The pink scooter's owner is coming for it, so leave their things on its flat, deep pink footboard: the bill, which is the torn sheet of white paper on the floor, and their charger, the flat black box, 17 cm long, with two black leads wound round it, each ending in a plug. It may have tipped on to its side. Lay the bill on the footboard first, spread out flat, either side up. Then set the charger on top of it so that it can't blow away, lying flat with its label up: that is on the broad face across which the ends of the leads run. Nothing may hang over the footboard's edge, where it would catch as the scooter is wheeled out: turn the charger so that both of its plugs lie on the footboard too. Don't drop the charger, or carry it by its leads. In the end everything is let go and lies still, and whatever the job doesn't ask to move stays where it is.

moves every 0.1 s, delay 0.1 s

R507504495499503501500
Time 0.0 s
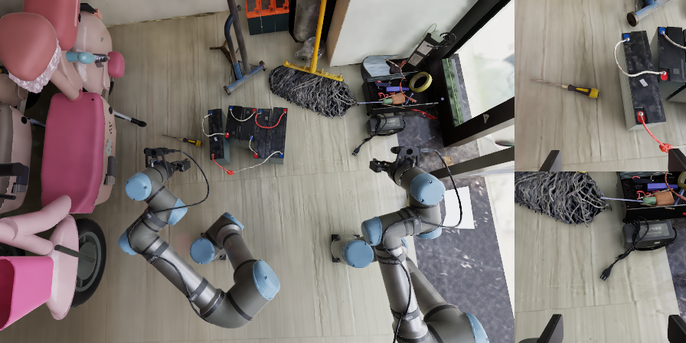C579 R604760304501588547600499498088 L401761308503589546600497499088

R515508490499506502500
R531518479497513503495
R540523472496517504495
R551529465495523506491
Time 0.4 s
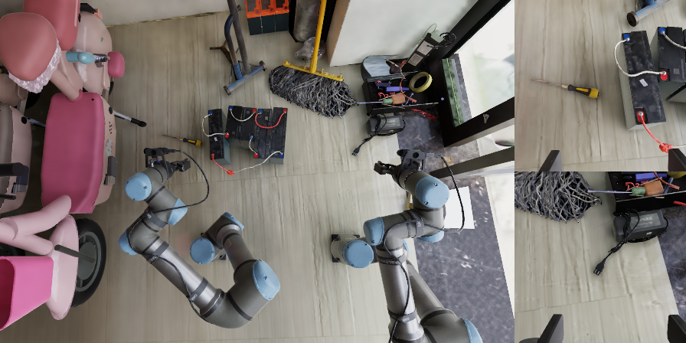C579 R611764300504589545599501488085 L401761308503589546600497499088

R554531462494525507500
R557533460494527507492
R556533461494526507500
R557533461494527507492
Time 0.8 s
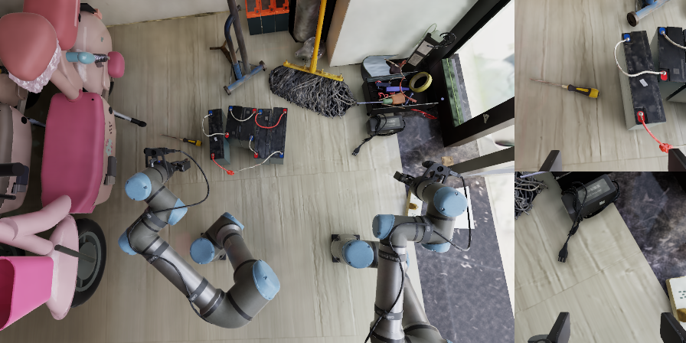C579 R631775287509593536590507458076 L401761308503589546600497499088

R557533461494527508500
R557533461494528508492
R556533461494528508500
R556532461493528507492
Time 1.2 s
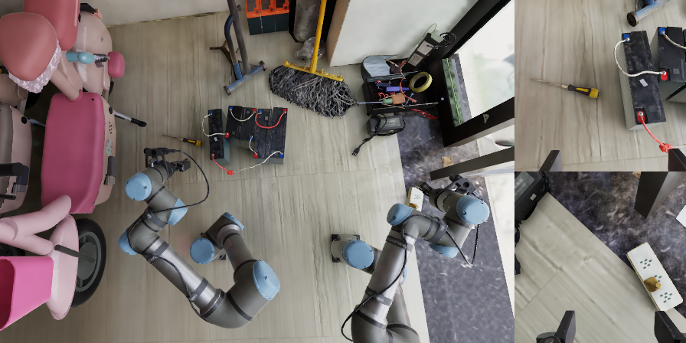C579 R652787274511596524570510429068 L401761308503589546600497499088

R556532460493527507500
R557532461494527507491
R557532461494527507495
R556535464495525507492
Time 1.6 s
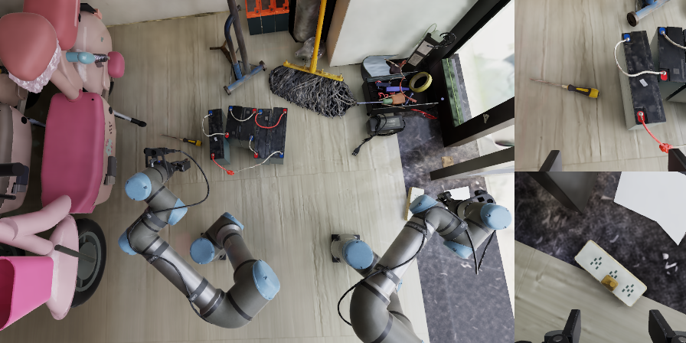C579 R673799260508599512541508409059 L401761308503589546600497499088

R555537465495523506500
R553542470496520505494
R550544473496518504500
R545545479497513503500
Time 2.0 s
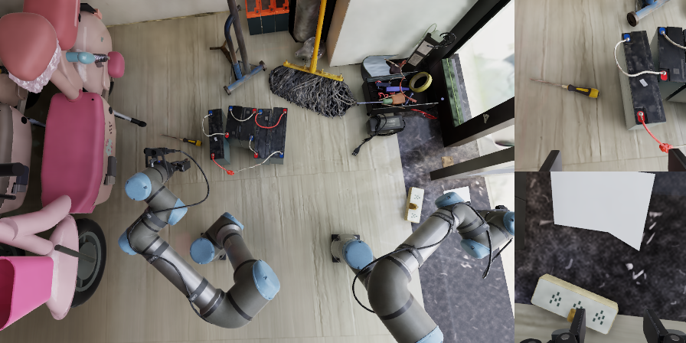C579 R693813249503600504513504401052 L401761308503589546600497499088

R540545482497510503500
R536546488498507502500
R534547490499506501500
R532549493499504500500
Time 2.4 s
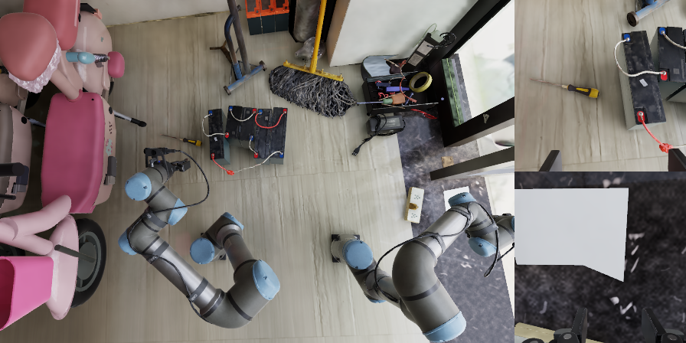C579 R708830244500600501501501400050 L401761308503589546600497499088

R531550495
R529552497
R527551498
R521541499
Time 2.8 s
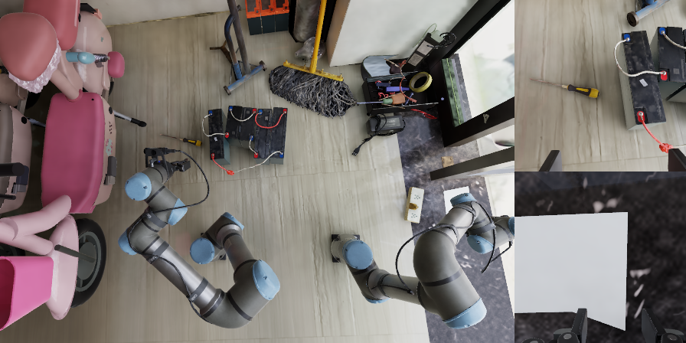C579 R719848242500600500498500400050 L401761308503589546600497499088

R516530499
R509515499
R504506499
hold
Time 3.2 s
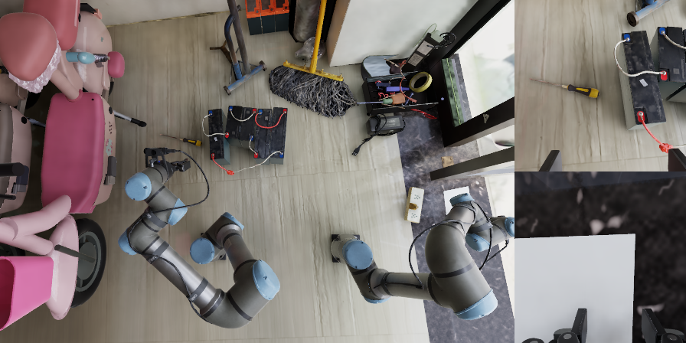C579 R724858242500600500498500400050 L401761308503589546600497499088

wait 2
R501500499
R500501499
R500501498
R500502498
R499503497
R499503497
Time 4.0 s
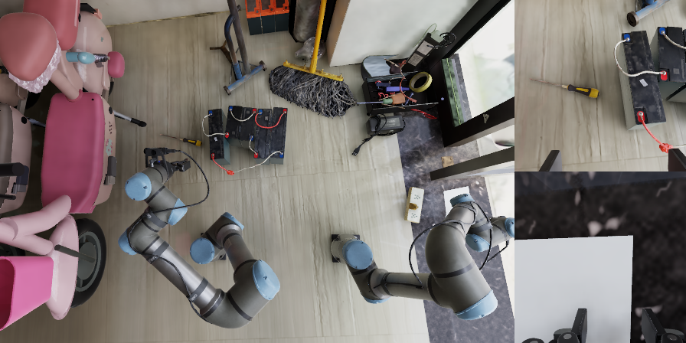C579 R724858242501600500498500400050 L401761308503589546600497499088

R499503497
R499503498
R499503498
R498503498
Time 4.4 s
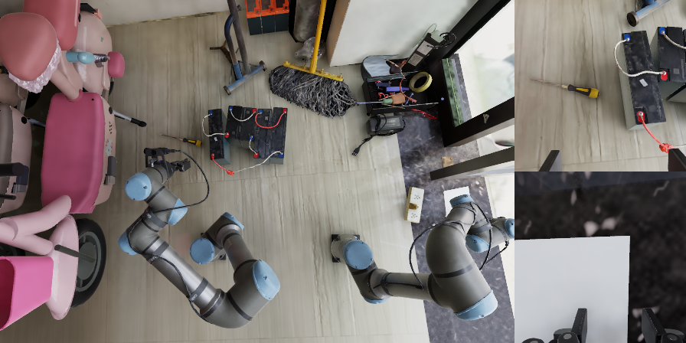C579 R724859241501600500498500400050 L401761308503589546600497499088

R499503497
R499503497
R499503497500501501500
R499503498
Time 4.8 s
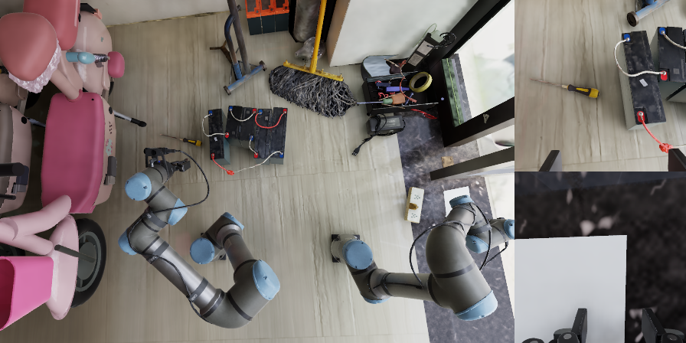C579 R724859240501600500498500400050 L401761308503589546600497499088

R499504498
R500503500
R500504500
R499504500
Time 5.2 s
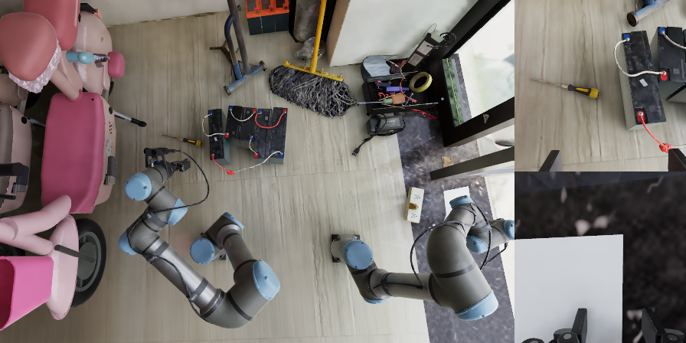C579 R724860239500600500497500400050 L401761308503589546600497499088

R499504500
R499504500
R499504500
R499504500
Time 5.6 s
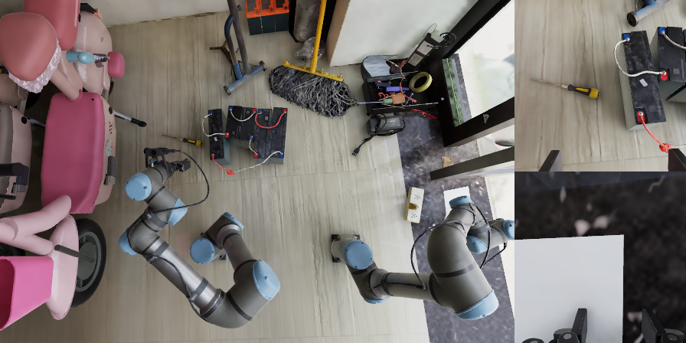C579 R724861239500600500497500400050 L401761308503589546600497499088

R499504500
R499504500
R499505500
R499505500
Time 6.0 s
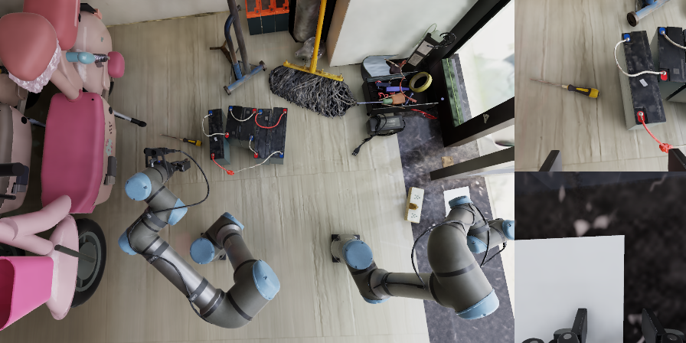C579 R724862239500600500497500400050 L401761308503589546600497499088

R499505500
R500500500
hold
hold
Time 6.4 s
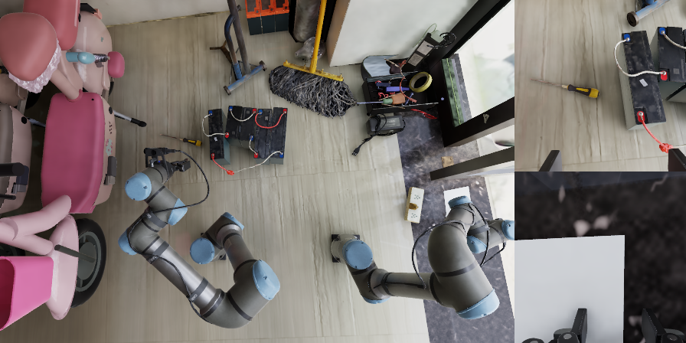C579 R724862239500600500497500400050 L401761308503589546600497499088

hold
R499500500500500500460
R499500500500500500460
R499500499500500500460
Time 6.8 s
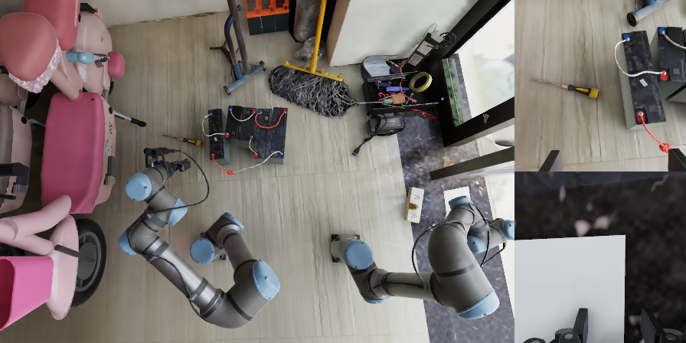C579 R724862240500600500497500400041 L401761308503589546600497499088

R499502498499500500468
R497501498500500500476
R498502499500500500491
R497499499500500501491
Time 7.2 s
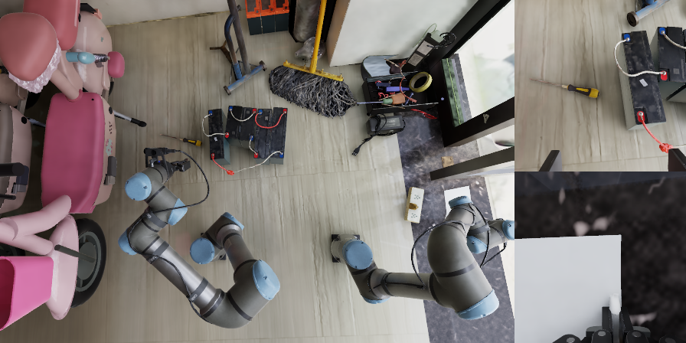C579 R724861239501600500497500400009 L401761308503589546600497499088

R497500499500500501491
R498499499
hold
hold
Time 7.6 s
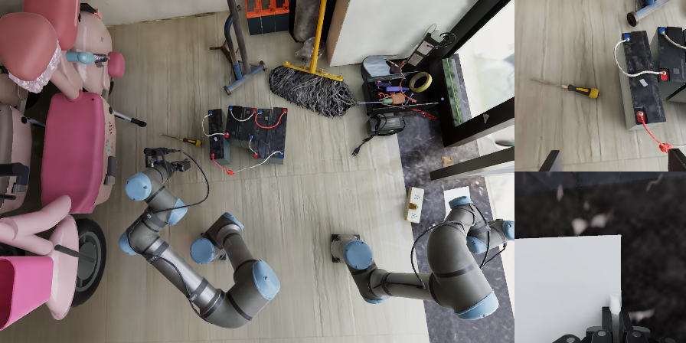C579 R723861239500600500497500400009 L401761308503589546600497499088

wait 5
R497491501
R494483501
R487463502500498500491
R482451502
R477437503500497501491
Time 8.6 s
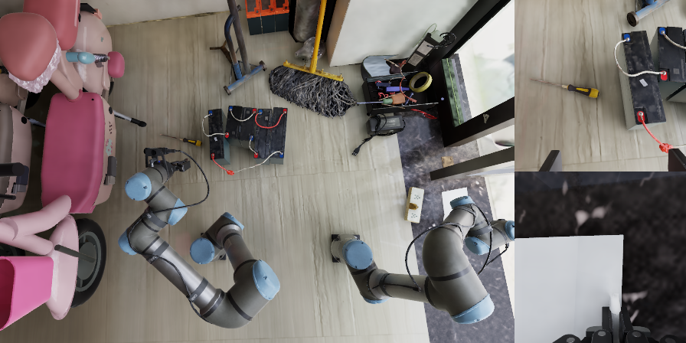C579 R720853239500600500498500400009 L401761308503589546600497499088

R475434503500497502491
R475430504500497502491
R475429504500497501491
R474430505500497501491
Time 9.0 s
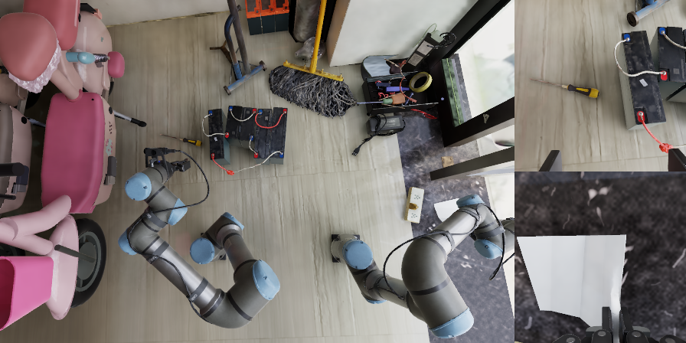C579 R711829239497600499502499400009 L401761308503589546600497499088

R472431506500497501491
R466434510500497501491
R462437513499496501491
R456443519499496502491
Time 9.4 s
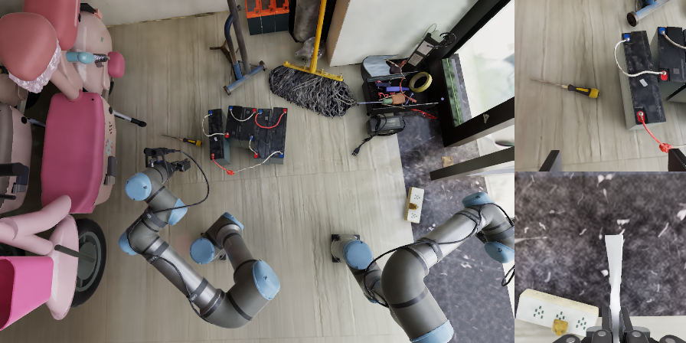C579 R700804241496600499506499400009 L401761308503589546600497499088

R453447522500496502491
R447455527500496502491
R444460529500495502491
R441469533499495502491
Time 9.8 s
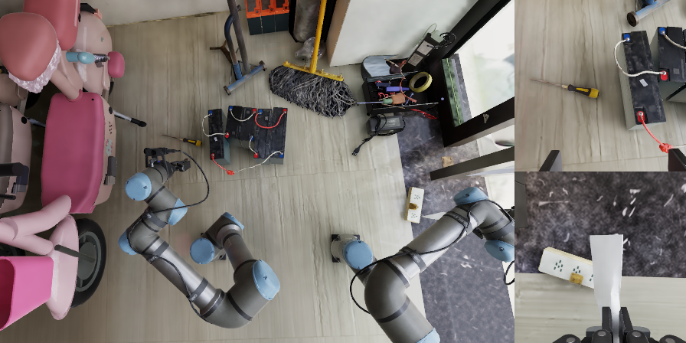C579 R681786248493600498511499401009 L401761308503589546600497499088

R440473535500495502491
R439479537500496502491
R438483537500496502491
R438485538499496502491
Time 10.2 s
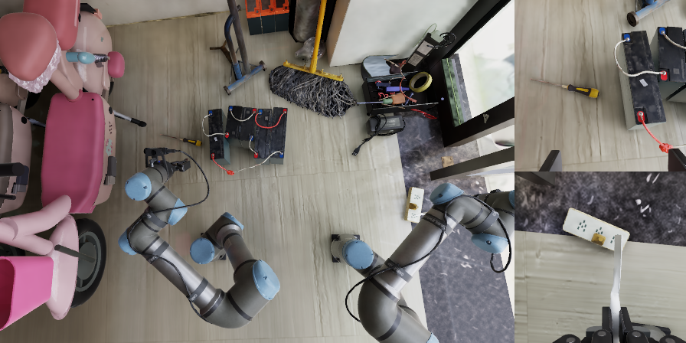C579 R659776260491600497517499401009 L401761308503589546600497499088

R437484538499495502491
R437483538499495502491
R437483538500495502491
R438483538500496502491
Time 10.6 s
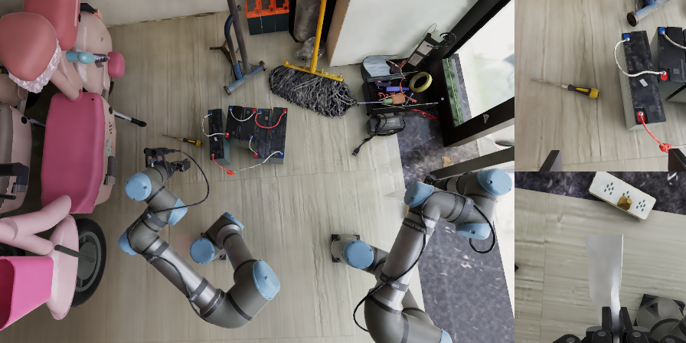C579 R635771273489599495523498403009 L401761308503589546600497499088

R438483538500496502491
R437483538500496502491 L510499500502503499500
R437484538500495502491 L519498499505506497500
R437484538499495502491 L540496499510513494500
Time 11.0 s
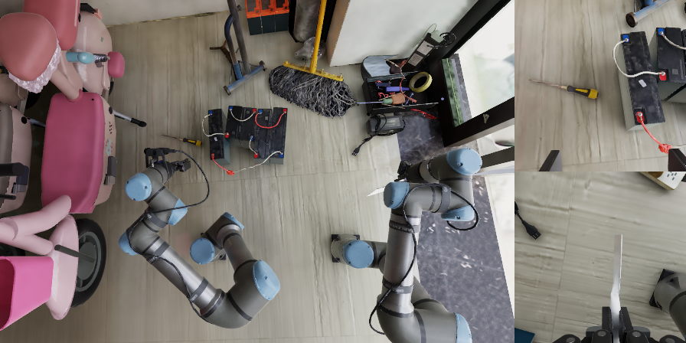C579 R612765285486599494528498404009 L402761309504588548600497498088

R437483538499495502491 L552495498513517492500
R437483538499496502491 L565494498516522490500
R437483538500496503491 L568493498517524489500
R437484539500496503491 L571493498519525489500
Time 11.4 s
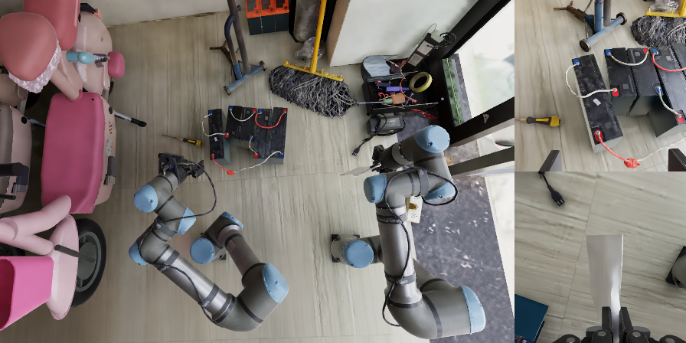C579 R589759298484598492534498406009 L422759309524577559596490474088

R437484539500495502491 L571492497519524489500
R437484538500495502491 L570493496519524489500
R437483538500495502491 L570492496518525489500
R436483538500496503491 L573495499518524489500
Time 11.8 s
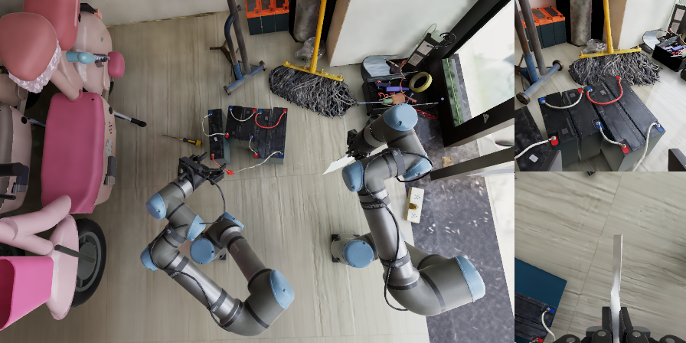C579 R566753310482598491540499408009 L447756309552557563582488444088

R436484539499496502491 L575497501517524489500
R436484538499496502491 L571504507514520490500
R459490525500497501491 L547505506509513494500
R459490524500497501491 L543509510507509495500
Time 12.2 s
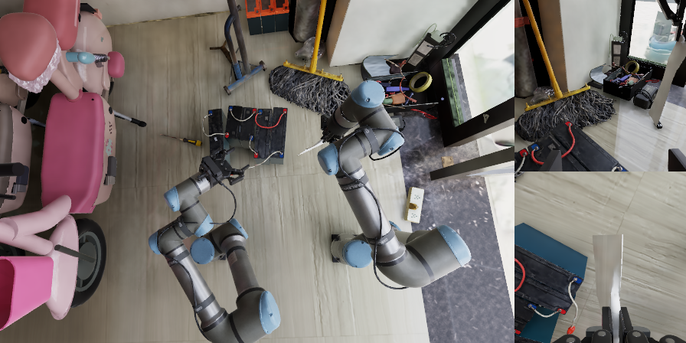C579 R543747323479597489544499410009 L472755311574537556562494422088

R477495514 L531506506505507497500
R463491522500497501491 L542513512505508496500
R481496511 L526509509503505498500
R466491520500498502491 L536516515503506497500
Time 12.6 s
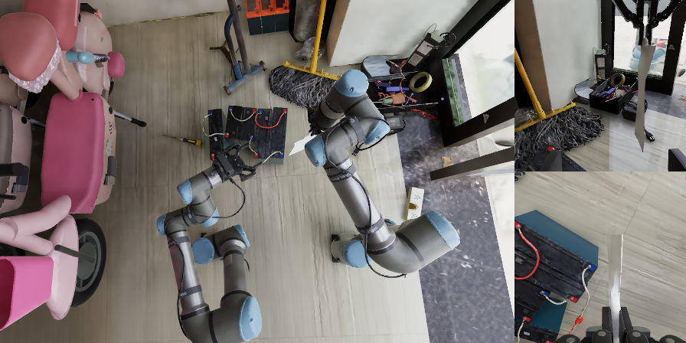C579 R532744329479597489547500412009 L485758315580530551554498416088

R473494516499498501491 L530513513503504498500
R468492519 L532516514502504498500
R485497509 L514508507
R493499504 L506504503
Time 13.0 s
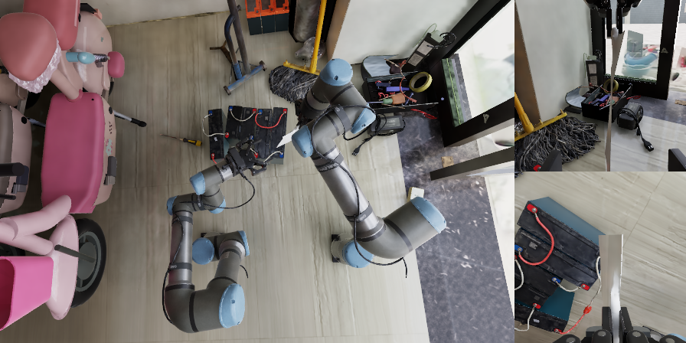C579 R522742334478597488549500413009 L495763320584527548550500413088

hold
hold
hold
hold
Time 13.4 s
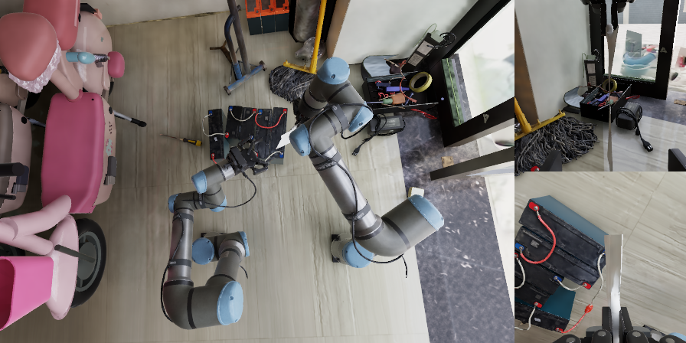C579 R521742334478597487549500413009 L496763320584527548549500413088

hold
hold
hold
hold
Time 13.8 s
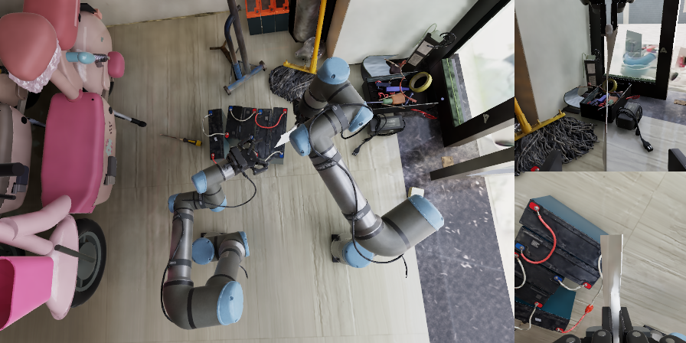C579 R521742335478597487549500413009 L496763320584527548549500413088

hold
hold
hold
hold
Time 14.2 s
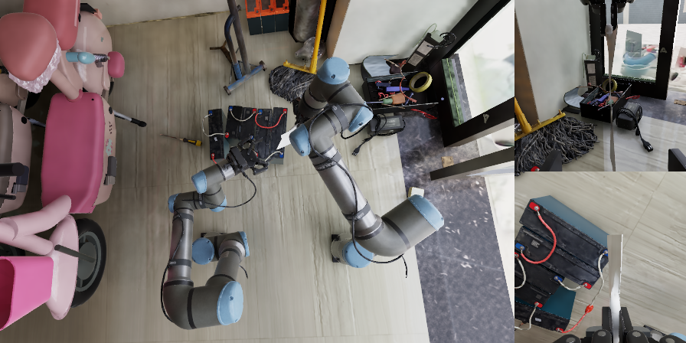C579 R521742335478597487549500413009 L496763320584527548549500413088

hold
hold
hold
hold
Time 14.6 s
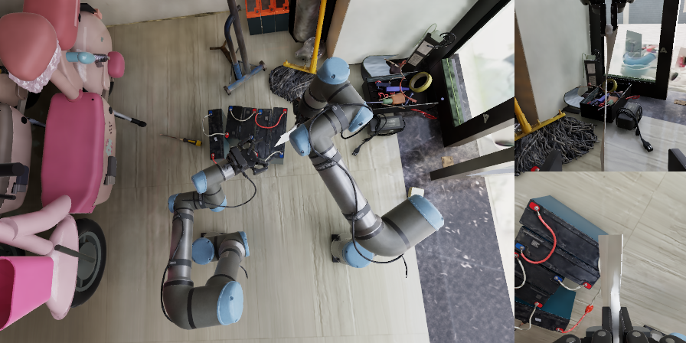C579 R521742335478597487549500413009 L496763320584527548549500413088

hold
hold
hold
hold
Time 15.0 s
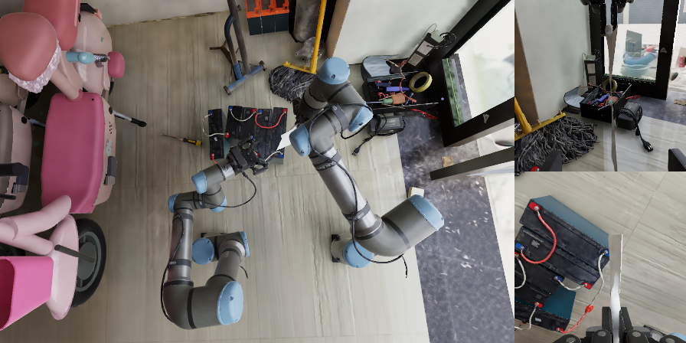C579 R521742335478597487549500413009 L496763320584527548549500413088

hold
hold
hold
hold
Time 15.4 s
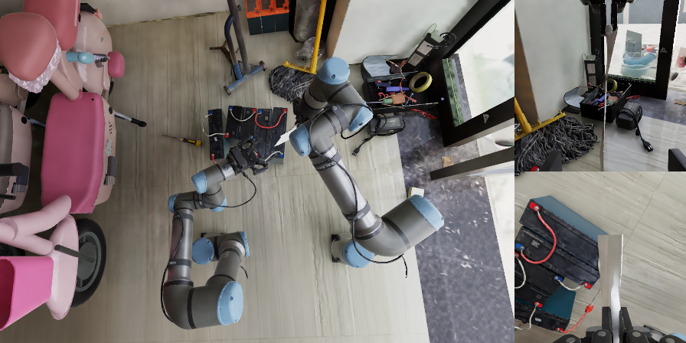C579 R521742335478597487549500413009 L496763320584527548549500413088

hold
hold
hold
hold
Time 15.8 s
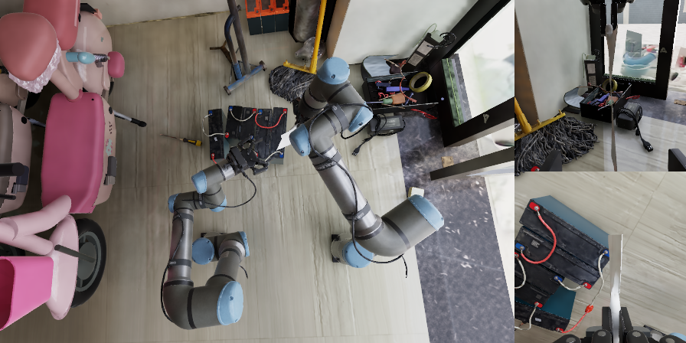C579 R521742335478597487549500413009 L496763320584527548549500413088

hold
hold
hold
hold
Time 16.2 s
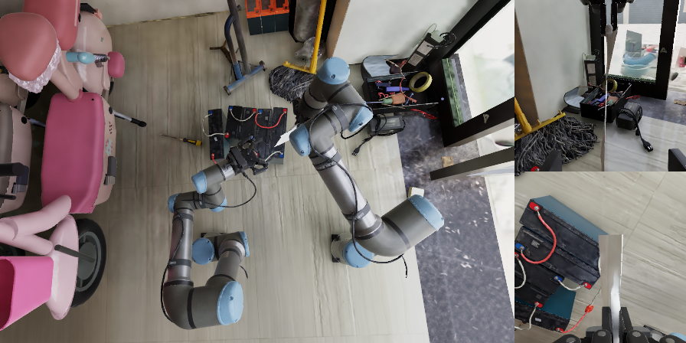C579 R521742335478597487549500413009 L496763320584527548549500413088

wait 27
L508502504
L515504508
L529509514
L536511518
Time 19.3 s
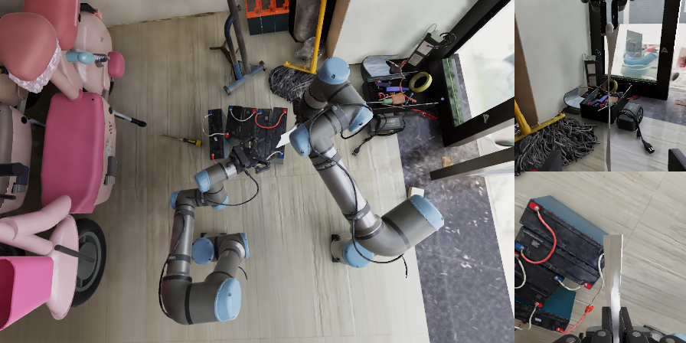C579 R521742335478597487549500413009 L499764322584527548550500413088

L535511517500501499460
L527508514500500500460
L513505507500500500460
L506502502500500500460
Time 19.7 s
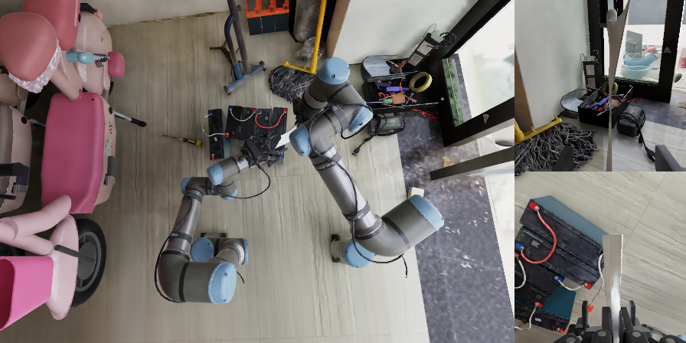C579 R521742335478597487549500413009 L510767328584526548549500413062

L500501500500500500460
L501501499500500500460
L501502500499500500468
L501500499500501500485
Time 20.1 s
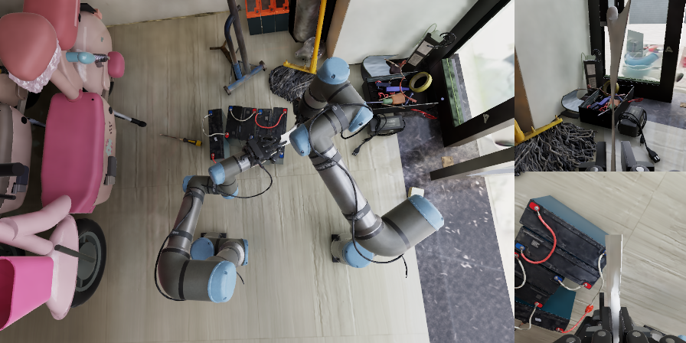C579 R521742335478597487549500413009 L510767329584526548550500413012

L501501499499501500491
L500500500500500500491
L500499501500499500491
R500500500500500500531
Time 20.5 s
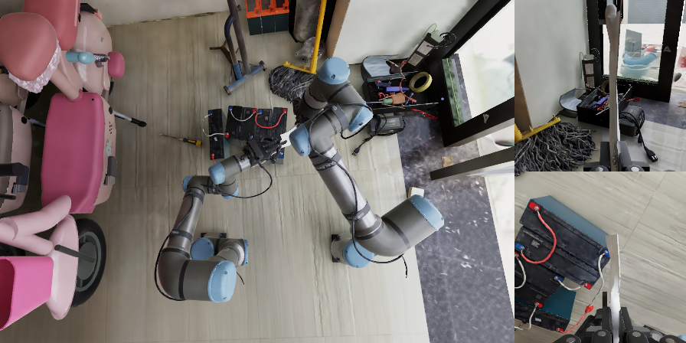C579 R521742335478597487549500413009 L511768329584527547549500413009

R500500500500500500531
R500500500500500500531
R500500500500500500519
R500500500500500500506
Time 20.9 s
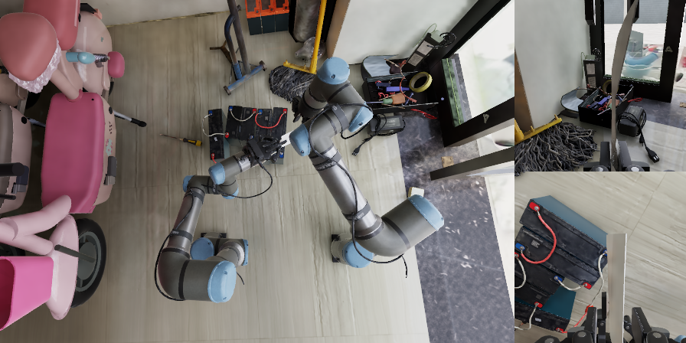C579 R521742335478597487549500413037 L511768329584527548550500413009

hold
hold
hold
hold
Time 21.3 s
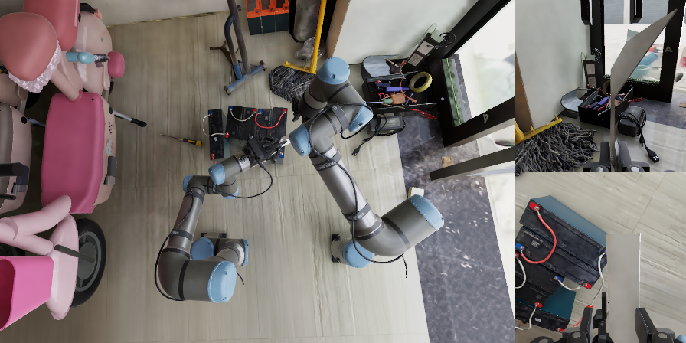C579 R521742335478597487549500413040 L511767329584527548550500413009

hold
hold
hold
hold
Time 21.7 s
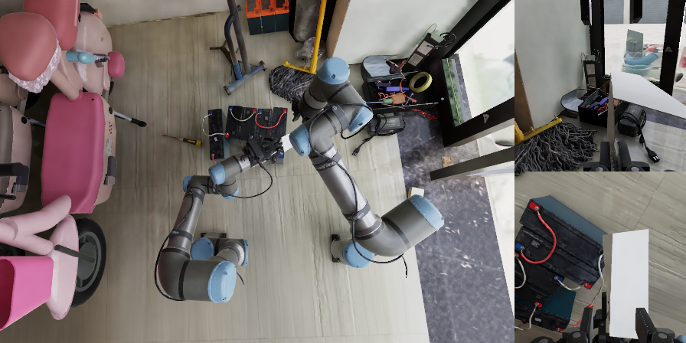C579 R521742335478597487549500413040 L511767329584527548550500413009

hold
R507495504500500500540 L491498500499498502491
R515490508500500500540 L482496500498496504491
R534487516500501500540 L462492502496491509491
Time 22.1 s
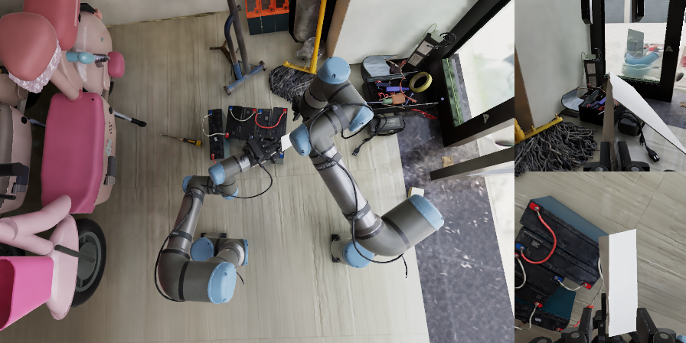C579 R522741335478597487549500413048 L509767329583528549551500414009

R547489520501501500533 L449490503495488513491
R560505520501504498520 L435486503493484517491
R563522517502505497508 L430483503493483518491
R564538514502507496500 L427483503492482519491
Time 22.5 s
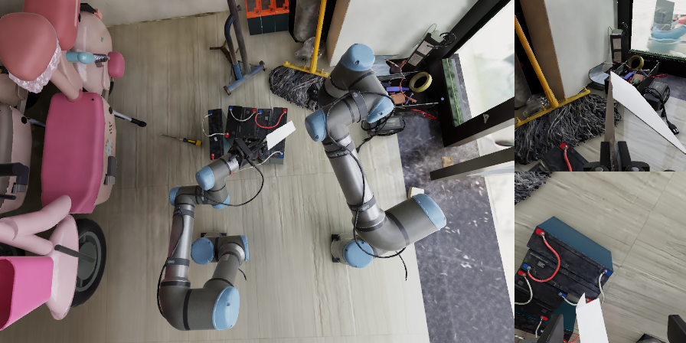C579 R539740342479597489547500412087 L491763329568545558563503423009

R562540512503507497500 L426484503493483519491
R561542511503507496500 L426485503492483519491
R561542511503507496500 L426486503493482518491
R562543511503507496500 L426486503492482518491
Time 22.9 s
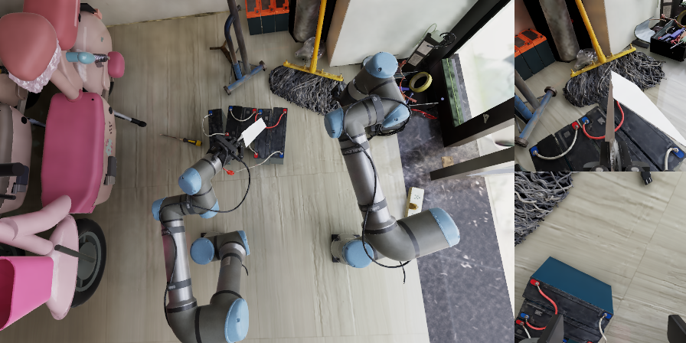C579 R561755348482598494539501408087 L464757329542564564577512438009

R562543511502508496500 L426487503493482518491
R562543511502507496500 L425488503492483518491
R561542511502507496500 L425490503493483518491
R561544511503507496500 L425491503492484518491
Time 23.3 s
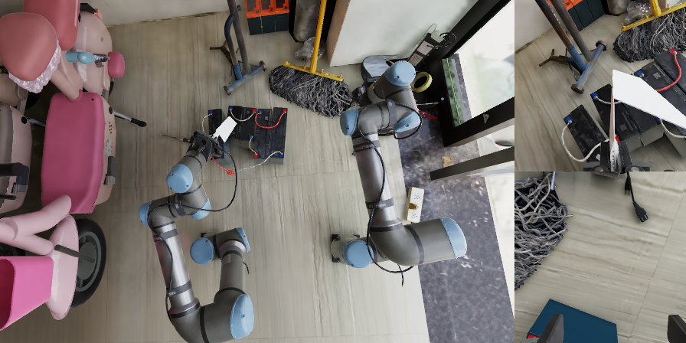C579 R583770353487599499530503405087 L437752328511577563585525454009

R561544511503508496500 L425491503493484517491
R561545511503507496500 L425492502492484517491
R561545511502507497500 L425493502493483517491
R558547512502506497500 L425494502492484517491
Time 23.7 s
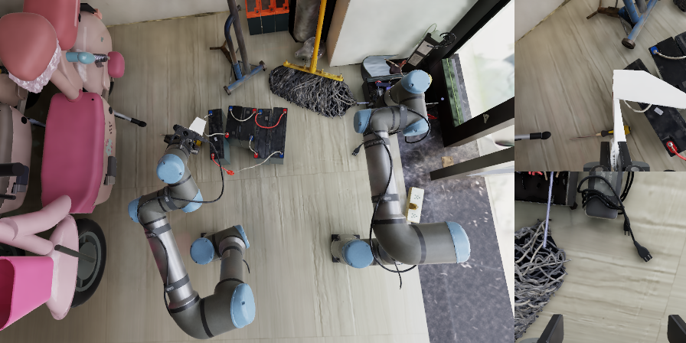C579 R605786358492600504522505403087 L410748328482582555586540469009

R556549512502506497500 L425494502493484517491
R548549512502505497500 L424494502493484516491
R542546510501505497500 L425496502493484517491
R535544510501504498500 L424497502493484516491
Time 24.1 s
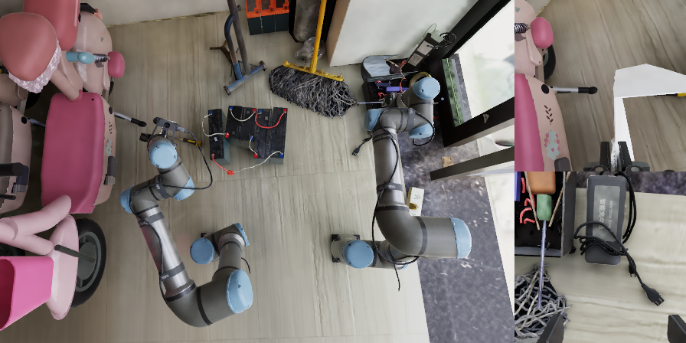C579 R624803363496600507515507401087 L383746328455580540581555481009

R532544510501503498500 L425497502493485516491
R529545511 L424497502493484516491
R527546511500502499500 L425498502493484516491
R526547510500502499500 L425499502493484516491
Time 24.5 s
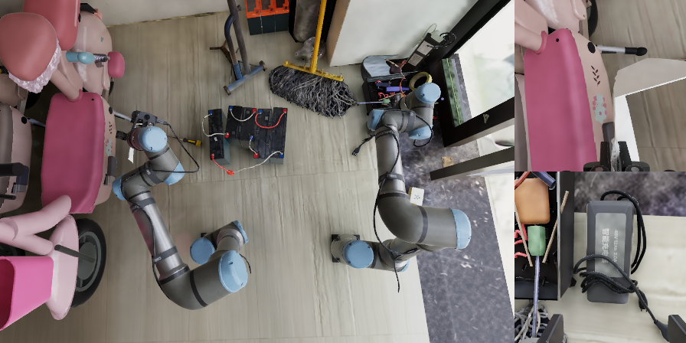C579 R635819368498600508512508401087 L355744327433571522571570491009

R524547510 L425499501493485516491
R520539508500502499500 L430499501493486515491
R515530507 L435499501494487513491
R508515504 L452500501496491509491
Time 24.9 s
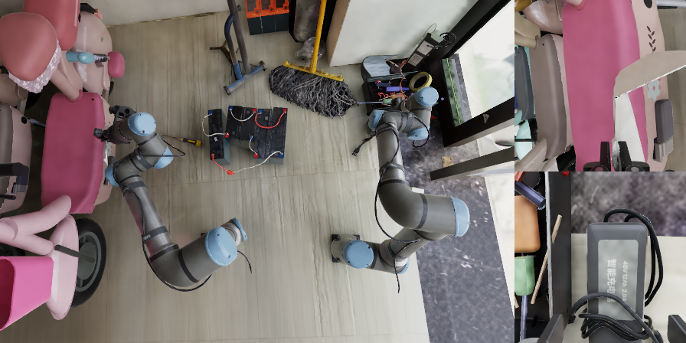C579 R642834371499600508509508401087 L329743327418558502558582496009

R504507501 L464500501497493507491
L483501500498497503491
L492501500
hold
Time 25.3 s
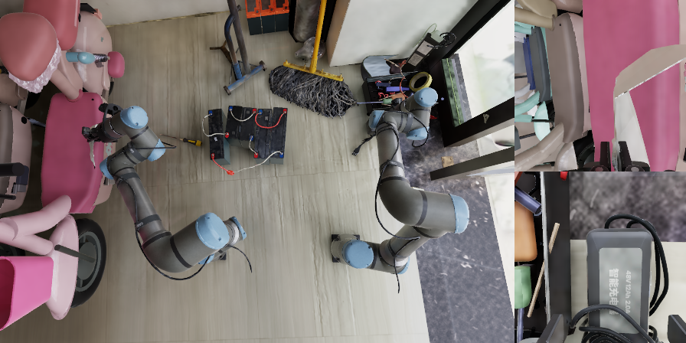C579 R644837372499600508509508401087 L318743326414551493551586497009

hold
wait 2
R501508499 L491500499
R502516498 L482499498
R502524497 L463497496
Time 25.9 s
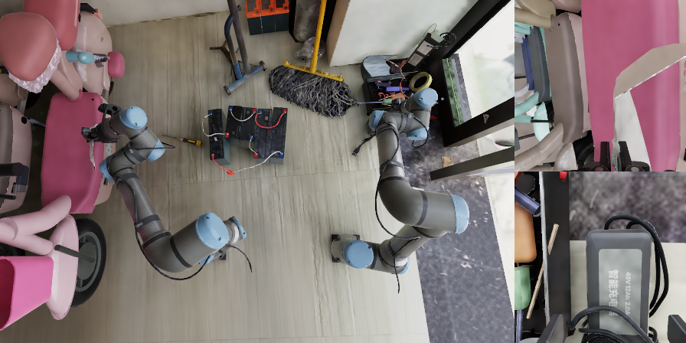C579 R644838372499600508509508401087 L316743326415551493552586497009

R502526497 L452497495
R502524499 L437495493
R501521500 L433495493
R500519501 L428495493
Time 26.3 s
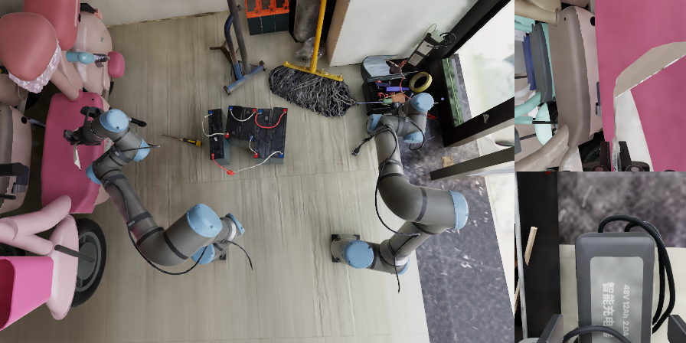C579 R645847371499600508509508401087 L298742323415551493552586497009

R500519501 L429495493500499500491
R500519502 L429495492
R499518501 L430495492
R499511500 L443506493
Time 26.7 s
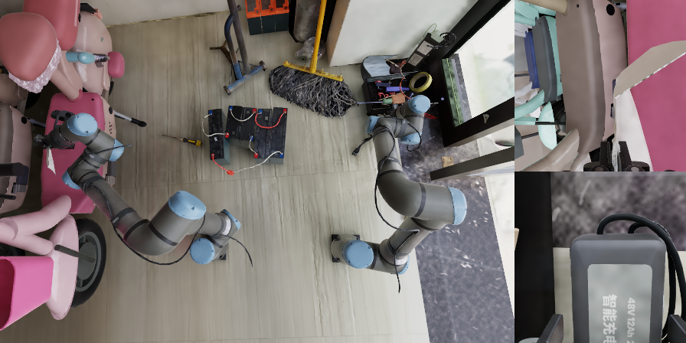C579 R645853372499600508509508401087 L273739319415551492552586498009

R499505500 L456516493
R499502501497501500460 L487530495
R499503501494501500460 L507536496
R500502501495500500460 L524539499
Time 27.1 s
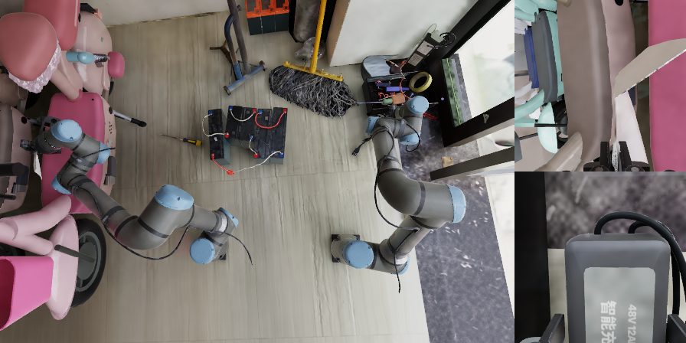C579 R645855372500600507508507401081 L260746316415551492552586498009

R500502500498500500460 L525534499
R500500500 L500500500
R500500500 L500500500
R500499499500500500514 L496495500
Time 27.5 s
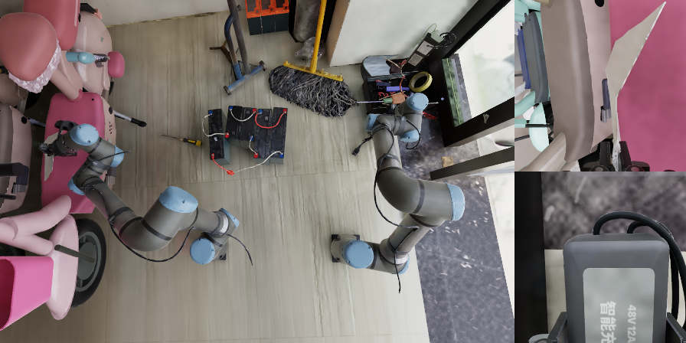C579 R645855372500600504508504400077 L265753316415551492552586498009

L507513500
hold
R500499500500500500495
R500499501500500500489
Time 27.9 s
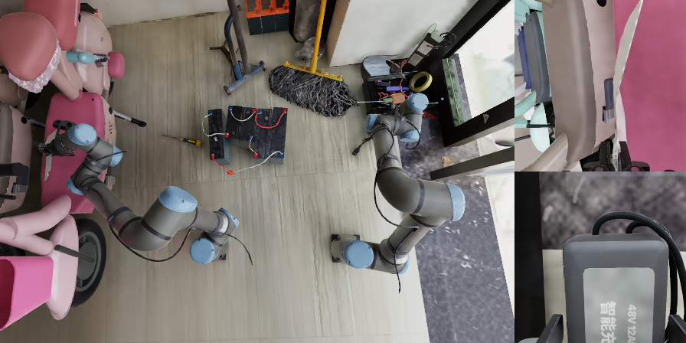C579 R645855372500600504508504400087 L265754316415552492552585497009

R500499501500500500490
hold
hold
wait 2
R500494498500500500460 L505506500
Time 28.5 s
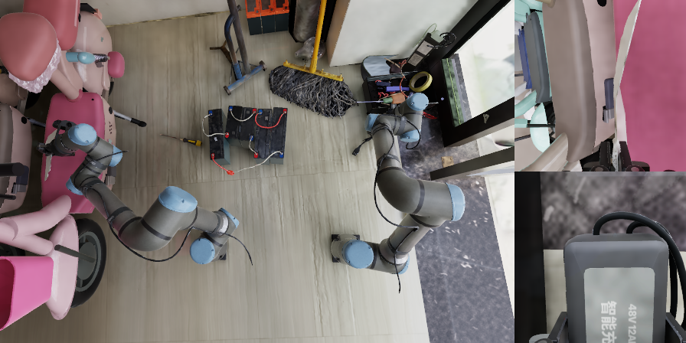C579 R645855372500600504508504400077 L265754316415551492552586498009

R500488496500500500460 L510512500
R500481494500500500460 L518523500
R500480493 L522529499
R500478492 L521528499
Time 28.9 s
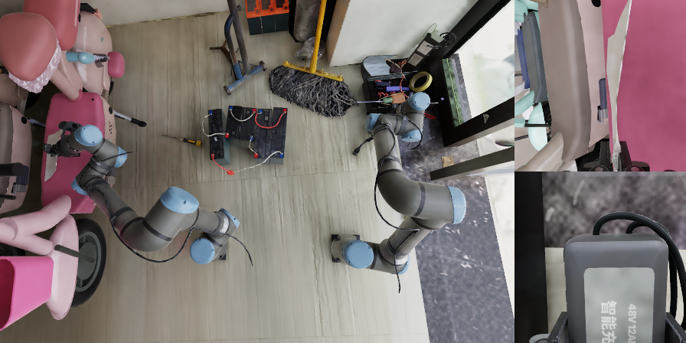C579 R645851371500600504508504400076 L269759316415551492552586498009

R499478492 L516522499
R498475491 L508511500500499501517
R497475491 L504505500500499501517
R496471489 L501501501500500500517
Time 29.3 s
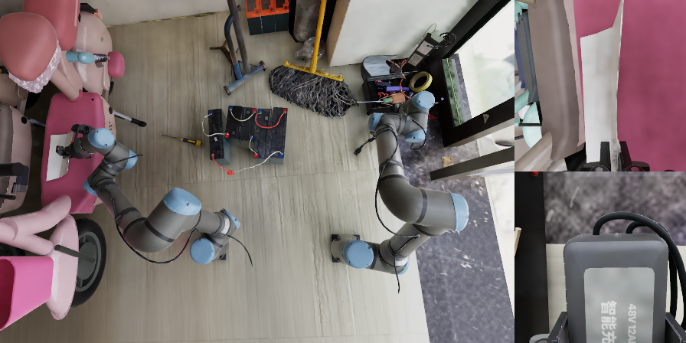C579 R645842368500600504508504400076 L275765316414551492551586498014

R495470488499500500490 L500503501500501499508
R494467487 L508503501
R493468488498500500490 L515500500
R493466488 L527499500
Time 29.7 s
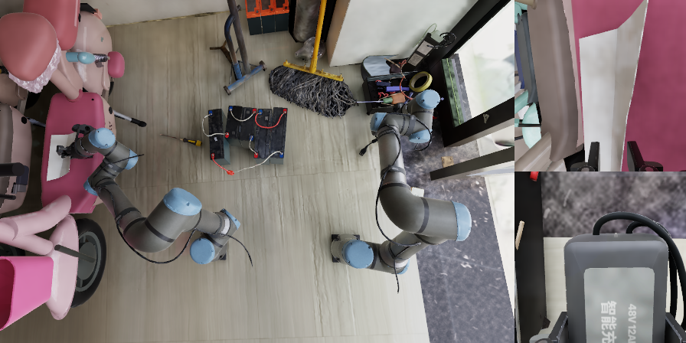C579 R643832363500600502508502400076 L276766316414551492551586498026

R494467488 L532499501
R494468488499500500490 L536496501500500499500
R494470490 L536492501500499498500
R495474492 L541481502501499495513
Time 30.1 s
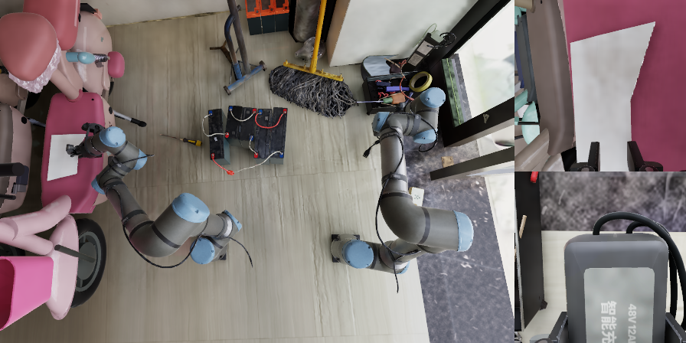C579 R641821359500600501508501400076 L287765317415552492552585498026

R496478493 L545474502502500493513
R498488496 L545467503503500492522
R498494498 L542469503503500492510
L532475503503500493513
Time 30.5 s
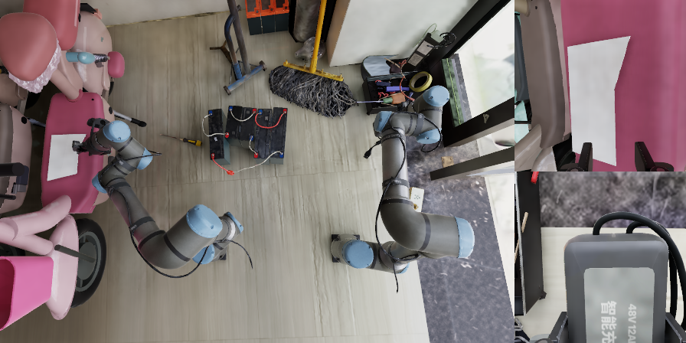C579 R640814356500600500508500400076 L303756318420559493559581500043

L524481502502500495505
L511491502
L505495502
hold
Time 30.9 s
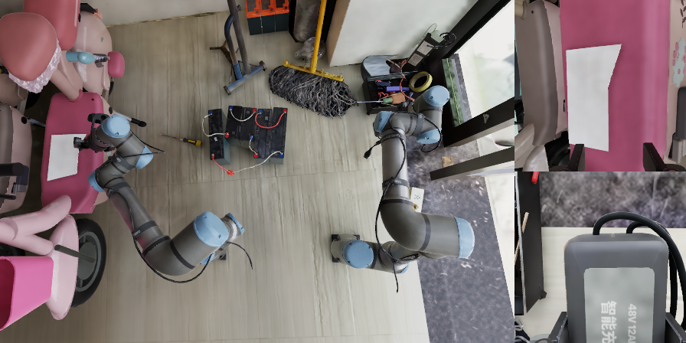C579 R640814356500600500508500400076 L310751319423564494564577502052

hold
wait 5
R494500494499496500490 L506500499500499498535
R487500488499492500490 L513501497501499497535
R472499475500484500490 L524500495501498494535
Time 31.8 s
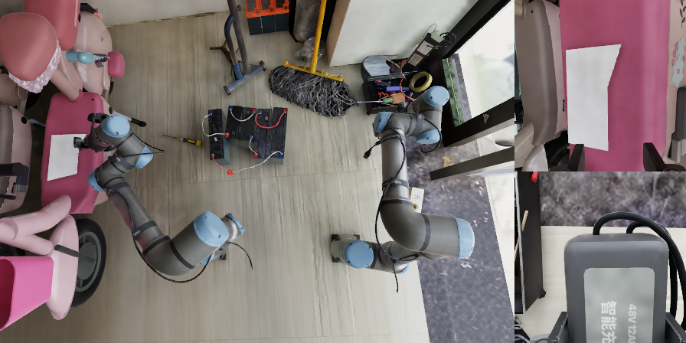C579 R639814355500600500510500401076 L311751319424564494564576503059

R463499468500479500490 L531500494502498493521
R454498460500473500490 L539500493502496491508
R453498459500471500490 L543500492503496490500
R451498457500470500490 L549500492503495489500
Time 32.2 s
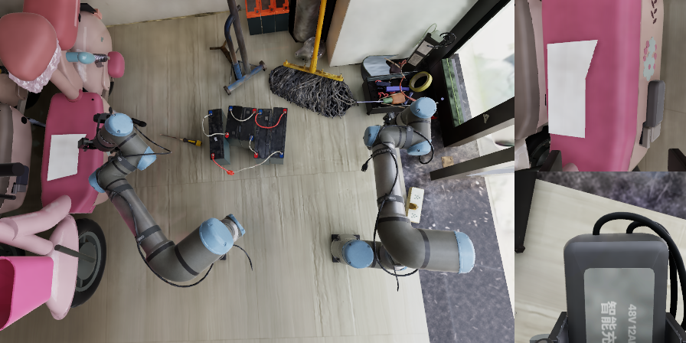C579 R626813343500600500537500407076 L323751317430571493571570507087

R451499458500470500490 L552501491503495488500
R451499458500469500490 L554502491504494488500
R452499456500469500490 L553503490504494488500
R451498457500469500490 L553505490504494489500
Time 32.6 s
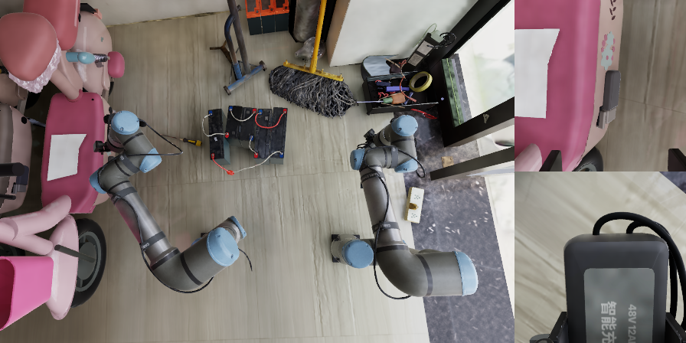C579 R609813327500600500569500428076 L342752315442581492580558515087

R451499457500470500490 L553506490503494489500
R450501458500470500490 L553507490503494489500
R450502459499470500490 L552508490503494489500
R447504462499470500490 L552509490504493490500
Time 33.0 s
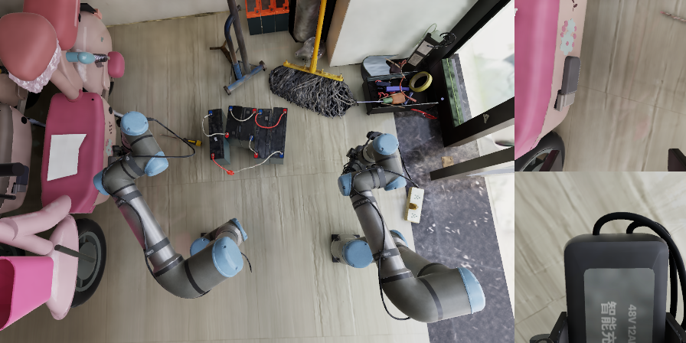C579 R591812310500600500591500459076 L361754312455589491586546524087

R446506464500471500490 L552511490504493490500
R446509468500472500490 L552514489503493490500
R447511471500473500490 L551515489503493490500
R448513476499474500490 L551516489503492491500
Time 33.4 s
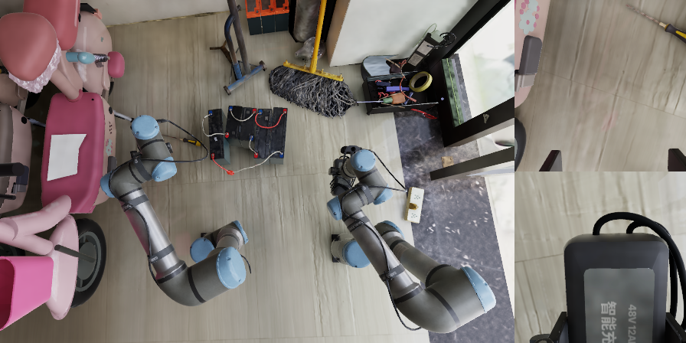C579 R572815297500600500600500494076 L380758309467594492588534533087

R447515477500475500490 L551517489503492491500
R446517481500475500490 L551519489503492491500
R445519482500475500490 L550520489503492491500
R446520485500475500490 L549521489503492492500
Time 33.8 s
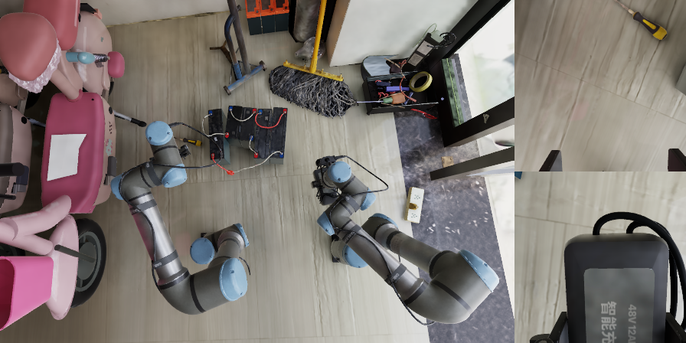C579 R553820288500600500597500526076 L398764306478597494587523543087

R446521485500476499490 L549521489503492492500
R447523487500478499490 L549522489503492493500
R449526489500480499490 L549522489503491492500
R458526493499485500490 L547521490502492493500
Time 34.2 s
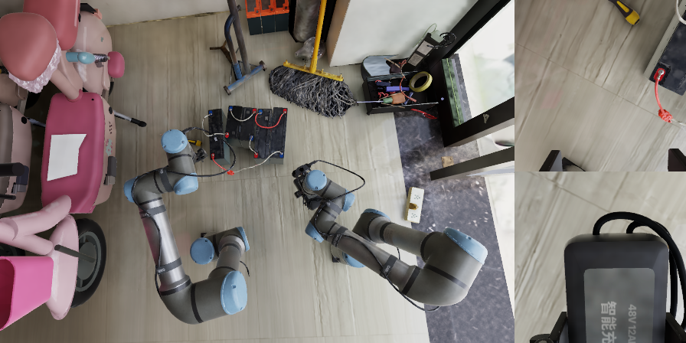C579 R534828283500600500585500553076 L416772303488599496584512553087

R467525496499488500490 L544519491502492493500
R474523499499492500490 L538517492502494494500
R475524500500493500490 L534515492502494494500
R477525501500495500490 L526512494502496496500
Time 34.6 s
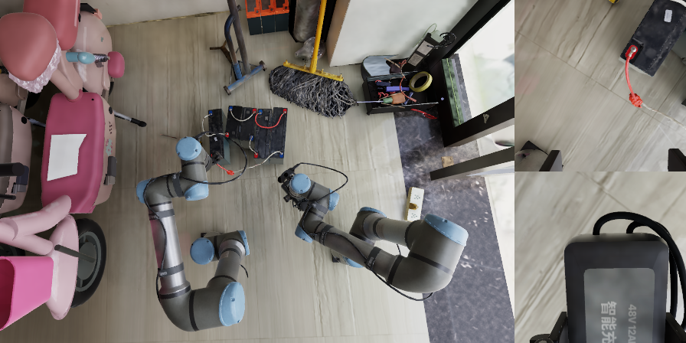C579 R522836281500600500576500565076 L431779301496600498579504561087

R478527502500495500490 L521509495501496497500
R480527504500496499490 L511505497
R480528504500497499490 L505502498
R482525504
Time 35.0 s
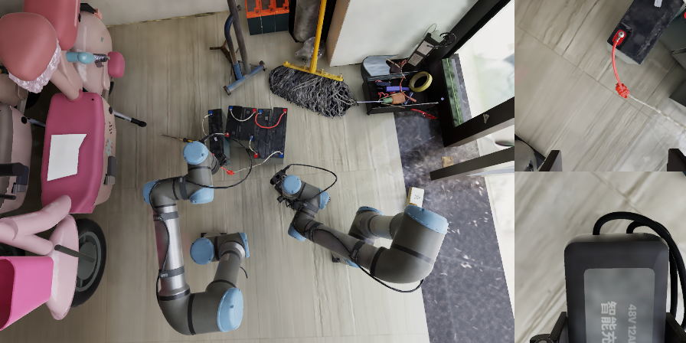C579 R514846281500600500573500569076 L438781299500600499577501564087

R484522504500498500490
R491512503
R496506501
hold
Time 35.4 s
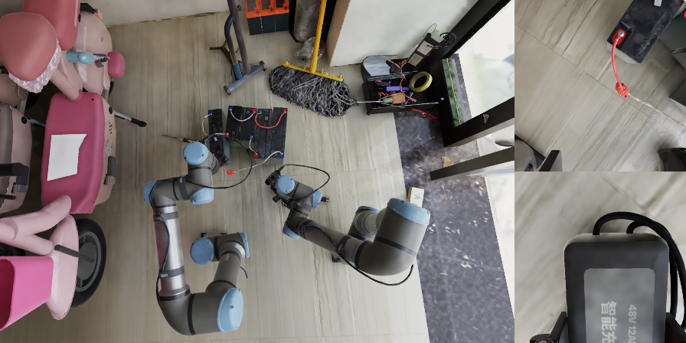C579 R509852282500600500571500570076 L438781299500600499577501564087

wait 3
R500501500
R500502500
R499503500
R500503500
R500502500
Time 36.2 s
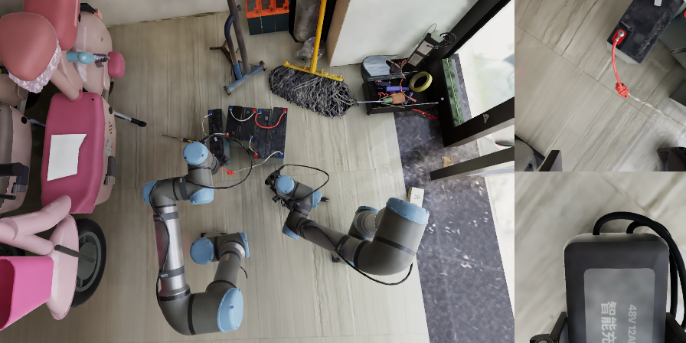C579 R509853282500600500571500570076 L438781299500600499577501564087

R501502500
R500503500
R500503500
R501503500
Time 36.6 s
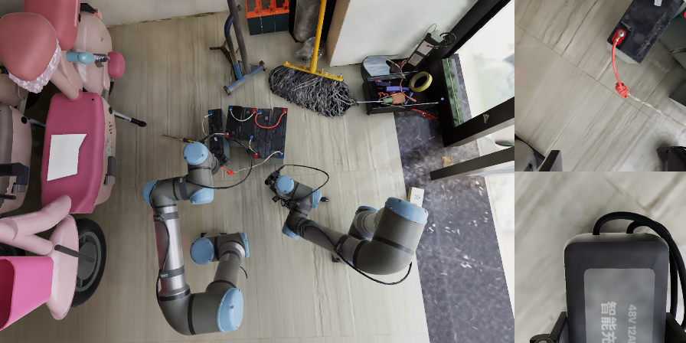C579 R509854282500600500571500570076 L438781299500600499577501564087

R501503500
R501503500
R501504500
R501503500
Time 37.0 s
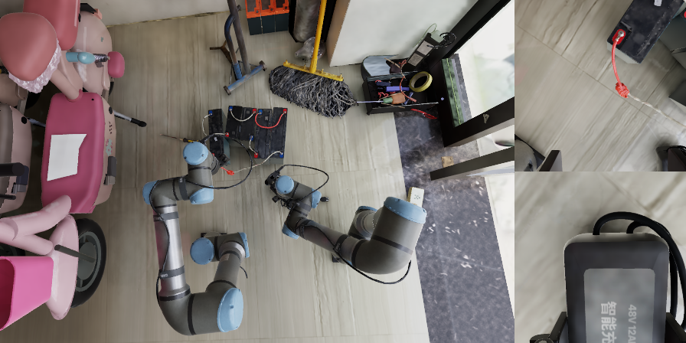C579 R509855282500600500571500570076 L438781299500600499577501564087

R501504500
R501503500
R501504500
R500500500
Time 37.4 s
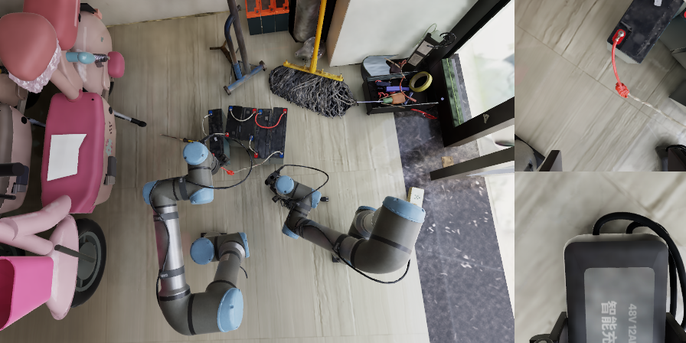C579 R508855282500600500571500570076 L438781299500600499577501564087

hold
hold
hold
hold
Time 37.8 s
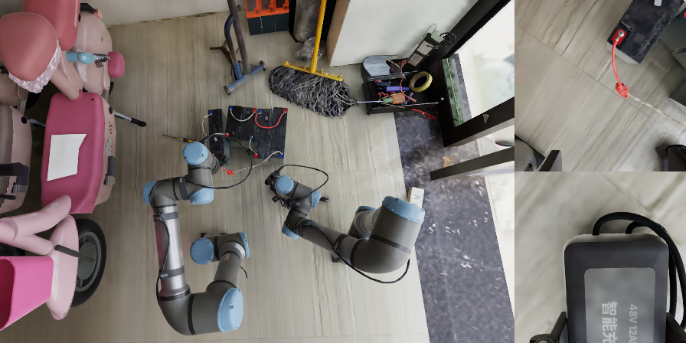C579 R508855282500600500571500570076 L438781299500600499577501564087

R500499500500500501514
R500499500500500501512
R500499500500500500512
R501501500500500499506
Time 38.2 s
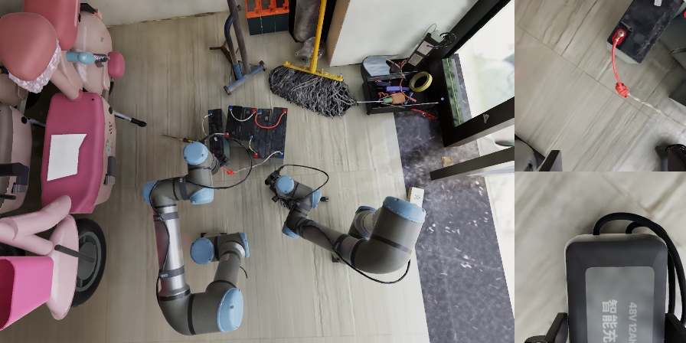C579 R508855283499600500571500570084 L438781299500600499577501564087

hold
hold
hold
hold
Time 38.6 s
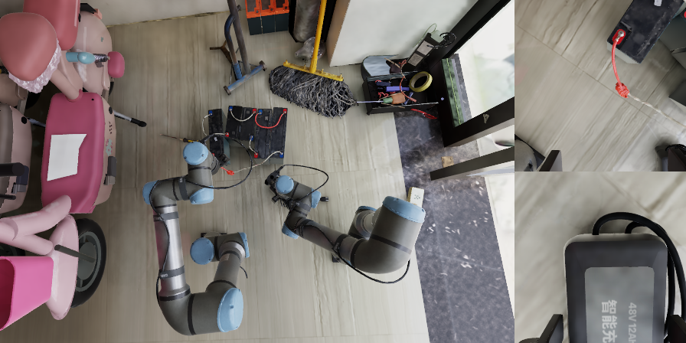C579 R508855283500600500571500570087 L438781299500600499577501564087

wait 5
R500490500
R500481500
R500464500
R500455501
R508448504501502501500 L508504498
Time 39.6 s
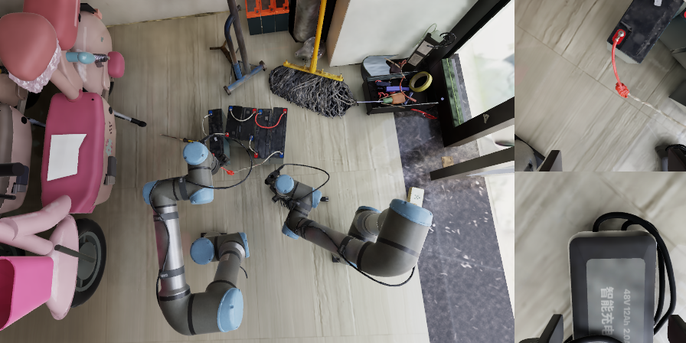C579 R509848282501600500571500570087 L438781299500600499577501564087

R516449506501504501500 L516507496
R535454512502509502500 L533514491
R548457516503512502500 L543518487500498500500
R559462519504514502500 L555523483
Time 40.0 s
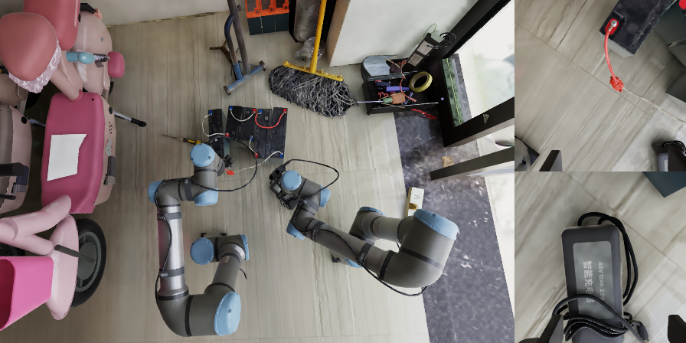C579 R517830285499600501576500565087 L445784298500600500577500564087

R561464519504514501500 L560525482500497500500
R562465519504515501500 L563527481
R562464520504515502500 L564527481500497500500
R561463520504515502500 L563527481
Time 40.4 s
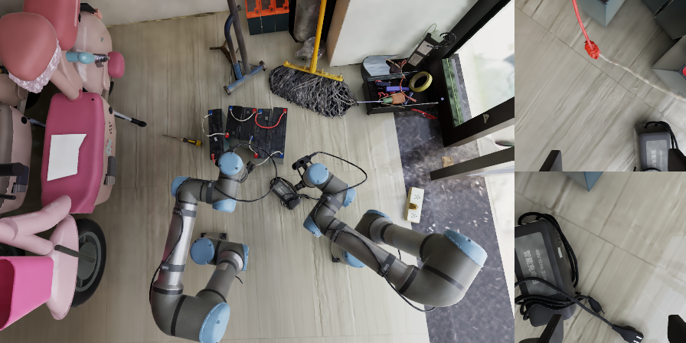C579 R539817293498600507587498550087 L467793292500600500575500567087

R562464520503514502500 L563527481500497499500
R562464519503515502500 L560533481
R562464519504515502500 L558537482500497500500
R561464519504515502500 L548543485
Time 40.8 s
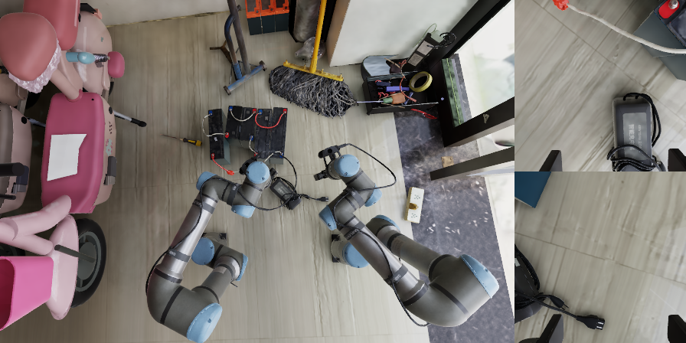C579 R561804301497599511594499533087 L489804286501600500572499569087

R562464520504514501500 L540544487
R558466518503513501500 L529547490
R553469516503512501500 L526549491
R540477512502509501500 L519551494
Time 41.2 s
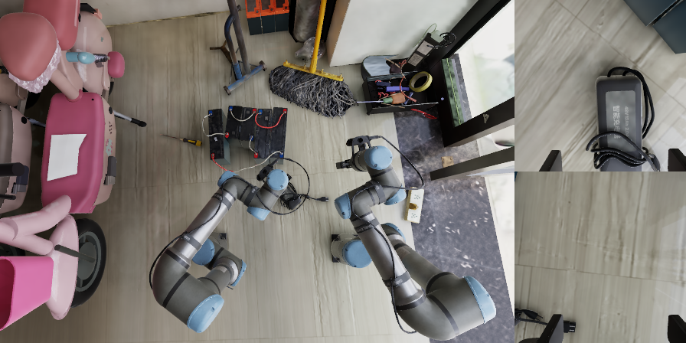C579 R582792309498599516599499516087 L504820283500600500571500570087

R529483509502507501500 L515551495
R513491505501503501500 L510541496
R506495502 L507531496
L504516498
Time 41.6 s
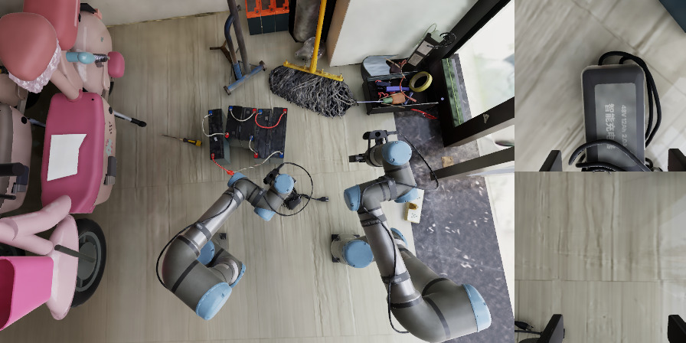C579 R592787312498598518600500508087 L509836281500600500571500570087

L502507499
hold
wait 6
L500506500502499502500
L500512500505498504500
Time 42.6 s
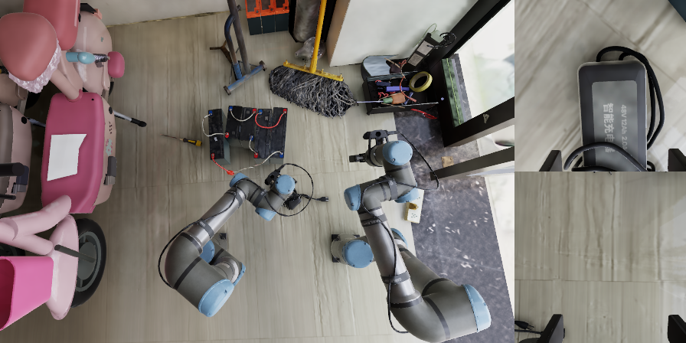C579 R592786312498598518600501508087 L510839281500600500571500570087

L500519501507498507500
L499521500508498508500
L499521501505499506500
L498518501503499503500
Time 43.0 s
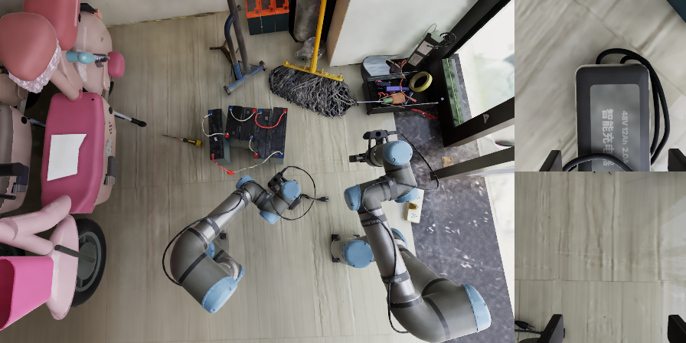C579 R592786312498598518600501508087 L510845281492599508570500572087

L497518501
L497517501
L497517502
L497516502
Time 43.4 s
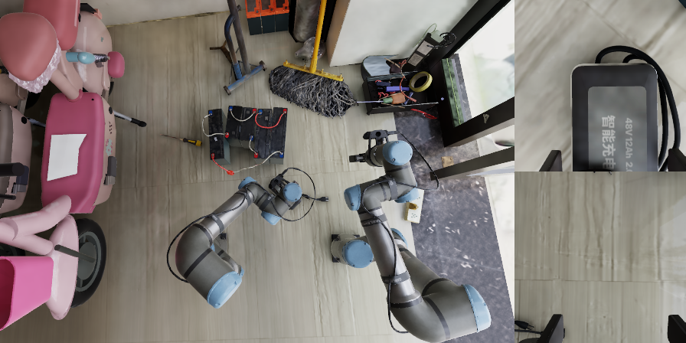C579 R592786312498598518600501508087 L510851282490599509569500572087

L497511501500500500460
L498505500500500500460
L499501500500500500460
L499501500500500500460
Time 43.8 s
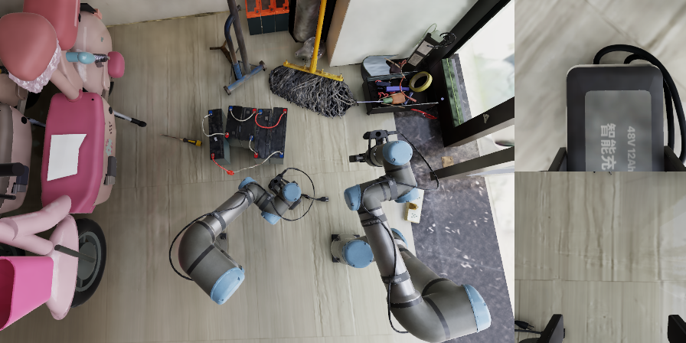C579 R592786312498598518600501508087 L509855282490599509569500572076

L499501500500500500460
L499501500500500500460
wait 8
L497491500
L496482501
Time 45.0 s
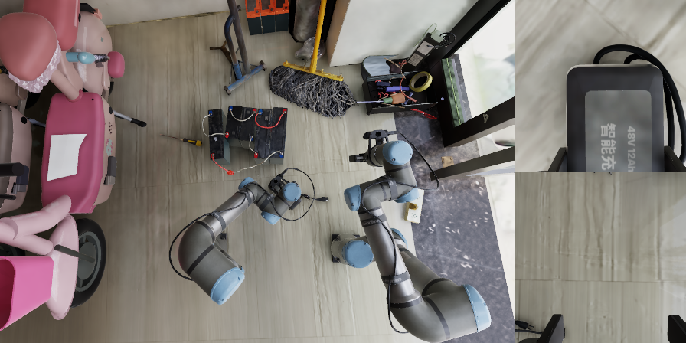C579 R592786312498598518600501508087 L509855282490599509569500572076

L494462503500498500490
L495450505501496500490
L493439506501495499490
L492438505501496500490
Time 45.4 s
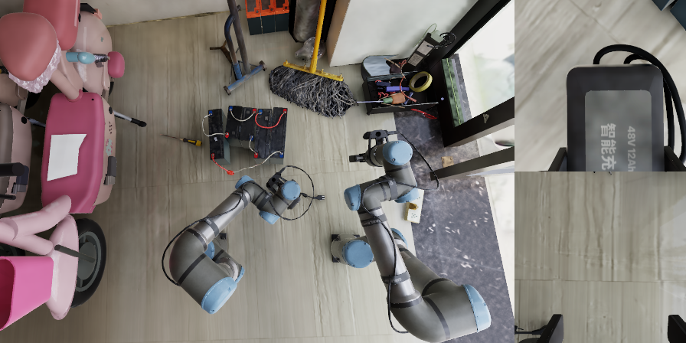C579 R592786312498598518600501508087 L507842282489599509567501574076

L490437507501496499490
L490438506501496500490
L485440508501494499490
L482440508500494500490
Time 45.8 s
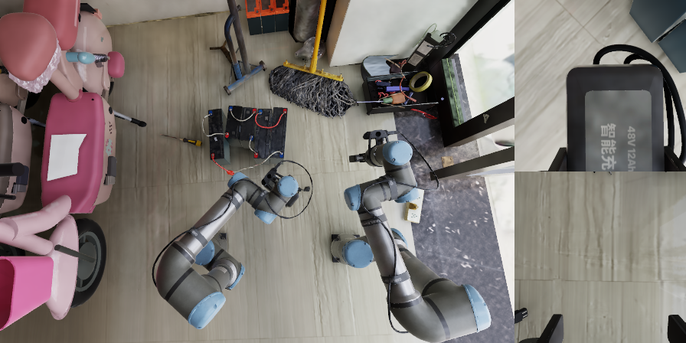C579 R592786312498598518600501508087 L503820284489599508563500577076

L476443511500492500490
L474444512500492500490
L465445514501490499490
L459444515501490499490
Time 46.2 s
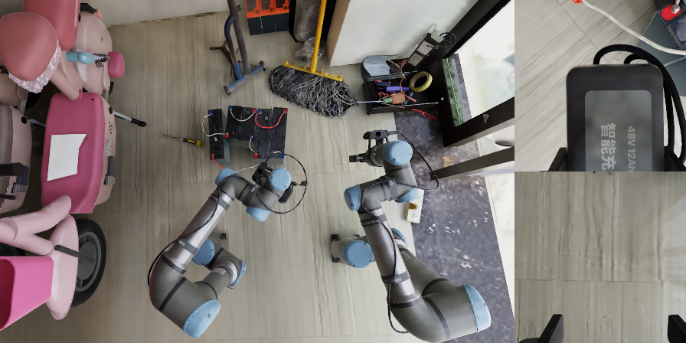C579 R592786312498598518600501508087 L494800287488599507556501583076

L451447518501488500490
L448451519500487500490
L442457521501485500490
L439460522501485500490
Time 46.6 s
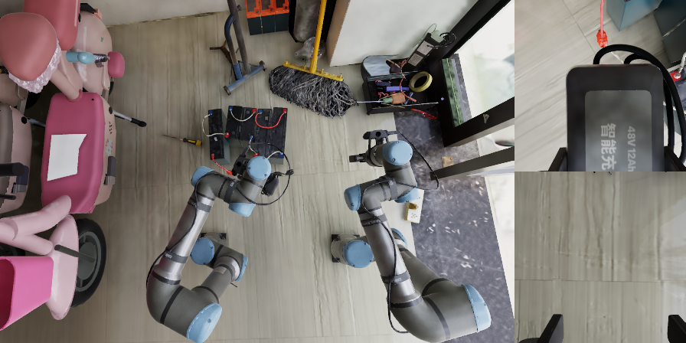C579 R592786312498598518600501508087 L477782293487599505542501591076

L437464522501485500490
L436464523500485500490
L436466522501484500490
L436467522501484500490
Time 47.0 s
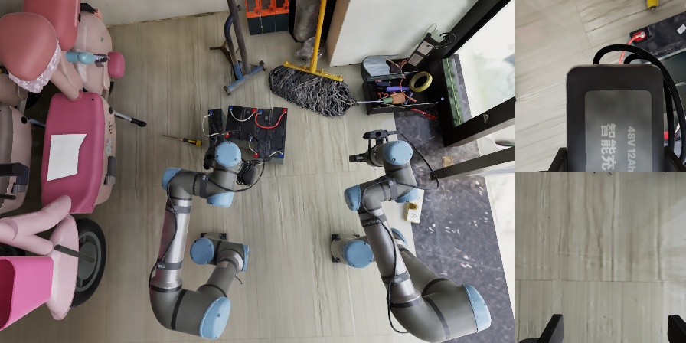C579 R592786312498598518600501508087 L454769300487599503524501597076

L435469520501484501490
L433469520501484502490
L432471520502483503490
L432473520502482504490
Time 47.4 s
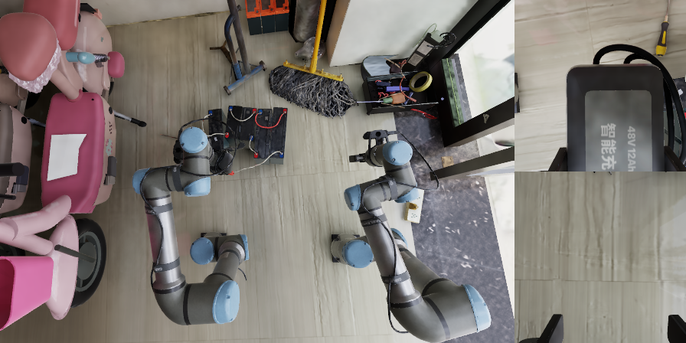C579 R592786312498598518600501508087 L430758306485599501504500600076

L431475520502482504490
L431476519502482505490
L429477518502481505490
L430478518502480506490
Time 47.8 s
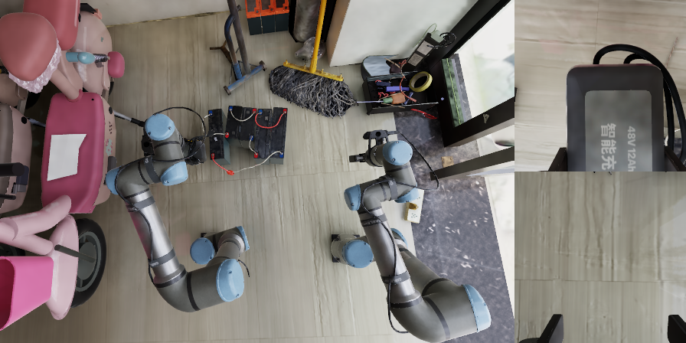C579 R592786312498598518600501508087 L405749312480598499481497598076

L428480518502480507490
L428481517503480508490
L427482516503480508490
L427483516503479509490
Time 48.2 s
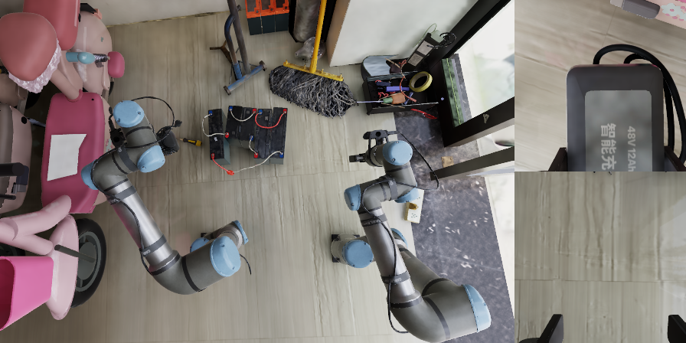C579 R592786312498598518600501508087 L379742317472596495458492590076

L427484516502479509490
L427484515503478509490
L427484515503479509490
L427486514503481509490
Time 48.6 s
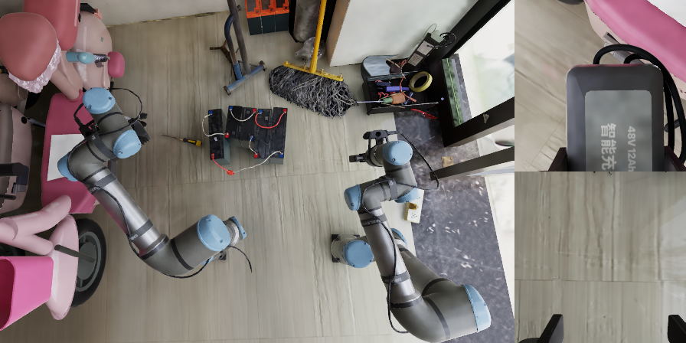C579 R592786312498598518600501508087 L352736322464593489436485576076

L426487512502484508490
L425489510502486507490
L425491508501489506490
L425493506501492506490
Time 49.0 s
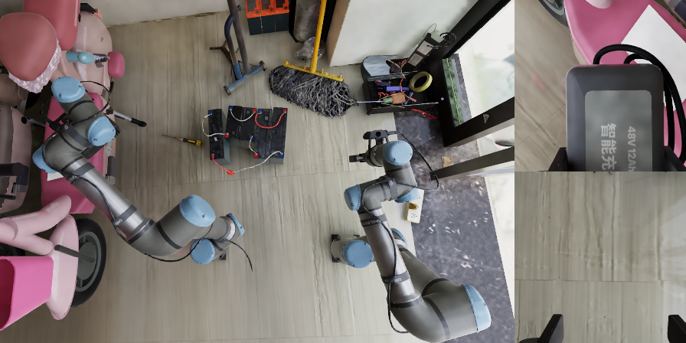C579 R592786312498598518600501508087 L326732325458589483425476561076

L424495503501495505490
L424496502501497504490
L424498501500499503490
L424498500500500503490
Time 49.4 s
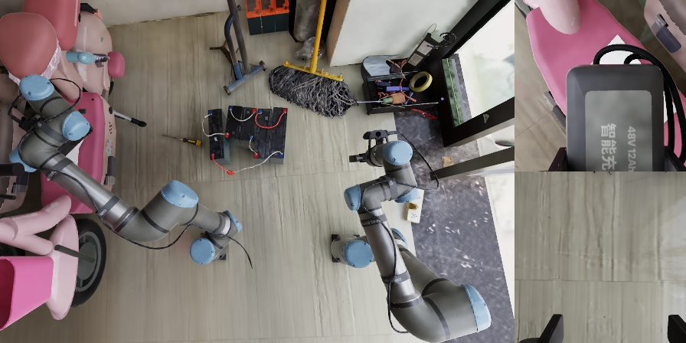C579 R592786312498598518600501508087 L299731326455587481422472556076

L436510497500500500490
L448520494501500498490
L470536491500499493490
L481541488500499490490
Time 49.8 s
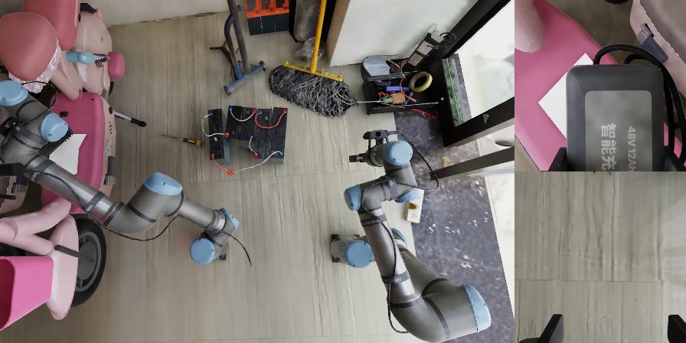C579 R592786312498598518600501508087 L277736324456588481422473556076

L492543487500499488490
L494537487500500489490
L496533487500500490490
L496530486500499489490
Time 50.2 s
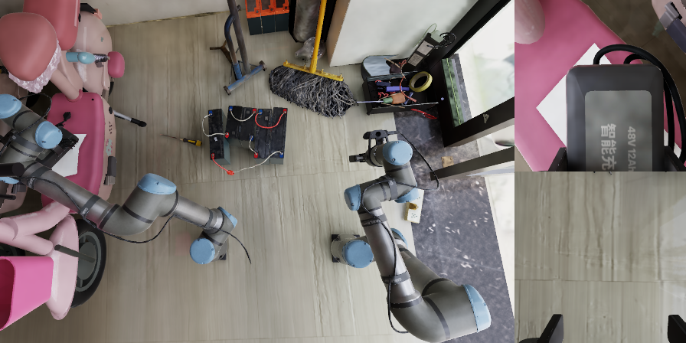C579 R592786312498598518600501508087 L273751319468593481418483555076

L496529486500499490490
L496525488500499491490
L498514493501500495490
L499505496
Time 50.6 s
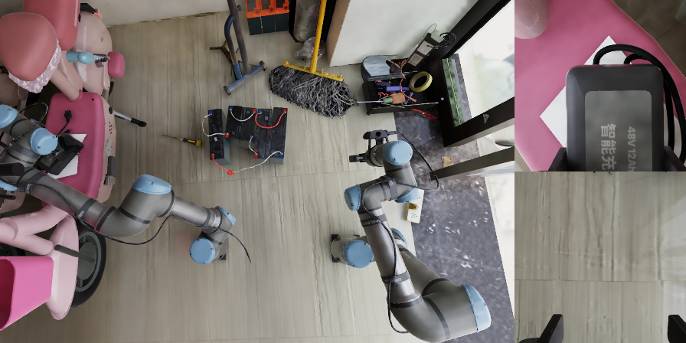C579 R592786312498598518600501508087 L272760315480596481416493554076

hold
L499498499
L500497499
L500497499
L500497499
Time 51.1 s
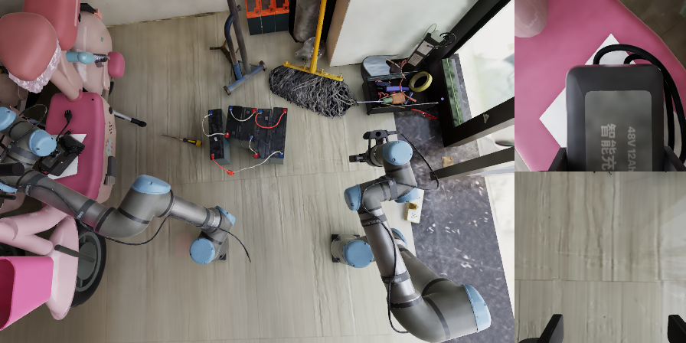C579 R592786312498598518600501508087 L272761314481597482416494554076

L499499500
hold
hold
hold
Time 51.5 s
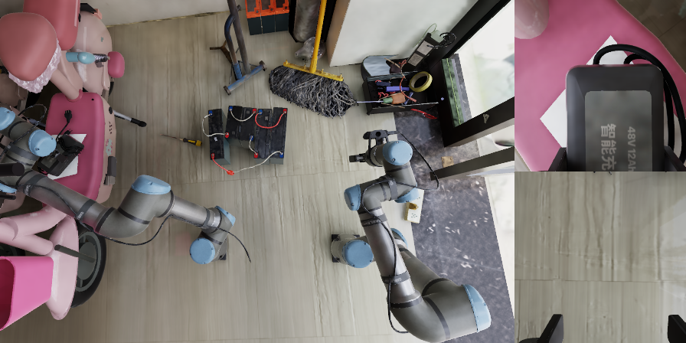C579 R592786312498598518600501508087 L272761314481597482416493554076

hold
L500502500
L500503500
L500503500
L500502500
hold
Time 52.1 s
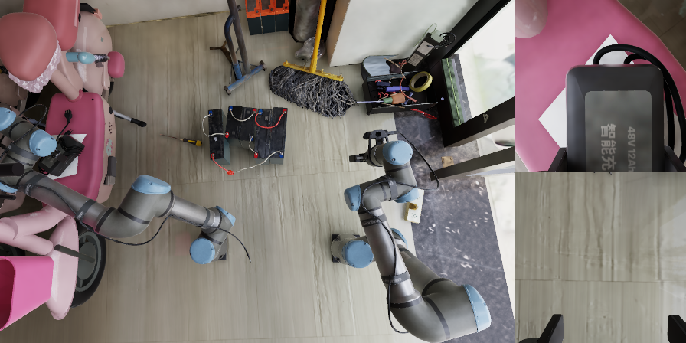C579 R592786312498598518600501508087 L272762314481597482416494554076

L500502499
L500501499
L500502499
L500501500
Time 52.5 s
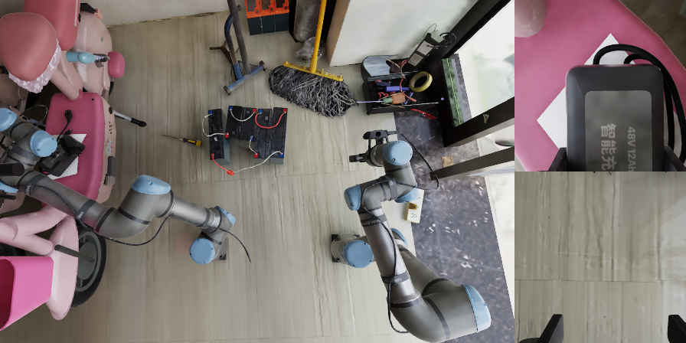C579 R592786312498598518600501508087 L272763314481597482416494554076

L501502500
L501502499
L501502499
L500503499
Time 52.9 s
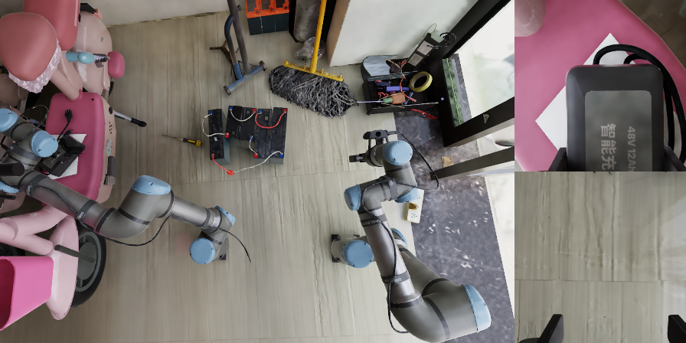C579 R592786312498598518600501508087 L272763314481596482416493554076

L500500500
hold
hold
hold
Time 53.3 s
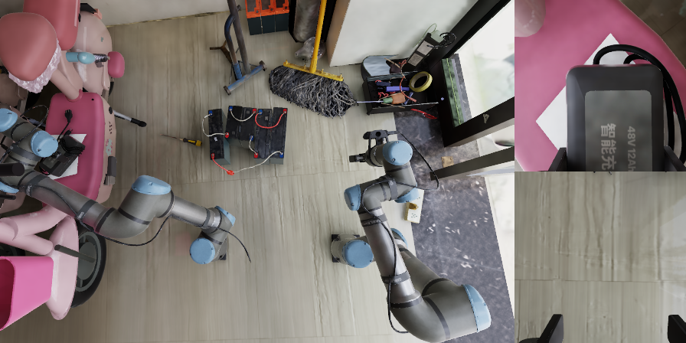C579 R592786312498598518600501508087 L272763314481596482416493554076

hold
L500501500500500500514
L500501500500500500512
L500501500500500500512
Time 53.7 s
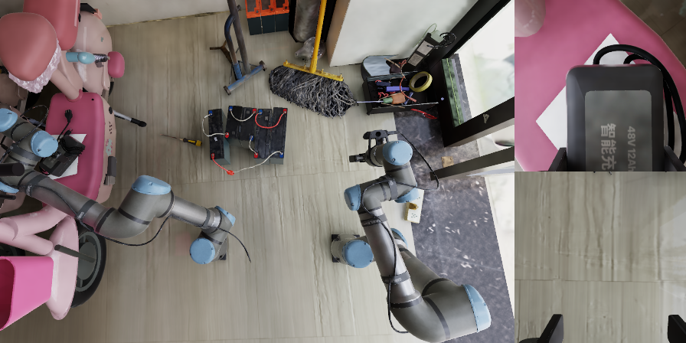C579 R592786312498598518600501508087 L272763314481596482416493554077

L500500500500500500509
hold
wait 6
L502492501
L504483503500500501500
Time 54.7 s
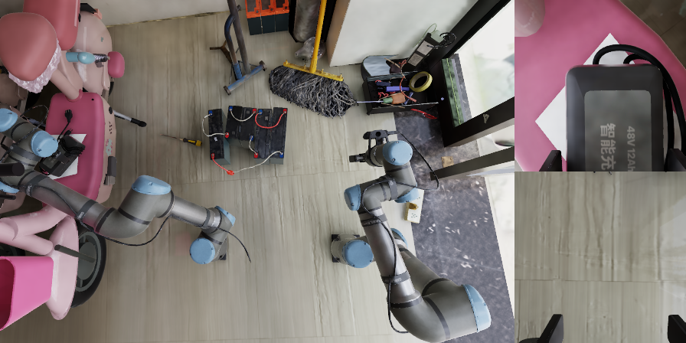C579 R592786312498598518600501508087 L272763314481596482416493554087

L507472506500500503500
L510468509500500504500
L524466514500501510500
L536467519500501516500
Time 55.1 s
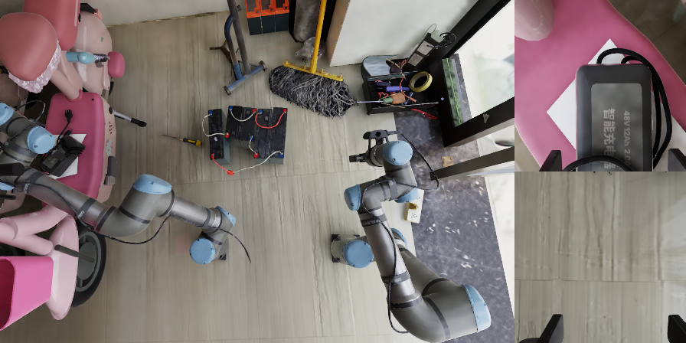C579 R592786312498598518600501508087 L275753316477596482417490554087

L554473519500502521500
L562476515500501522500
L569484511500501521500
L569486510500501521500
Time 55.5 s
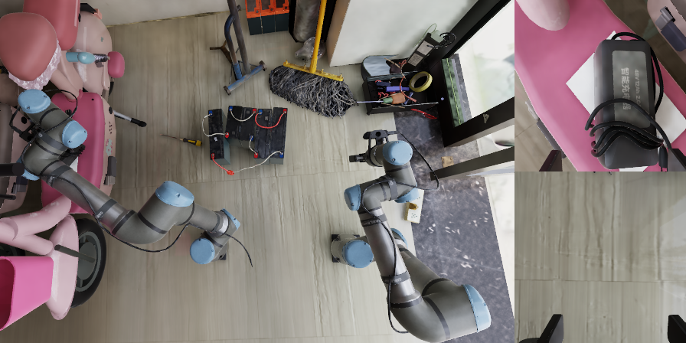C579 R592786312498598518600501508087 L293744323454587481422471556087

L570488510500501520500
L570488509499501520500
L565488509500501518500
L560490508500502517500
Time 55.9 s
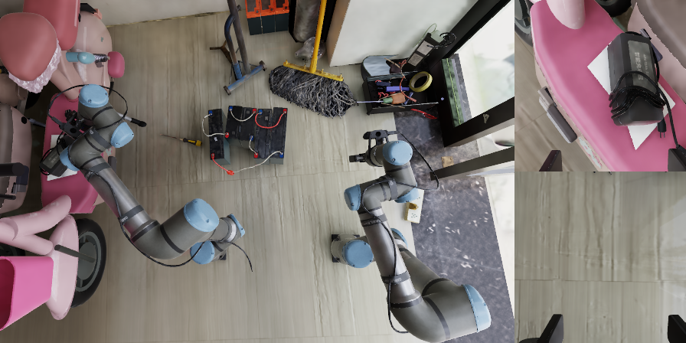C579 R592786312498598518600501508087 L318740328434572481433454558087

L536493505500501510500
L516497502500500504500
hold
hold
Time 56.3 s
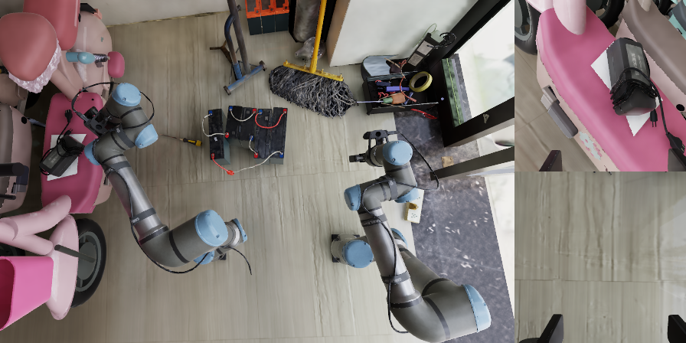C579 R592786312498598518600501508087 L330738330426564481439447559087

hold
hold
hold
hold
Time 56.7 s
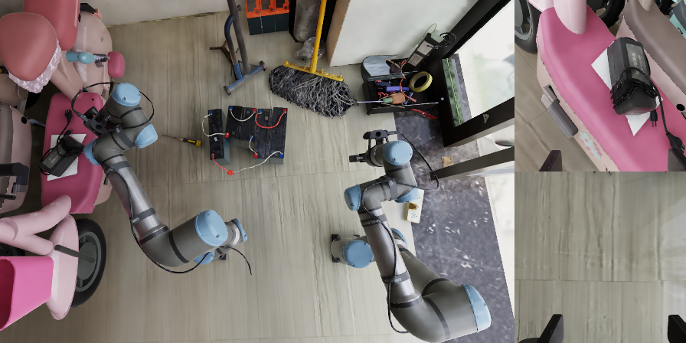C579 R592786312498598518600501508087 L330738330426564481439446558087

hold
hold
hold
hold
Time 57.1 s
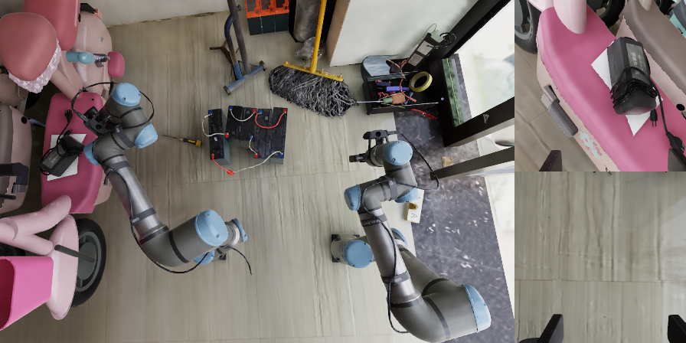C579 R592786312498598518600501508087 L330738330426564481439446558087

hold
hold
hold
hold
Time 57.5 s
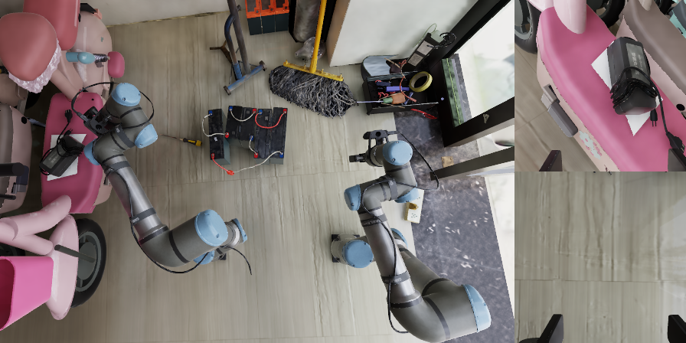C579 R592786312498598518600501508087 L330738330426564481439446558087

done
